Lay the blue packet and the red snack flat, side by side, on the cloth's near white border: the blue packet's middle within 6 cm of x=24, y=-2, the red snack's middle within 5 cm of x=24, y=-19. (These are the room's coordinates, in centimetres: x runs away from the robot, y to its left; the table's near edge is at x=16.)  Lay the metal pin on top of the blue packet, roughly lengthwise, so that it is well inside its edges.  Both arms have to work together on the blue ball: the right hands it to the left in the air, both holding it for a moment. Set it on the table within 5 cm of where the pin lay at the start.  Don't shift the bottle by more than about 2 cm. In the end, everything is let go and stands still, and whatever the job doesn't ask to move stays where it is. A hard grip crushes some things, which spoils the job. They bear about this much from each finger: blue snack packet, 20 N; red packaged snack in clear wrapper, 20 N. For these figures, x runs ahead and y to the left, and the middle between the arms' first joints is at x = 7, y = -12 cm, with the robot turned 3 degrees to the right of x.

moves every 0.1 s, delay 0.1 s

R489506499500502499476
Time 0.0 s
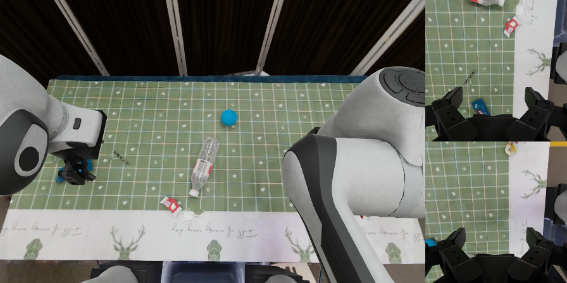C568 R558645286501600496495496400085e550558170 L430644294502600499496499400085e425559177

R477513498500505499476
R465520496499508498479
R457526495499509498488
R454530494499510497500
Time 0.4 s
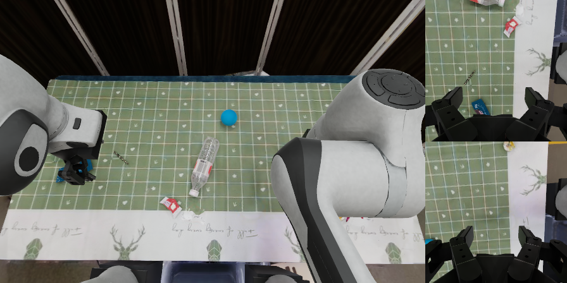C568 R553646286502600496491497400062e549558170 L430644294502600499496499400085e425559177

R454532494499511498500
R455532494499511498500 L491509502500498502485
R456532494499511498500 L481518505499496504485
R456532494499511498500 L471528507499494506489
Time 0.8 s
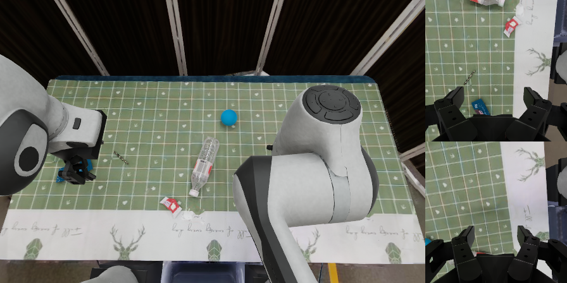C568 R540653284504600496482497402060e547558172 L429644294502600499497499400076e425558178

R455532494499511498500 L465536508499492507500
R455532494498511498500 L464540509498491507500
R455532494498511498500 L464541509498491507500
R455532494498511498500 L464540510498491507500
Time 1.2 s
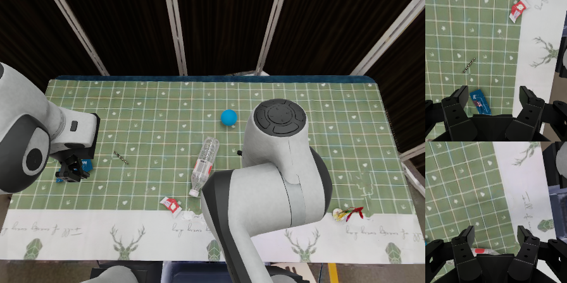C568 R529659283507600495473497404060e546556175 L421651296497600499502499400070e427557181

R455532494498511498500 L464540510498491507500
R454531494498511498500 L464540510498491508500
R453530495498512498500 L464540510498491508500
R451529496497512499500 L464540510498491508500
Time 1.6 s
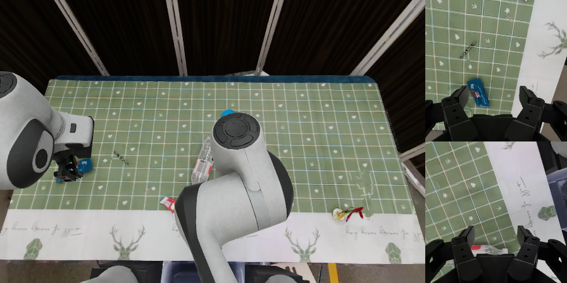C568 R516668281510599495463499407060e544554182 L410662299489599497510498401070e429553192

R450529496497512499500 L465540510499491507500
R450530496497511499500 L465541510499491507500
R449530496497511499500 L465541510498491507500
R450530496497511499500 L466541510498491507500
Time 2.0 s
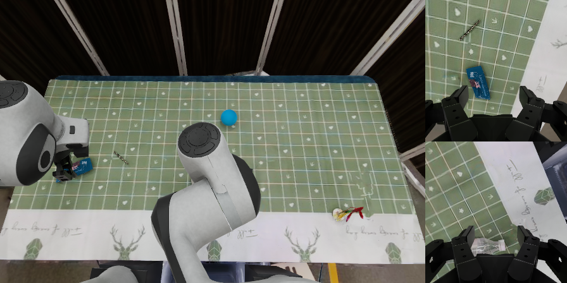C568 R503675280511599493454499411060e541552191 L399672301483598495518498402070e428551203

R452530497497511498500 L466541511498491507500
R453531498497511498500 L467541513498492507500
R454532499497511498500 L467542514499492507500
R454533500497511498500 L468543514499492507500
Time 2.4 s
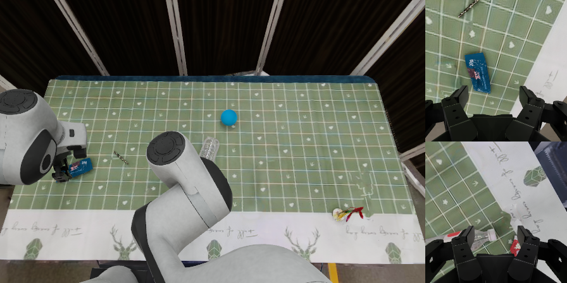C568 R490682278513599492445500416060e539551204 L389682303476597492526498403070e425550216

R455534500496511498500 L470545514499492506500
R455536499496511499500 L472547513499492505500
R455538498496511499500 L474548513499493505500
R466531498496508500500 L481538511499495503500
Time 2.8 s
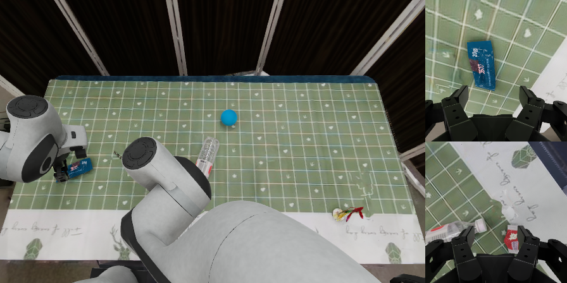C568 R479689278515598490438502422060e537553219 L381693305471595489532499405070e421552230

R469531497496507500500 L486535510500496502500
R473528497497506500500 L490530508500497502500
R475527498498505499500 L491527507501497502500
R479524498498504499500 L493523506
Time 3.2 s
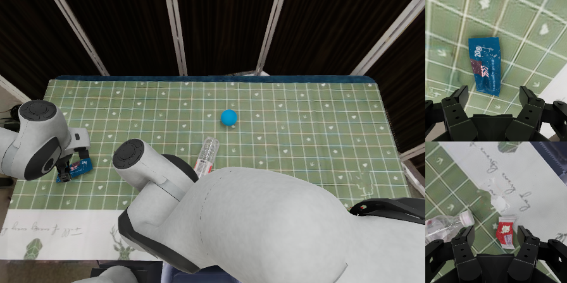C568 R473696277514598488433500426060e536556232 L377701306469594487535499406070e416555239

R483523498499503499500 L494517505
R487521499499503500500 L496512505
R490519500 L497508504
R492518500 L498506504
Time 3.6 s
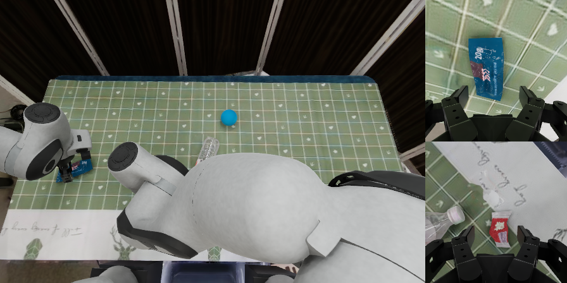C568 R468701276515598486431500427060e534560239 L376705307468594487536499407070e415557244

R492517500 L498505503
R492517500500502499500e487509511 L498505503
R492517499e485509510 L498505502
R493514499 L499505502
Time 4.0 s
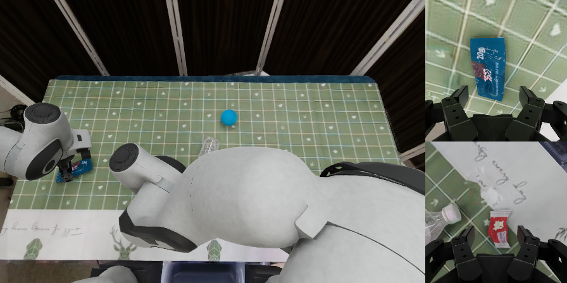C568 R467704277514598486430500428060e532561242 L376705307468594488536500407070e414557244

R493511498 L500503501
R495508499
R496507500
R496507500
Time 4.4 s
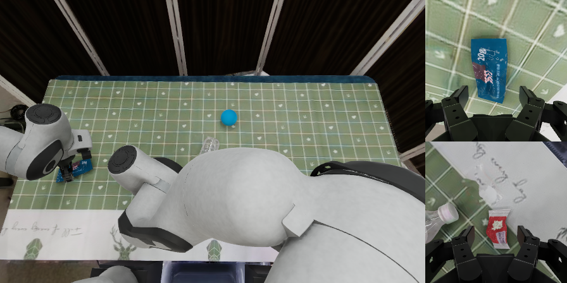C568 R466705277515598486430501428060e531562242 L376707307468594487537500407070e414558246

R496507499
R496506498
R497505499
R498502500
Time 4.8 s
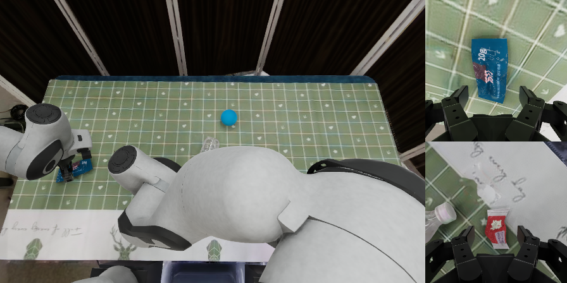C568 R466707276515598486430500429060e530563243 L376707308468594488537500407070e414558246

hold
hold
hold
hold
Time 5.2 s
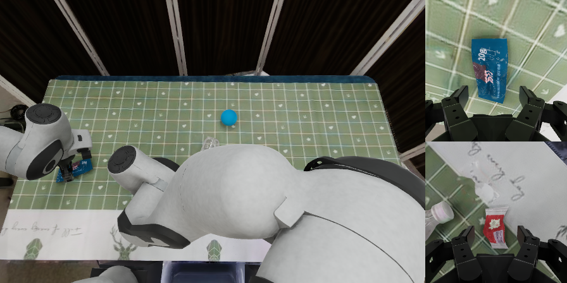C568 R465707276515598485429500429060e529563244 L376707308468594488537500407070e414558246

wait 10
R501505499 L500507501
R501511499500501500500 L499513503
R501516499 L499518505
R500522498 L499524506
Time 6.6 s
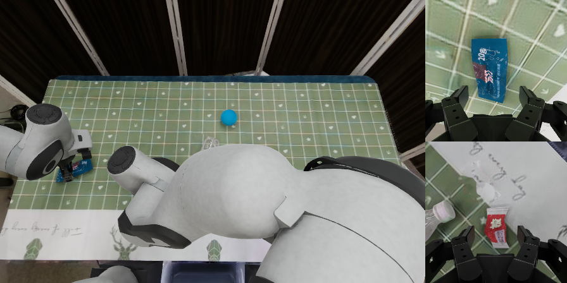C568 R465708277515598486429501429060e529564244 L376707307468594488537500407070e414558246

R499522497e487510508 L500524507
R498521496e486509506 L499523508
R497517496 L498519509
R496512496 L497516510
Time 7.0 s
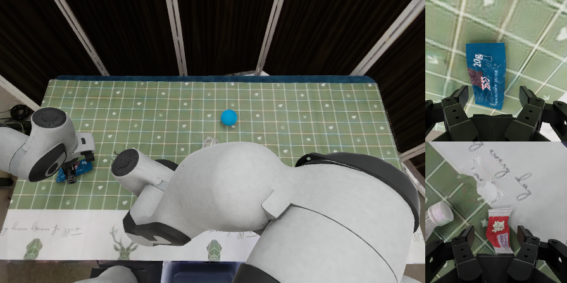C568 R466712277516598487429502429060e527565246 L376711307468594487537500407070e413560249

R496509497 L497513509
R496507498 L497511509
R496507498e492503499 L498509508
R496506498e492503499 L498509508
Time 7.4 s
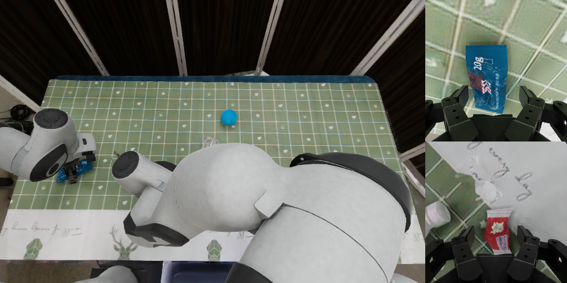C568 R466714277516598487429502429060e526566246 L376713307468594487537500407070e412561251

R496506497 L498508508
R495504497 L498508508
R496503498498500502482 L498508507500499499482
R497503499498500502482 L499507505500499500482
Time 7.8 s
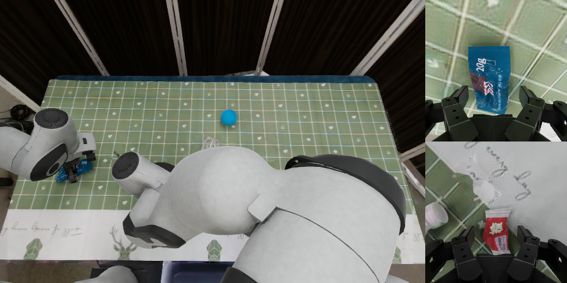C568 R466714276516598487428502430060e525566246 L376713308468594487537500407070e412561252

R498503499498500501485 L500504503500499500486
R499503499499500501495
R499503499
R499502499
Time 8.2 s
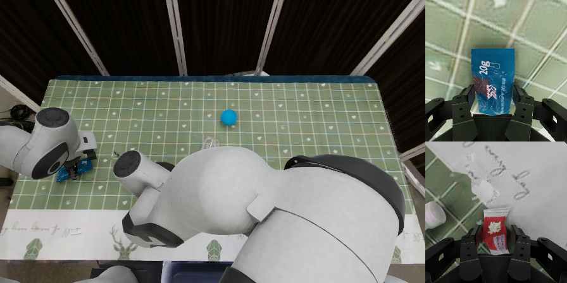C568 R466715276515598486428500430042e524566246 L375715309468594487537500407052e411562254

R501492498 L503489498
R504481497 L506478496500498500500
R515470491 L517467490500494500500
R527460486 L528456482499491500500
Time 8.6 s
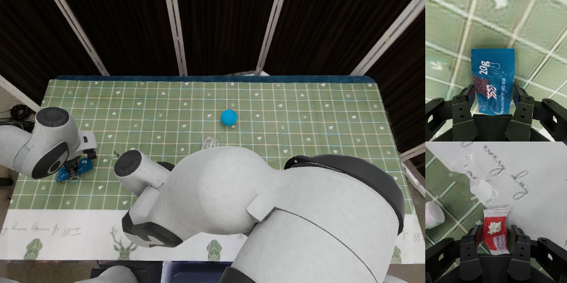C568 R465714276513598484428499430043e525565245 L376714310468594487539501408052e412562253

R538457482 L534455476499490500500
R544459482502499497500 L533459473499491500500
R543464483502499497500 L527466473499492500500
R538471485502499497500 L520474474498493500500
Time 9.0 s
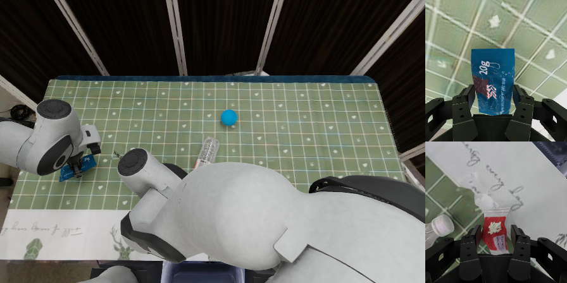C568 R470706273512598484428497430043e529560237 L383705308470594485546501411052e416557245

R533477486502500497500 L513482479498495500500
R529481488501500497500 L509487483498497500500
R527483489501500497500 L506490486
R525485491501500497500 L505492487
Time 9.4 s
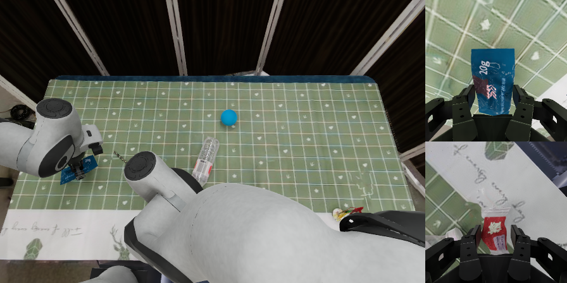C568 R475701270512598484429497430043e533556229 L386702306470594484550501413052e419555240

R523486492501500497500 L505492487
R522486492501500497500 L505492488
R522487492501500497500 L504492490
R521488492501500497500 L503493493
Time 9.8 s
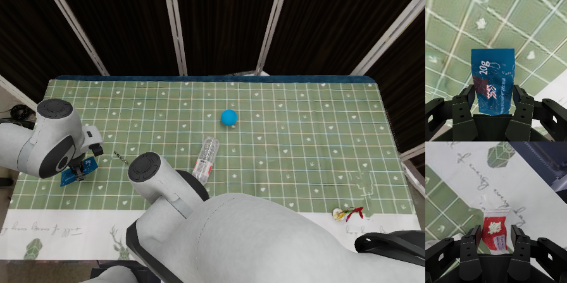C568 R478699269512598484429497430043e534554225 L387701304470594483551500414052e419555239

R519490493501500497500 L501495496
R517491494501500497500 L499498498
R515492495501500497500
R514493496501500497500 L498502500
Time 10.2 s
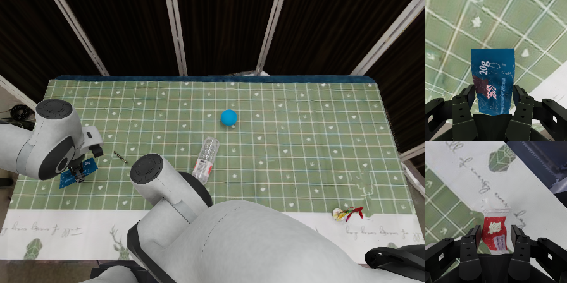C568 R479698268512598484429498430043e535553222 L388699302470594483551500414052e420554236

R514493496501500497500 L498503501
R514494496501501497500 L498503501
R513494497 L498502501
R509495498 L498502501
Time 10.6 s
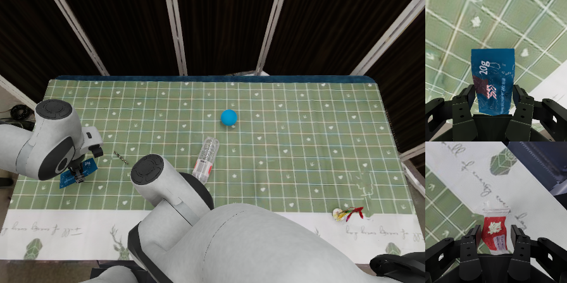C568 R481697267513598484429499430043e536553220 L388699302470594482551500414052e420554236

R505497499 L499502502
L500502502
L500502502
R498502500 L500502502
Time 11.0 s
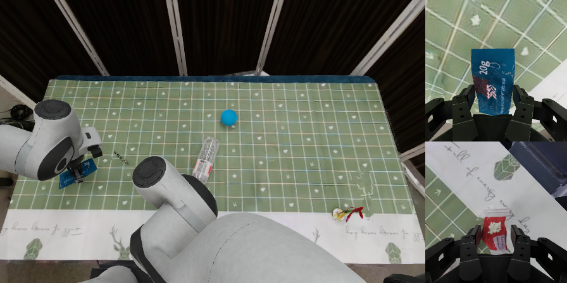C568 R483696267515598486429501430043e537552217 L387699302470594482551500414052e420554236

R498502500 L500502503
R498502500 L500501503
R498502500 L500501503
R498502500 L500500503
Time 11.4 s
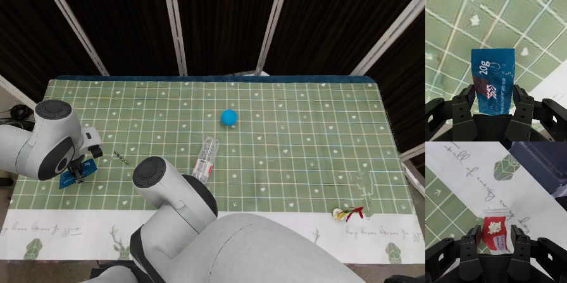C568 R483696267515598486429500430043e537552217 L387700302470594482551499414052e420554236

R498502500
R498502500
R498502500
R498502500
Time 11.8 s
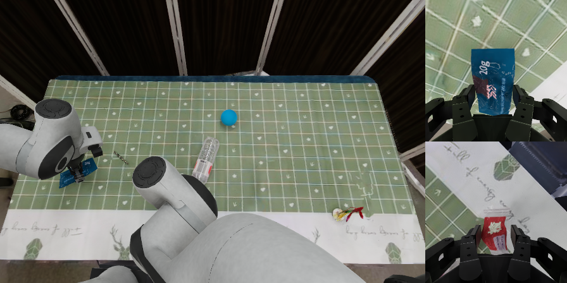C568 R483696267515598486429500430043e537552217 L387700302470594482551500414052e420554237

R498501501
R497501501
R497500502
R497500502
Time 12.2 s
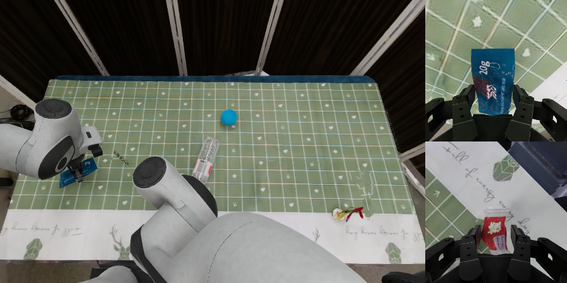C568 R484696266515598485428500430043e537552218 L387700302470594482551500414052e420554237

R497499502
R498500501
hold
hold
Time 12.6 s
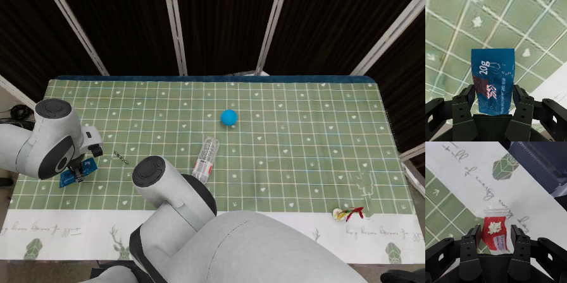C568 R483696267514598485428500430043e537552218 L387700302470594482551500414052e420554237

hold
R511504495
R521507490
R531512484
R539514481
R544515480
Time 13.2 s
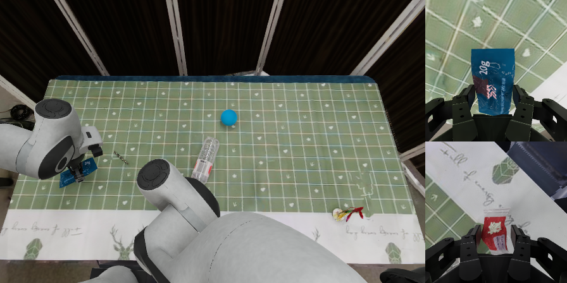C568 R486699264515598484427500431043e537552218 L387700302470594482551500414052e420554237

R545515481
R544517483502497501500 L512501492500496500500
R542520484502497501500 L525501485500492500500
R534523488502497501500 L536501479500488500500
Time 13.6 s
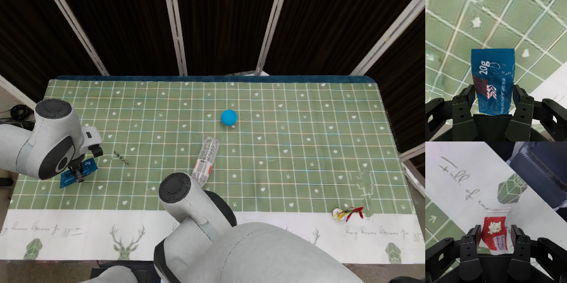C568 R496705258515597483427499432043e537552217 L388700302471594482552499415052e420554237

R528526492 L543499475501486501500
R519522496 L545496473501485502500
R513519498 L545493471500484503500
R508514499 L544491470500484503500
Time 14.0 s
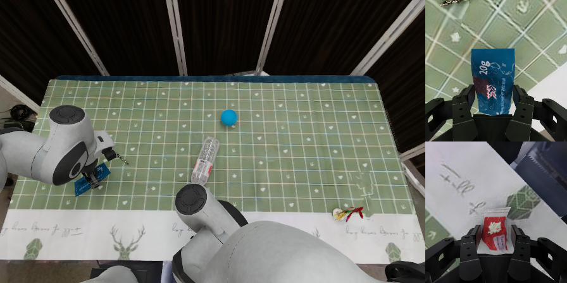C568 R502711256515598485428500430043e537553220 L398703297475595479561498421052e422553236

R506510499 L543491470500483503500
R505507500 L543491470500483503500
R505504501 L542492469499483503500
R505503501500500500516 L542492469499484503500
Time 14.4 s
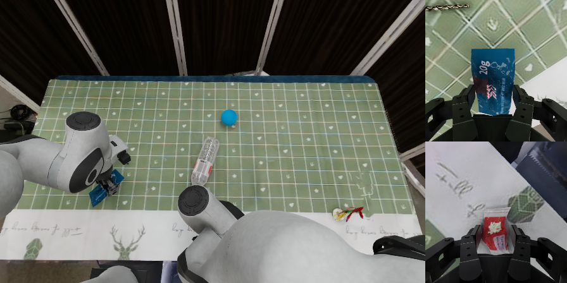C568 R503714255514598485429500430043e536554225 L412703290479595475573498431052e426552231

R505502502501500500516 L542493469499484503500
R504501502501500500513 L542493469500484503500
R504501502501500500505 L542494469500484503500
R504486501 L542494469500484503500
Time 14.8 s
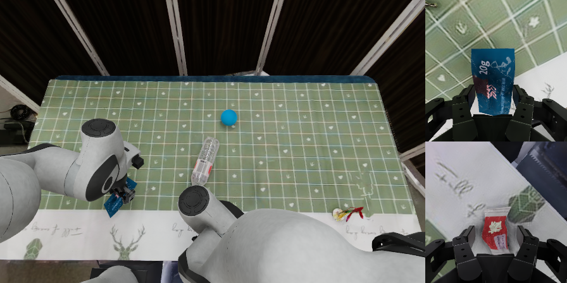C568 R503714255514598485428500430059e536554225 L424703283483594472583498444052e429551227

R504471500 L541494469499484503500
R503471499 L529493477499488503500
R505459501501497499500 L525493479499490503500
R507452501501495499500 L523494480499490503500
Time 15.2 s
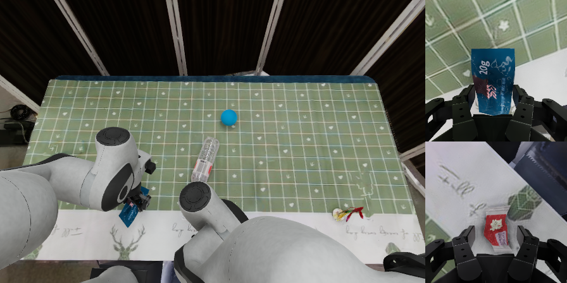C568 R503712256513598484427499432059e537553222 L437703276488594469590498457052e431551223

R508446500501495500500 L526494479499490503500
R510443503502491501526 L530495476499489503500
R513443507502489503526 L533496475500488503500
R513452506502489503522 L528496477500490503500
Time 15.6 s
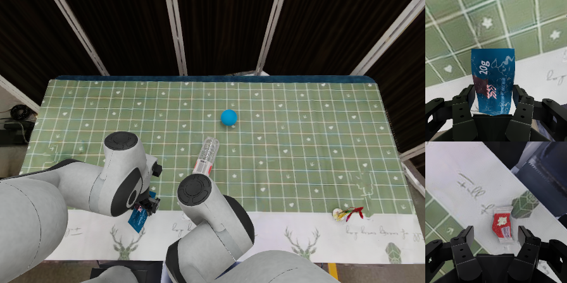C568 R505700258515598485429500430062e541551206 L444703272491594468594498466052e433551221

R519463511502485505514 L531497475500489503500
R523474515501481506506 L534498474500487502500
R528484520501477506500 L539500472500486502500
R532491525501476506500 L541503471500485502500
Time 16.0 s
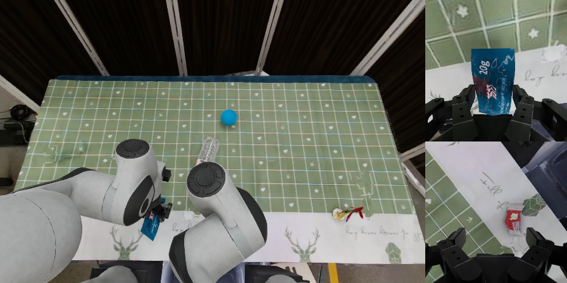C568 R510688265513599490439500420085e548551193 L455704265495594466598498479052e434551219

R531495531501476505500 L540508472501486503500
R528498536502477505500 L539514473501486503500
R522499539502479505500 L531522478501489502500
R516501541501480505500 L525529481500491502500
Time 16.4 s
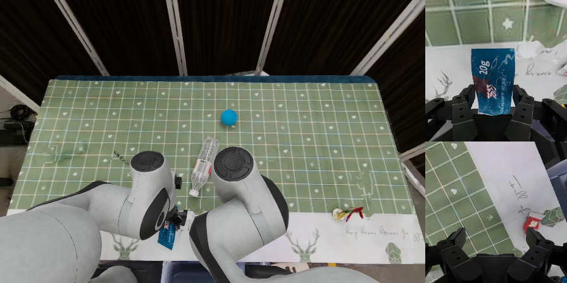C568 R518687274510599494455499411085e550551193 L465705259499594466600498491052e436551218

R510501545500482504500 L515527486499494502500
R507501548500483504500 L509523490498496502500
R504502551499485504500 L506516493498498501500
R502503552499486503500 L507511496
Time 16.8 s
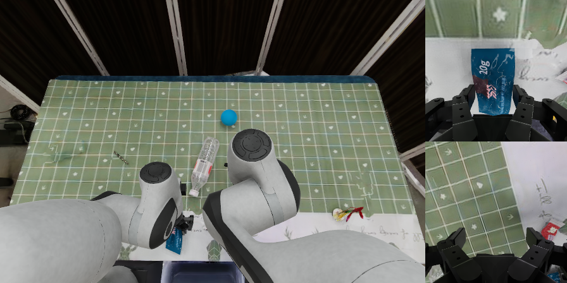C568 R524686288506600498472500404085e549550202 L470712255500594467600499498052e440552227

R500503552499487503500 L507506498
R498503553499487502500 L506504499
R496503553499488502500 L506503499500499501516
R494502554500489502500 L505502498500499501516
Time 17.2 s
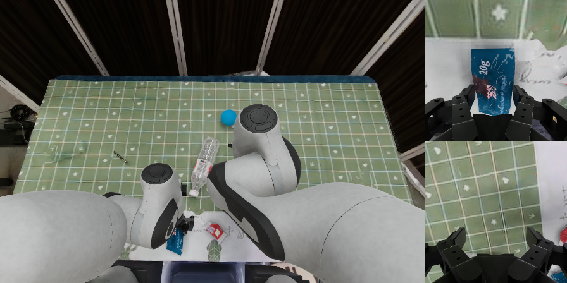C568 R525687300504600499480500402085e548550213 L470714255500594466600499499052e441553230

R493502554500490502500 L505502498500499501513
R492502554500491502500 L505502498
R491502554499492502500 L505487498
R490501554499492501500 L504471498
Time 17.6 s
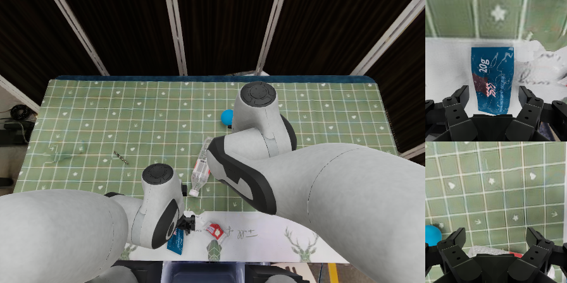C568 R525687314503600500487500401085e547552224 L471714255500594466600500499068e441553230

R491501539498494501500 L501471499
R490500534498494501500 L492464507500497500500
R490499531498494501500 L484460514501494500500
R490497531498495501500 L479459517500493500500
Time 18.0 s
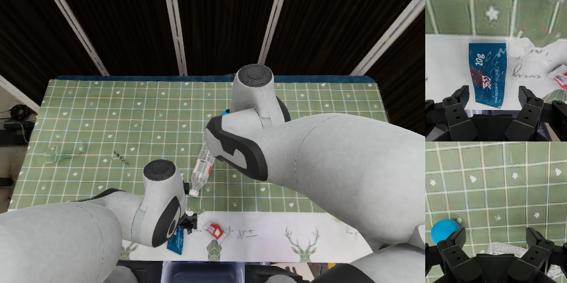C568 R524689328501600501491501400085e545556236 L472708256501594466600500501068e439552223

R490496533498495501500 L471464525500490500460
R489496534498495500500 L465470530500488501460
R489497534498495500500 L461477532500487502460
R488499534498495501500 L460483533499487502469
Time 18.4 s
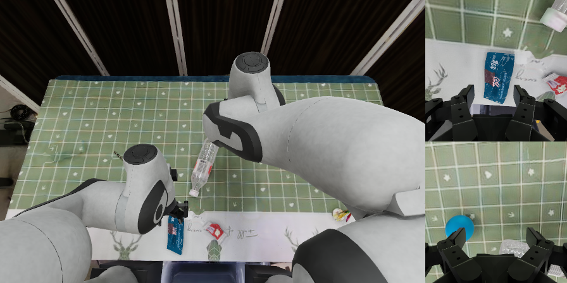C568 R522689337501600502492502400085e544559242 L467700264505594467599498511050e434550214

R488500535498495501500 L461488534498486502479
R489501534498495501500 L462490533498486501489
R488504534498495501500 L463493534497486501500
R488507533498495501500 L463496534497486501500
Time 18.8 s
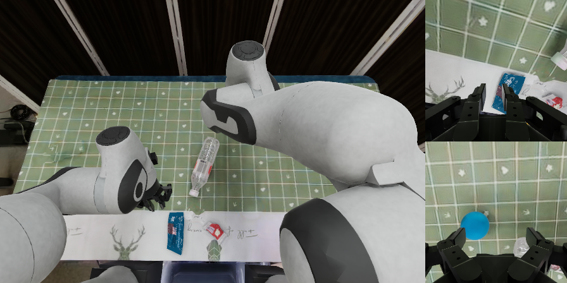C568 R521690345501600502494502400085e544563248 L458697273509595469597498524024e433550214

R488509531498495501500 L464498533496486501500
R489513526498495500500 L464499534496486501500
R490516520498495500500 L464500535496486501500
R490518516498495501500 L464499534496486501500
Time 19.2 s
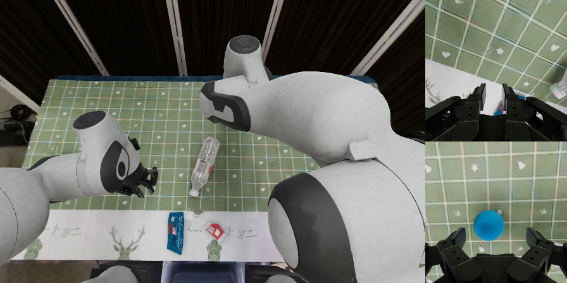C568 R520694354501600502495502400085e543568256 L449696284514595472592498539024e431551220

R491510511498496501500 L464499535496486501500
R491502509499496501500 L464499534496486501500
R491495507500496501500 L465499532496487500500
R492491506500496501500 L473499523496491500500
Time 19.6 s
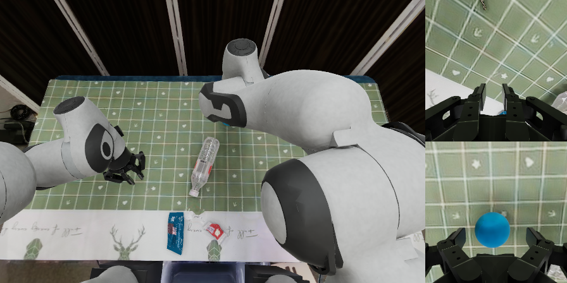C568 R520701356501600500495500400085e542572261 L439696295519595474585498553024e428552229

R492490505500496501500 L476500519496493500500
R492491504500496501500 L479500516496494501500
R492492502500497501500 L480499514496494501500
R493495499 L481498512497495501500
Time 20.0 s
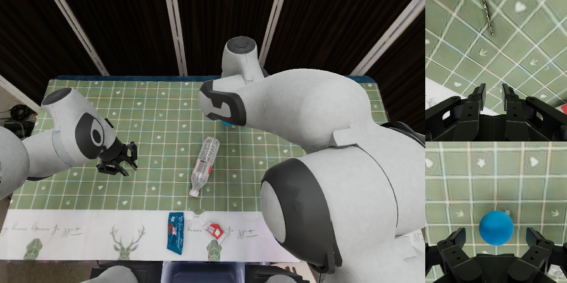C568 R519700358501600501497501400085e542573261 L433697303522595476579498561024e426553235

R496497498 L483497510497496500500
R498498497 L484497507497497500500
R500499498 L486497506497497500500
R500499498 L486496505497498500500
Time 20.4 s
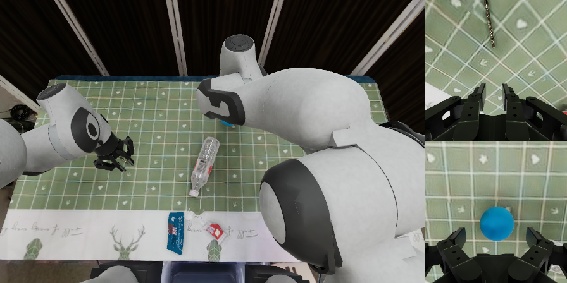C568 R518699358500600500499500400085e542573261 L430698308523595477575498566024e425554239

R500499498 L487496505497498500500
R500499498 L487496504497498500500
R500499498 L489496502497499500500
R500499498 L491495499
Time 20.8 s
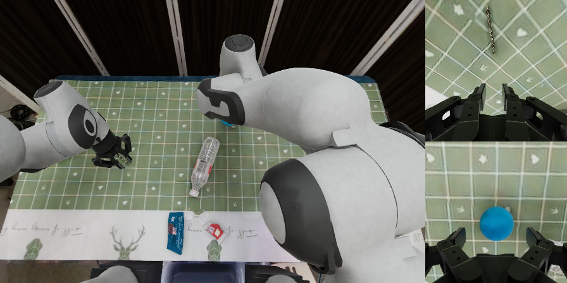C568 R517699358500600500499500400085e542573261 L428698310523594477573498568024e424555241

R500499499 L493495498
R500499499 L493494497
R501499499 L493494497
R501499499 L493494497
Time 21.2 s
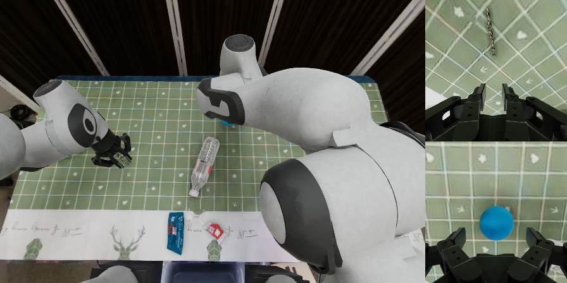C568 R517699358500600500499500400085e542573261 L427698310524594477573499568024e424555242

L493495497
L495496498
R501500498 L497497498
R501500498 L500498499
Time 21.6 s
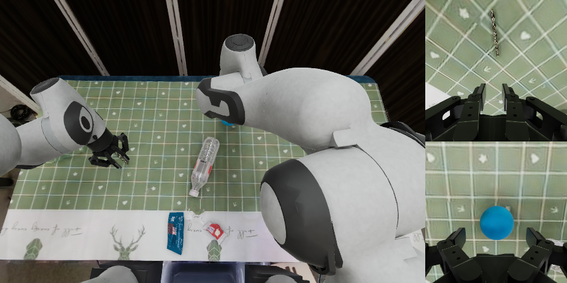C568 R517699358500600500499500400085e542572261 L426697310524594475573500568024e423555241

L501498499
hold
hold
hold
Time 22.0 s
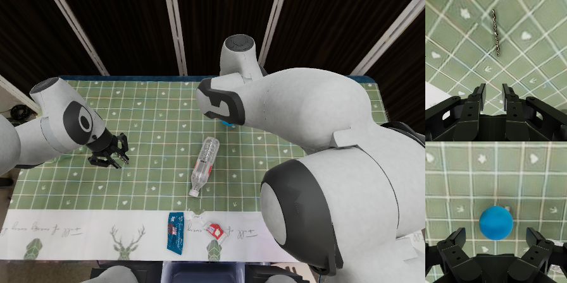C568 R517699358500600500499500400085e542572261 L425697310524594474573500568024e423555241

hold
hold
hold
hold
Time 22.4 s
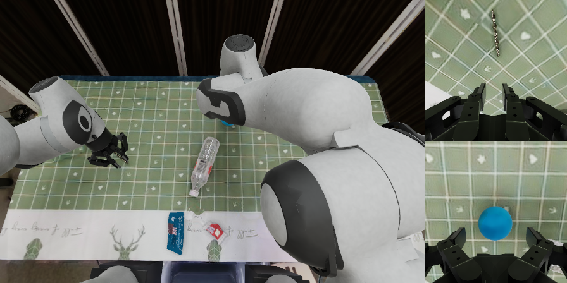C568 R517699357500600500499500400085e542572260 L425697310524594475573500568024e423555241

L501501498
L501501498
R499508501 L495505505500497500500
R499516501 L490508512500495500500
R499525501 L481515523501492500500
R499533504 L473522533501489500500
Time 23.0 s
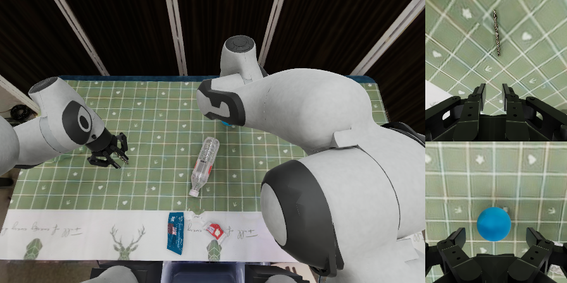C568 R518699356500600499499499400085e542572261 L425697310524594475572501570024e423555242

R498530506 L476522531501491500500
R498530507 L480527529500492499500
R498528508 L484530527500493499500
R498524509 L490531522501494499500
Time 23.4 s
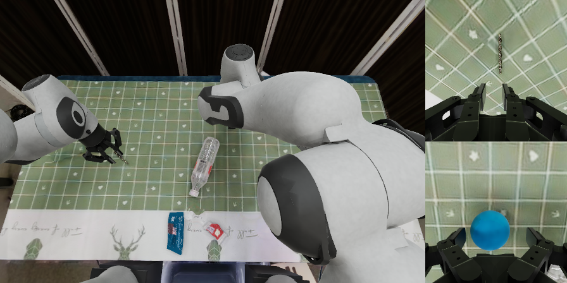C568 R518705355500600499499499400085e541575263 L419700315524594476567501574024e421557246

R498522509 L493532518501496499500
R498518509 L496531514501497499500
R498515510 L497530512501498498500
R498511510 L497526512502498498500
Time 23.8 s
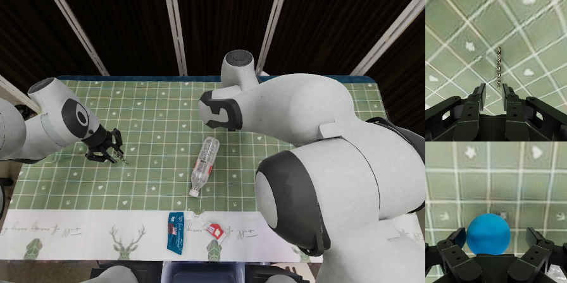C568 R518710355500600498499498400085e541577265 L417707318525594476565502576024e419561253

R498509510 L498522511502498498500
R498508511502500500460 L498518511503499498500
R498508510502500500460 L498515511503499498500
R498508510501500500460 L498512511503500498500
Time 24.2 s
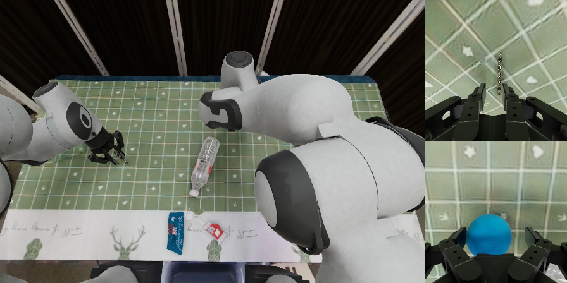C568 R518711355500600499499499400077e541577265 L417711318525594476563503577024e418563257

R498508509501500499468 L498511511503500498500
R499506508501500499477 L498510511503500498500
R499505506501500499485 L498510510503500498500
R499505504500500499489 L498509510503500498500
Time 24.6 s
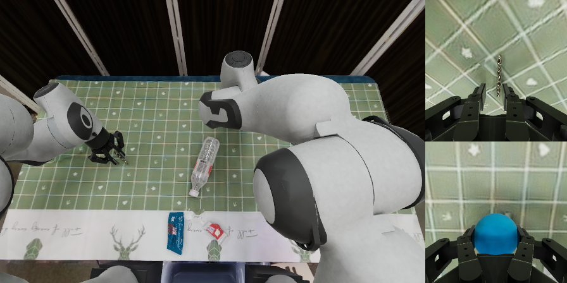C568 R518712357500600500499500400050e541578266 L417712318525594476563503578024e418564257

R499504502500500500489 L498509510503500498500
R499494501500501500489 L498508508
R499484499 L498507505
R500469498 L499504503501501499476
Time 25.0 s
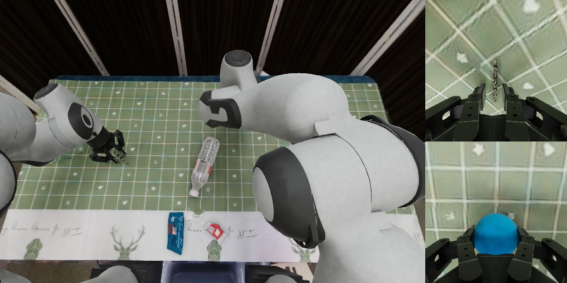C568 R517712358500600500500500400050e541579267 L417714320526594478563501578024e418565259

R500455497 L499501501500501500476
R501457494 L500500500500500500481
R501451491 L501500500500500500490
R501450488 L501500500500500500493
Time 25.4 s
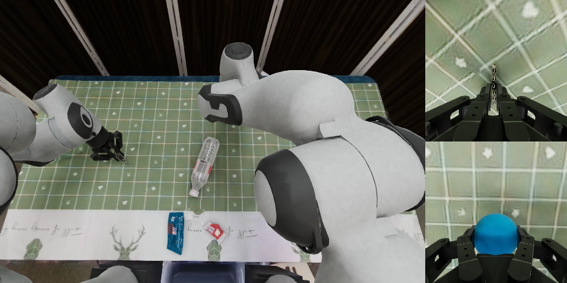C568 R517706361500600502499502400050e541577265 L416714321527594478563500578007e417565260

R501460486 L501500500500500500493
R501470486 L501500500500500500493
R501479486 L503489497500501500493
R501486485497501500490 L504478495500502500493
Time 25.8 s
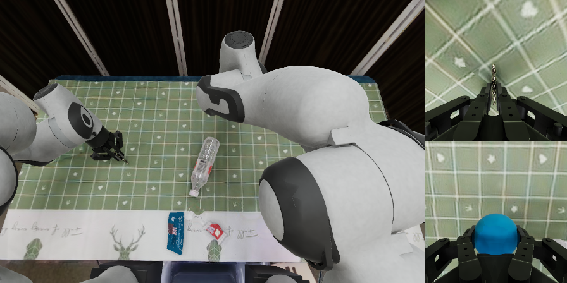C568 R517697361500600502500502400050e542573262 L416714321527594478563500577007e418565259

R501488485497501500490 L510470488500505501493
R501488486 L513465481499507501493
R501488488 L515464474499508501493
R502490490 L513468473499507501493
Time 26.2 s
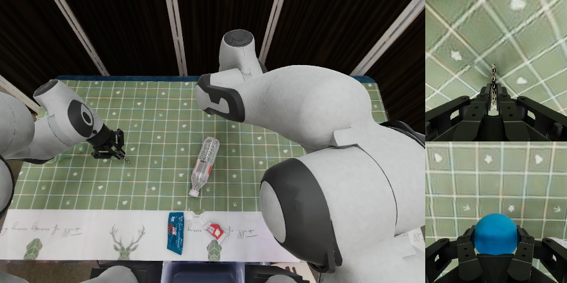C568 R517696360500600501499501400050e542573261 L419710321527594478566499575007e419563257

R502494492 L511473473499506501493
R501498494 L509477474498506501493
R500501497 L508481476498506501493
R499503499 L507483478498505502493
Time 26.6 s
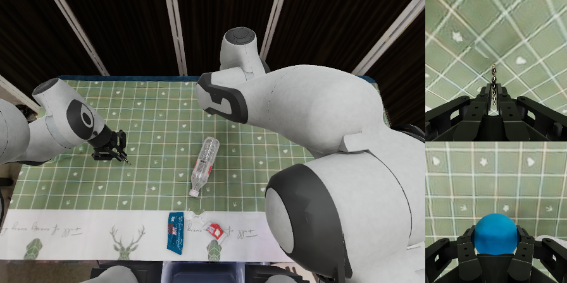C568 R518694358500600500499500400050e543570259 L423705317526594477569498572007e421559251

R499502501 L506484480499505502493
R499502503 L506485480498504502493
R499501504 L505485480498504501493
R499501504 L505485481498504501493
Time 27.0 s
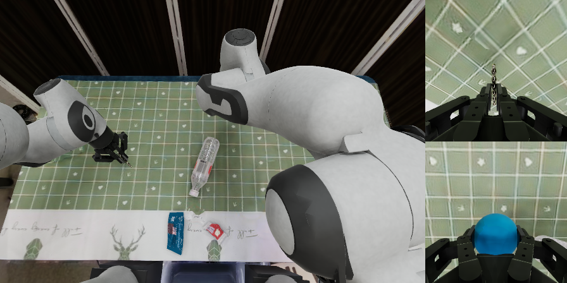C568 R518694357501600499499499400050e543570258 L424703315525594477572498570007e422558248

R499501504 L503487483499503501493
R499501504 L502488485499503501493
R499501504 L501490486499502502493
R499501504 L500491487
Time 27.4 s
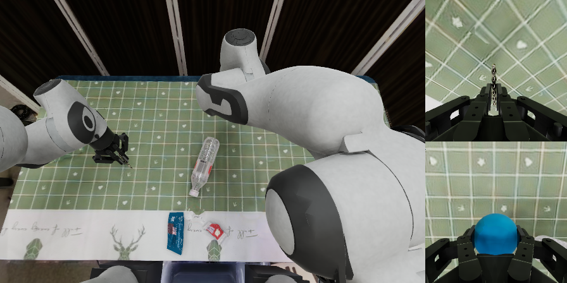C568 R518694357500600499499499400050e543570258 L425701313525594476573498568007e422557246

R499501503 L500491488
R499501503 L500492489
R499501502 L500492490
R500501502 L499493493
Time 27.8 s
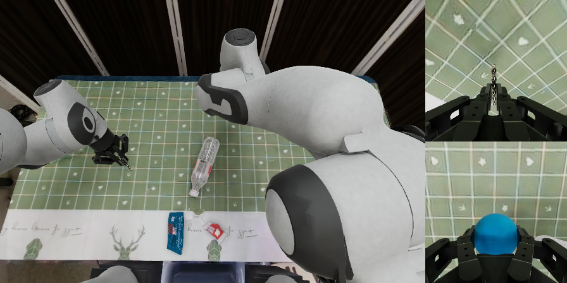C568 R518694357500600500499500400050e543570259 L426700311524594476574499567007e423556244

R500502502 L499496495
R500502502 L499498498
R500502502
R500501501 L500502501
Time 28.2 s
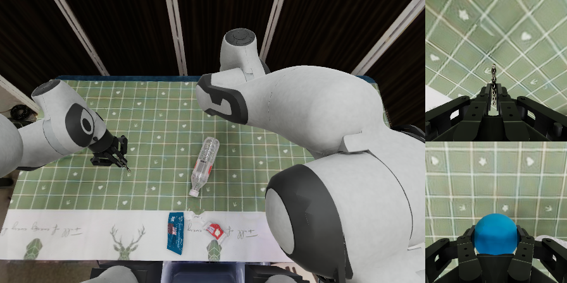C568 R517694357500600500499500400050e543570259 L425699310523594475574500567007e423555242

L500502502
L500502502
L500502502
L500502502
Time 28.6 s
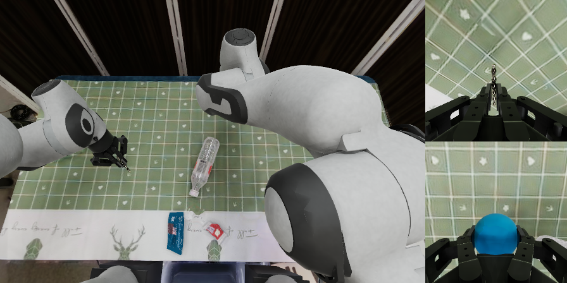C568 R517694358500600500499500400050e543571259 L425699309523594475574500568007e423555242

L500502502
L500502502
L500502502
R495486494500500505490 L508502492499504499493
R491473488500500510490 L517501482499508499493
R492473488500499509490 L516500483500508499493
R489468479500498514490 L521499475501511499493
R485467468500497519490 L524497469502513499493
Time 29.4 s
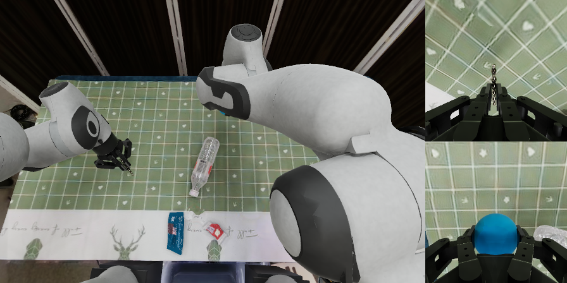C568 R514690358492600501496500400050e544569257 L429700306522594472577502564007e424555242

R481467459500497523490 L527495464502515499493
R481468455500497525490 L529493461503516500493
R482470455501497525490 L529493460504517500493
R483474455502497524490 L528493460504517500493
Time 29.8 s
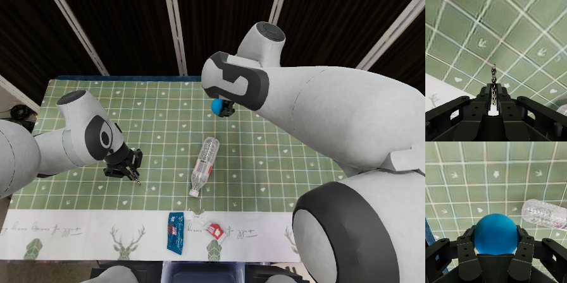C568 R508683353471596500496499400050e548565252 L436700299519593468583502556007e427554239

R483477454502497524490 L527494460505517499493
R482478454501497524490 L526495461505517499493
R482479454501497525490 L526496461505517499493
R482479455501497525490 L527496462505516498493
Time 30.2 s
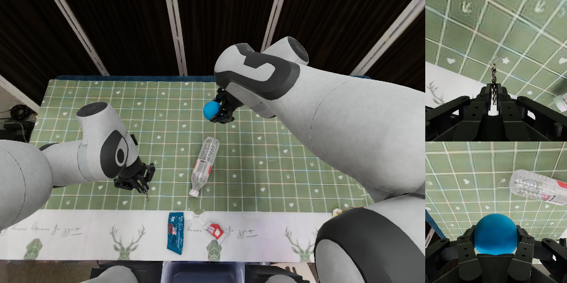C568 R500675344442582501496499400050e551560244 L446699286513593465591503541007e430552230

R482479456501497525490 L528497462505516498493
R481480456502497525490 L529498462505516497493
R481480456502497525490 L528499462505516497493
R480481456502497526490 L528500462505516497493
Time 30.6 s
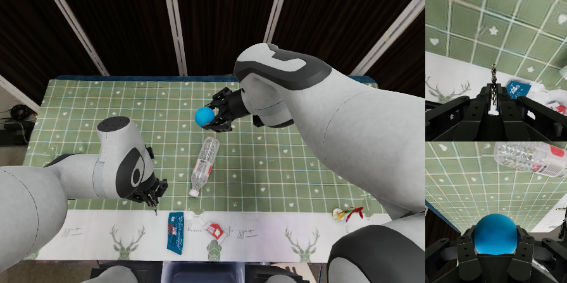C568 R494669335422563502497498400050e552558240 L455699275507593463597503526007e432551222

R480481456502498526490 L527502463504515498493
R480481457502498526490 L526504464504515498493
R480481457502498526490 L526509465504515497493
R479481457502498526490 L526514465504515497493
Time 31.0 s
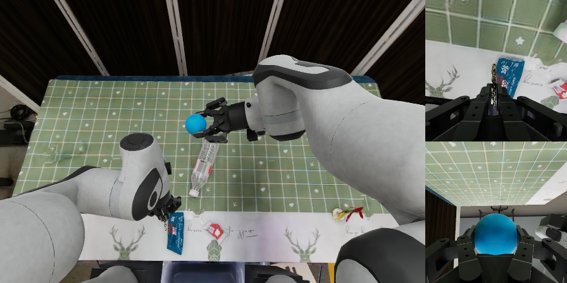C568 R487664326408539501498498400050e553557239 L464699264502593463599503511007e434550217

R479482458502499526490 L520522471504512497493
R479483459502499526490 L514528478503510498493
R482487463502499522490 L507527487502506498493
R485490468502500519490 L502524493501503497493
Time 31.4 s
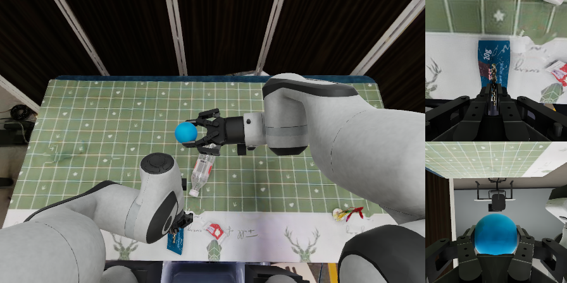C568 R481658317401514501499498400050e554558240 L471704256498594465600502499007e436551216

R490495477502500513490 L501518497501501497493
R495497484501500508490 L500514499501501497493
R498498488501499504490 L500509500501501497493
R499498490501499503490 L500507500501501497493
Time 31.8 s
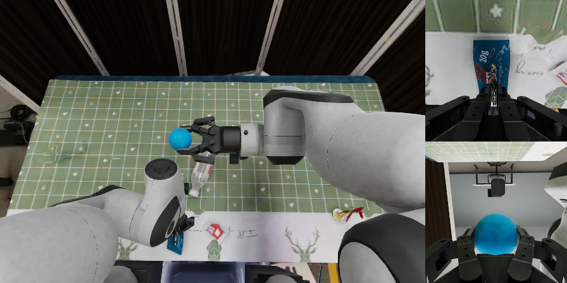C568 R478657313400502502498498400050e555559242 L471708255497594465600502498007e438551222

R499498490502499502490 L501505501501501497493
R499498490 L501504501501501497493
R499500491 L501504501502501497517
R500500493 L501504502502501497517
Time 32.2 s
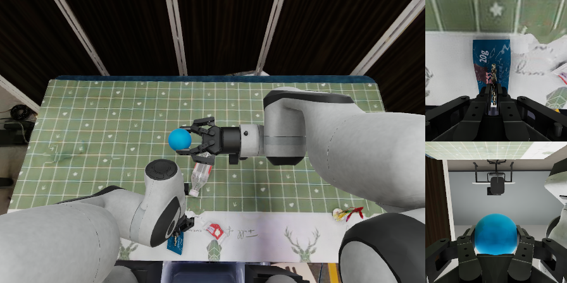C568 R477656312400501501499500400050e555559242 L471709254498593464600502498007e439552223

R501500495 L500503501501501498517
R501500498 L498503499501501499513
L497488499
L497473500
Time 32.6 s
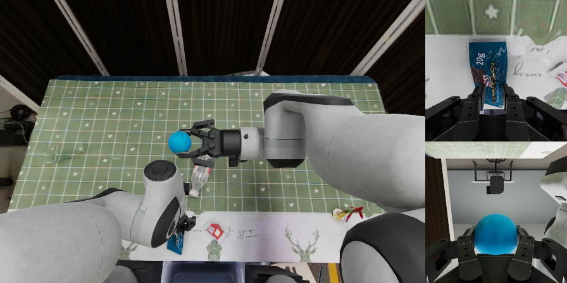C568 R477656310400500501499500400050e556559242 L472709255499594465600500497024e439552223

L493459506501499497540
L489449511503498493540
L486448514504498492540
L479452519506497487540
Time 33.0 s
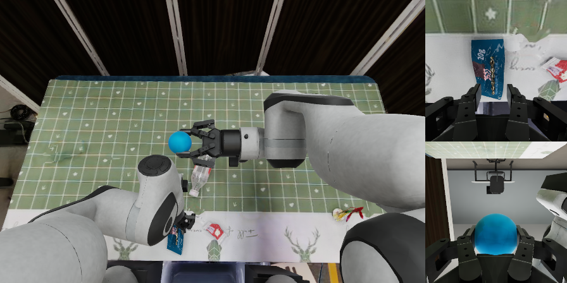C568 R478656310400500501499500400050e556559242 L472702257503594466600496498041e435551214

L474457521507496483536
L477468516505497485527
L477471518505497483518
L480471521505497481509e489507467
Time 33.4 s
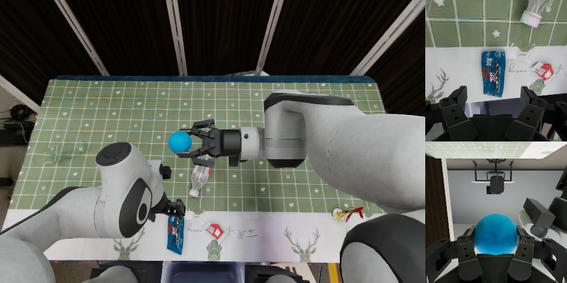C568 R478656310400500501499500400050e556559241 L466691264518595473598482500078e429551199

L485476516504497484500e494506475
L488473520504497484500
L492469523504497483500
L495469522504498484500
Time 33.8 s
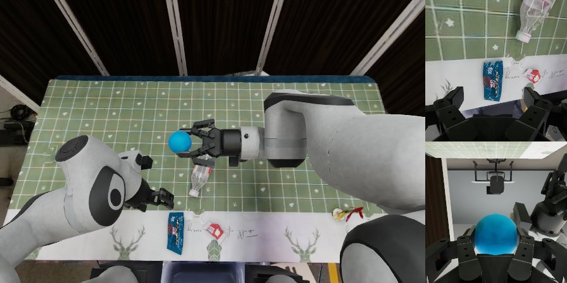C568 R478656310400500501499501400050e556558241 L461686272533592479594467502082e427552195

L497465527504498483500
L500462529504498482500
L502461529503498482500
L503460531503499482500
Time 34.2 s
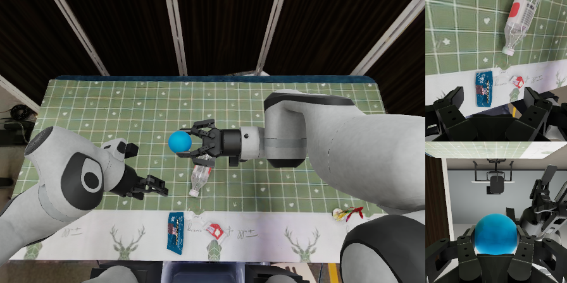C568 R478656310400500501499501400050e556558241 L460679279546588485589454503082e425552194

L504459533503499482500
L504462532503499483500
L505462533502499484500
L507462533502500484500
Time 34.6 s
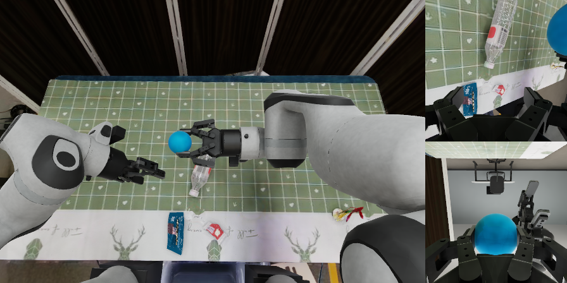C568 R478656310400500501499500400050e556558241 L460668290561579492579439503082e423552195

L508463531502500484500
L509463531502501485500
L509466528502501486500
L509469524501501488500
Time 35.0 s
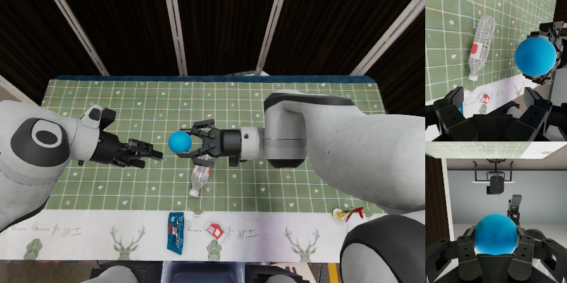C568 R478656310400500501499500400050e556558241 L462659299571570498570429502082e422551199

L509472520501502489500
L508478514500502492500
L508480511500503493500
L508482508499503493500
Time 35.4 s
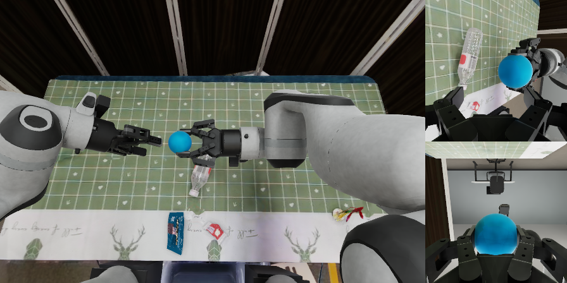C568 R478656310400500501499500400050e556558241 L463653305576565500565424501082e421551203

L508482507499503494500
L507483506500503494500
L507483506500503494500
L506483505500503494500
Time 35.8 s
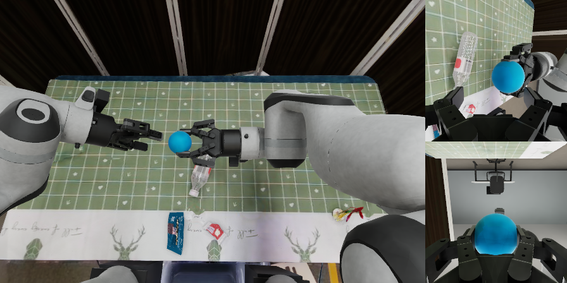C568 R478656310400500501499500400050e556558241 L464651309579562501562421501082e421551205

L506483505500503494500
L506485503499503495500
L505487501499503496500
L505489499499503496500
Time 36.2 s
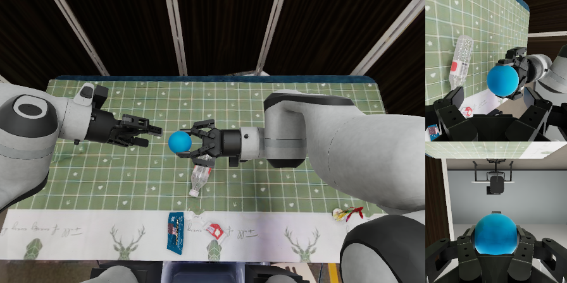C568 R478656310400500501499500400050e556558241 L464649311580560502560420500082e421551206

L505490498499503497500
L505490497499503497500
L505490497499503497500
L503491498499502497500
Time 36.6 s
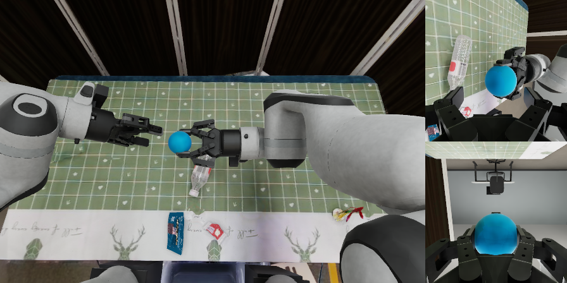C568 R477656310400500501499500400050e555558241 L465648311581559501559419500082e421551207

L501494499
L500497499
hold
hold
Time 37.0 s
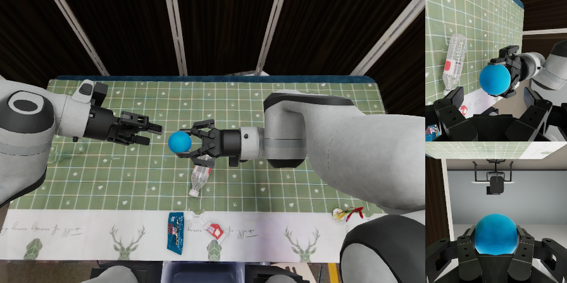C568 R477656310400500501499500400050e555558241 L465646310582557500557418499082e421551207

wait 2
L510507500
L521513500
L530519500
L532523501
L529524501
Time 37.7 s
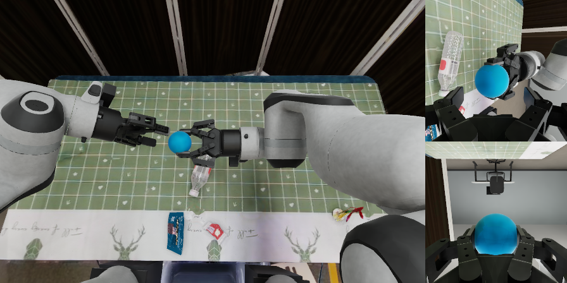C568 R477656310400500501499500400050e555558241 L471648310583556498556417500082e421550209

L520520501
L514517502502499502500
L511514502503498502500
L510513502503498501500
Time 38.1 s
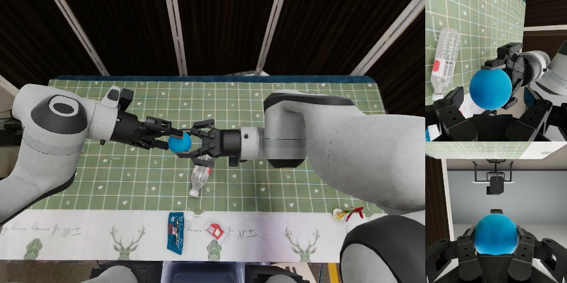C568 R477656310400500501499500400050e555558241 L477652310583556496556417501082e422550213

L510512502503498501500
L507510501502498501500
L506510501502498502500
L506510501503498502500
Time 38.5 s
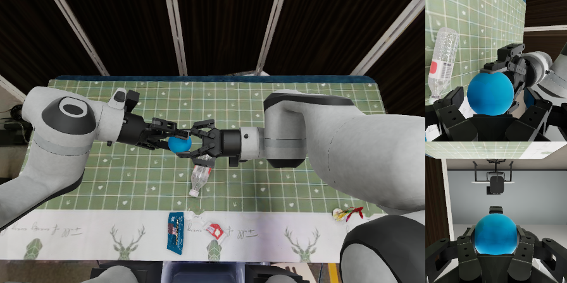C568 R477656310400500501499500400050e555558241 L481655310583556497556417501082e423550215

L506509501503498501500
L505508500503499501500
L503507500502499501500
L501506501502498502500
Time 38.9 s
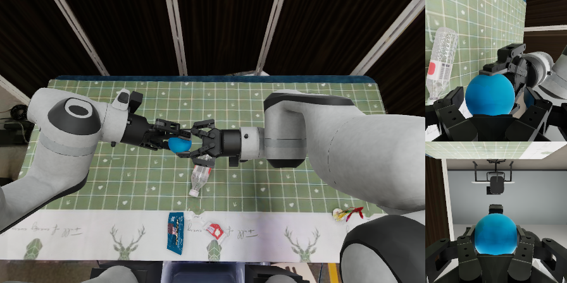C568 R478656310400500501499500400050e555558241 L482656310583556497556417500082e424550216

L499505501502498502460
L498503501503498501460
L498503501503498501462
L499503500502499501472
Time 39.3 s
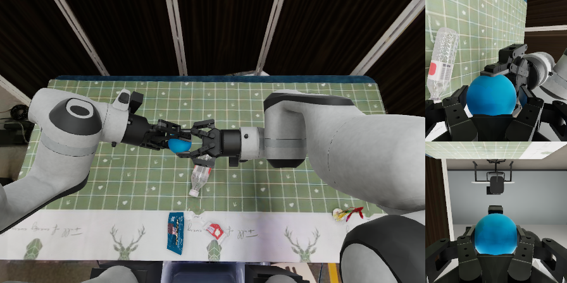C568 R477656310400500501499500400050e555558241 L482656310582557497557418500069e424550216

L500501499502499500482
R497499498 L501501498501499500490
R497499498 L501501498501499500490
R497499498 L501501498501499500490
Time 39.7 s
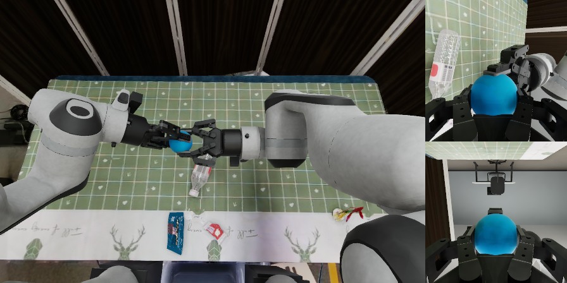C568 R478656311400501501499500400050e556558241 L482657311582557498557418500050e424550216

R497498498 L501501498
R497498498 L500500498
R497498498 L500500498
R498498498 L501500498
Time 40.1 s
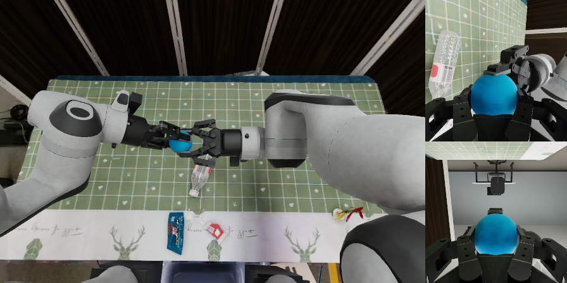C568 R478657311400501501499500400050e555558241 L482657311582557499557418500050e424550215

R498498499 L501500498
R499498499 L502500499
R499498499 L502500499
R499498499 L502500499
R499498499 L502500499
R499498499 L502500499
R499498499 L502500499
R499498499 L502500499
R499498499 L502500499
R499498499 L502500499
R499498500500500501530 L502500499
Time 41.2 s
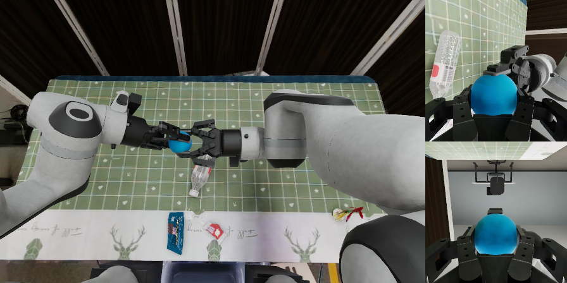C568 R478657310400501501499500400050e555558241 L481657311582557500557418500050e424550215

R499498500500500501530 L502500499
R499499500500500501528 L502500499
R502500502500501500520
R514499505500502499511 L483500504500499501490
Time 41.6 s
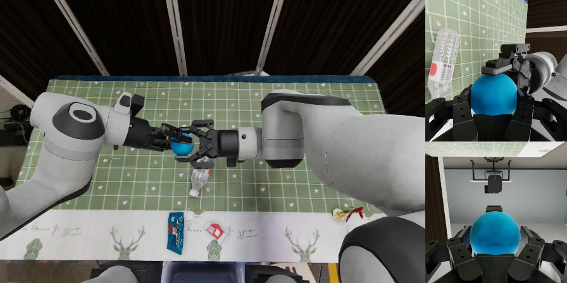C568 R476655309400499499501500400073e555558241 L483657309582557499557418499050e424550215

R523494506 L469502506500499502490
R534487505 L456508507500499505490
R543481503 L448512506500500508490
R547480500 L447517506499501510490
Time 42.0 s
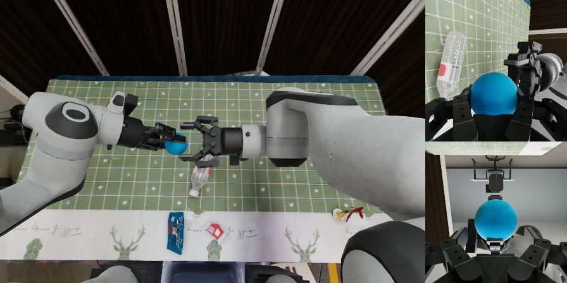C568 R479652311400499500500500400079e555557239 L477659311580560500560420500050e424550215

R548480497 L448520506499501512490
R541484495 L450523508499501513490
R534489493 L450526511499501515490
R523496492 L451528514499501516490
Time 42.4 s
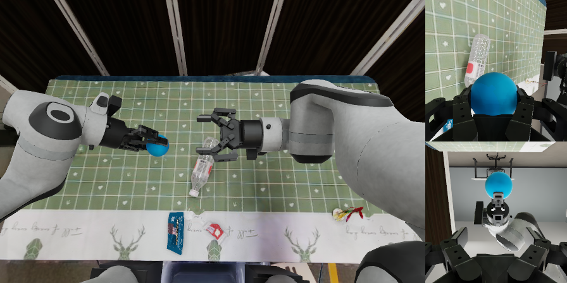C568 R491645312400499501499501400079e556555234 L463664311574568500568426499050e423550215

R515501492 L451530515499500517490
R510505492 L451531516498500518490
R509506493 L451532515498499518490
R509506493 L451531515497499519490
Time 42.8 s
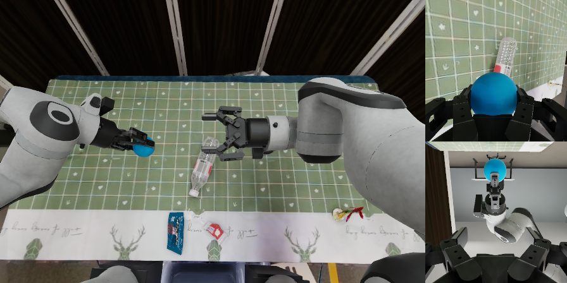C568 R493643312400499501499501400079e556554231 L452671313564577501577436497050e423550219

R509506494 L451531515497498519490
R509505495 L452532516497498518490
R507503497 L453533516497498518490
R504501498 L454535515497497518490
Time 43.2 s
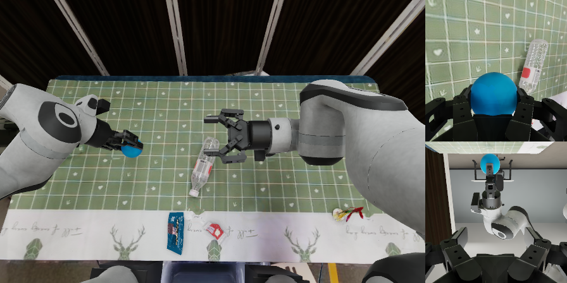C568 R495644310400500500500500400079e556554231 L439681316548588501588452496050e424551225

L455537515497497517490
L457539515498497516490
L459541515498498515490
L462544514498498514490
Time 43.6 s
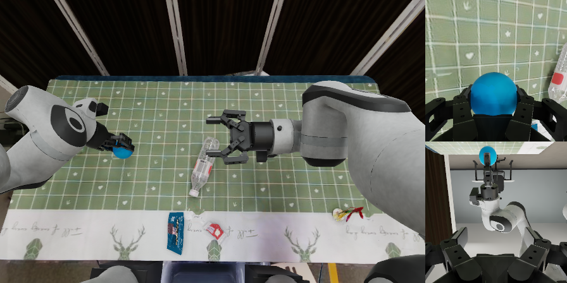C568 R496645310400500501499500400079e556554231 L428691319534594501594466497050e425553233

L465546513498498513490
L472546512498498510490
L477546511498498508490
L484537510499499505490
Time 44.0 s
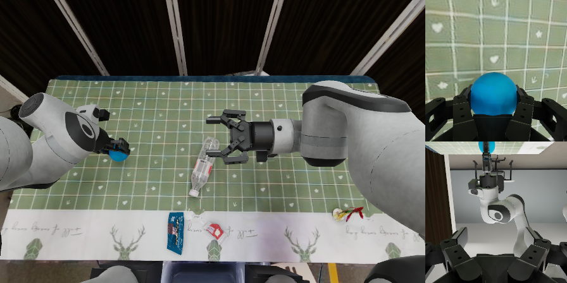C568 R496644310400500501499500400079e556554231 L421703320524597500597476498050e426556244

L489528510
L491518510
L491511511
L491506510
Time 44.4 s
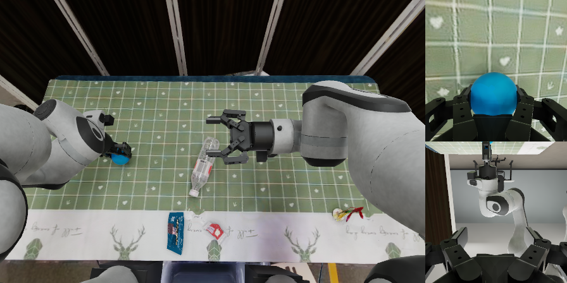C568 R496644310400500501499500400079e556554231 L420711320521598499598479499050e426560251

L491504510
L492503509501499501535
L492503508501499501535
L492503508501499501533
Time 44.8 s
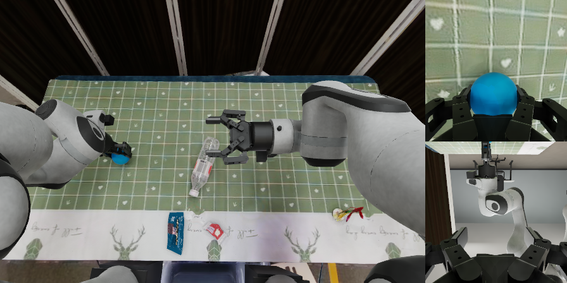C568 R496644310400500501499500400079e556554231 L420711320521598499598479499057e426560252

L492503508501499501524
L493503507500499501515
L495503505500500500506
L495489503
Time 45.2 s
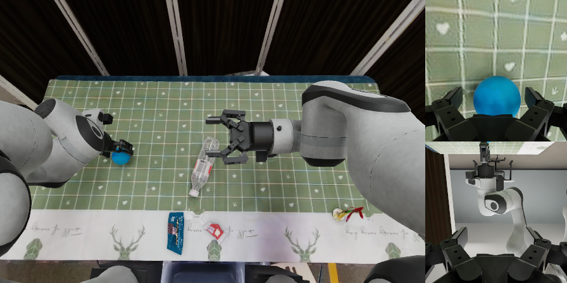C568 R496644310400500501499500400079e556554231 L418712322521598500598479499085e426561253

L494475501
L493463499
L493455496
L494454493
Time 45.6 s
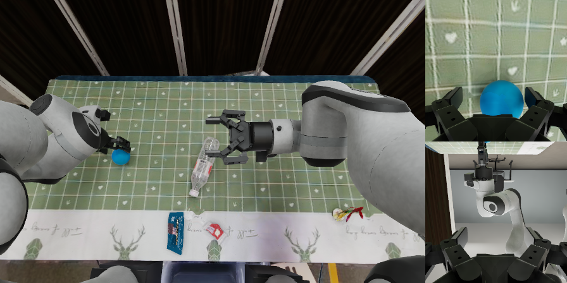C568 R495644310400500501499500400079e556554231 L416708324520598501598480497085e425560252

L497458491
L499468489498498499500
L500475487497498500500
L500479486497498500500
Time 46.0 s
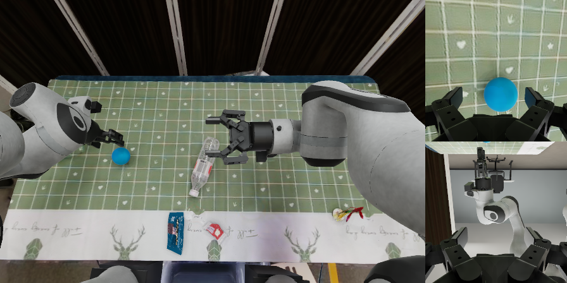C568 R495644310400500501499500400079e556554231 L414699326521598502598479497085e424556245

L500481485497498500500
L500482485497498500500
L500482485497498500500
L500482485497498500500
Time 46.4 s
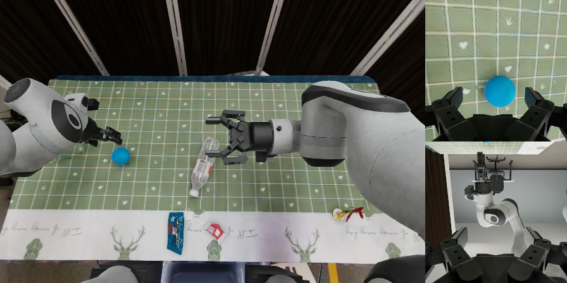C568 R495645310400500501499500400079e556554231 L413695326520598502598480497085e424555242

L500482485497498499500
L501485486497498499500
L501488486497497500500
L501490486497498500500
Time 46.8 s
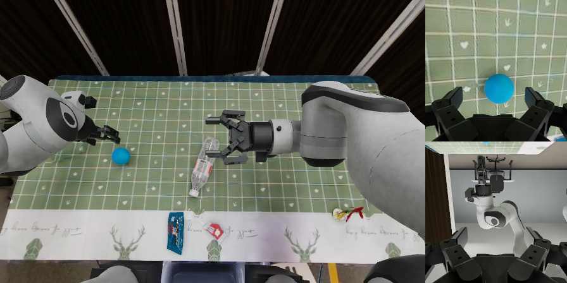C568 R495645310400500501499500400079e556554231 L413692326521598502598479497085e423554239

L502492486497498500500
L502493486497498500500
L502493486497498500500
L502493488
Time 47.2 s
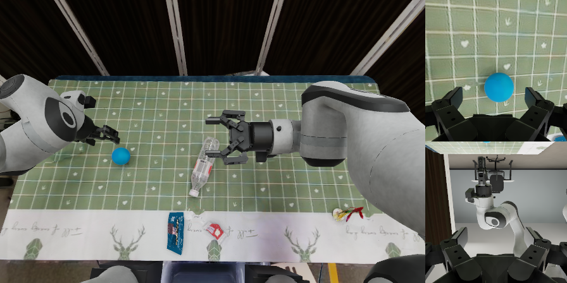C568 R495645310400500501499500400079e556554231 L413692325521598501598479497085e423554239

L502494491
L502497495
L502499498
L502501501
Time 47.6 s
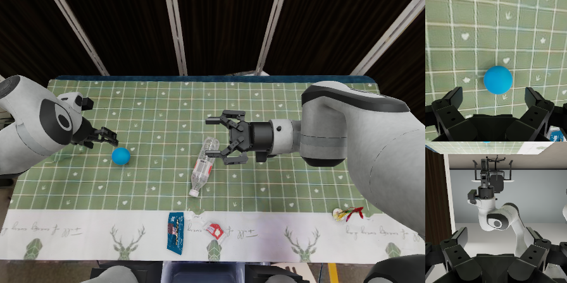C568 R495645310400500501499500400079e556554231 L413690322521598500598479499085e423553235

L501502502
L500502503
L499502502
L499502502
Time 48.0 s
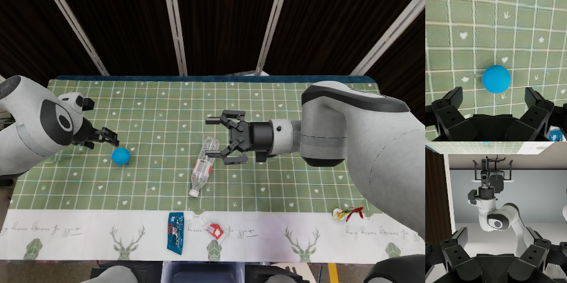C568 R495645310400500501499500400079e556554231 L413689322521598500598479499085e423553234

L499502502
L499502502
L499502502
L499502502
L499502502
L499501503
L499501503
L499500503
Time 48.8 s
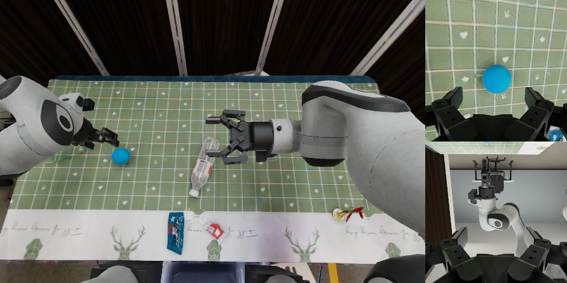C568 R496645310400500501499500400079e556554231 L413690322521598499598479499085e423553235

L499500502
hold
hold
hold
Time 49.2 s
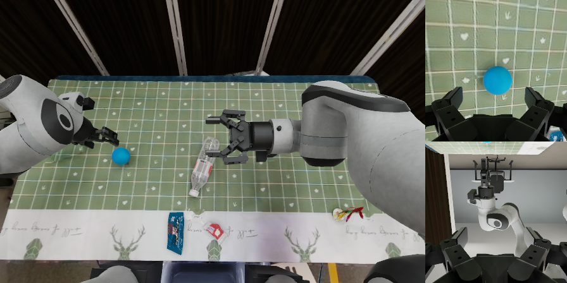C568 R496645310400500501499500400079e556554231 L413690322521598499598479499085e423553235

hold
hold
hold
hold
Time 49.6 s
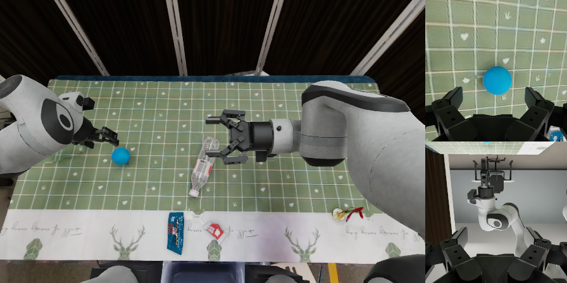C568 R495645310400500501499500400079e556554231 L413690322521598499598479499085e423553235

done
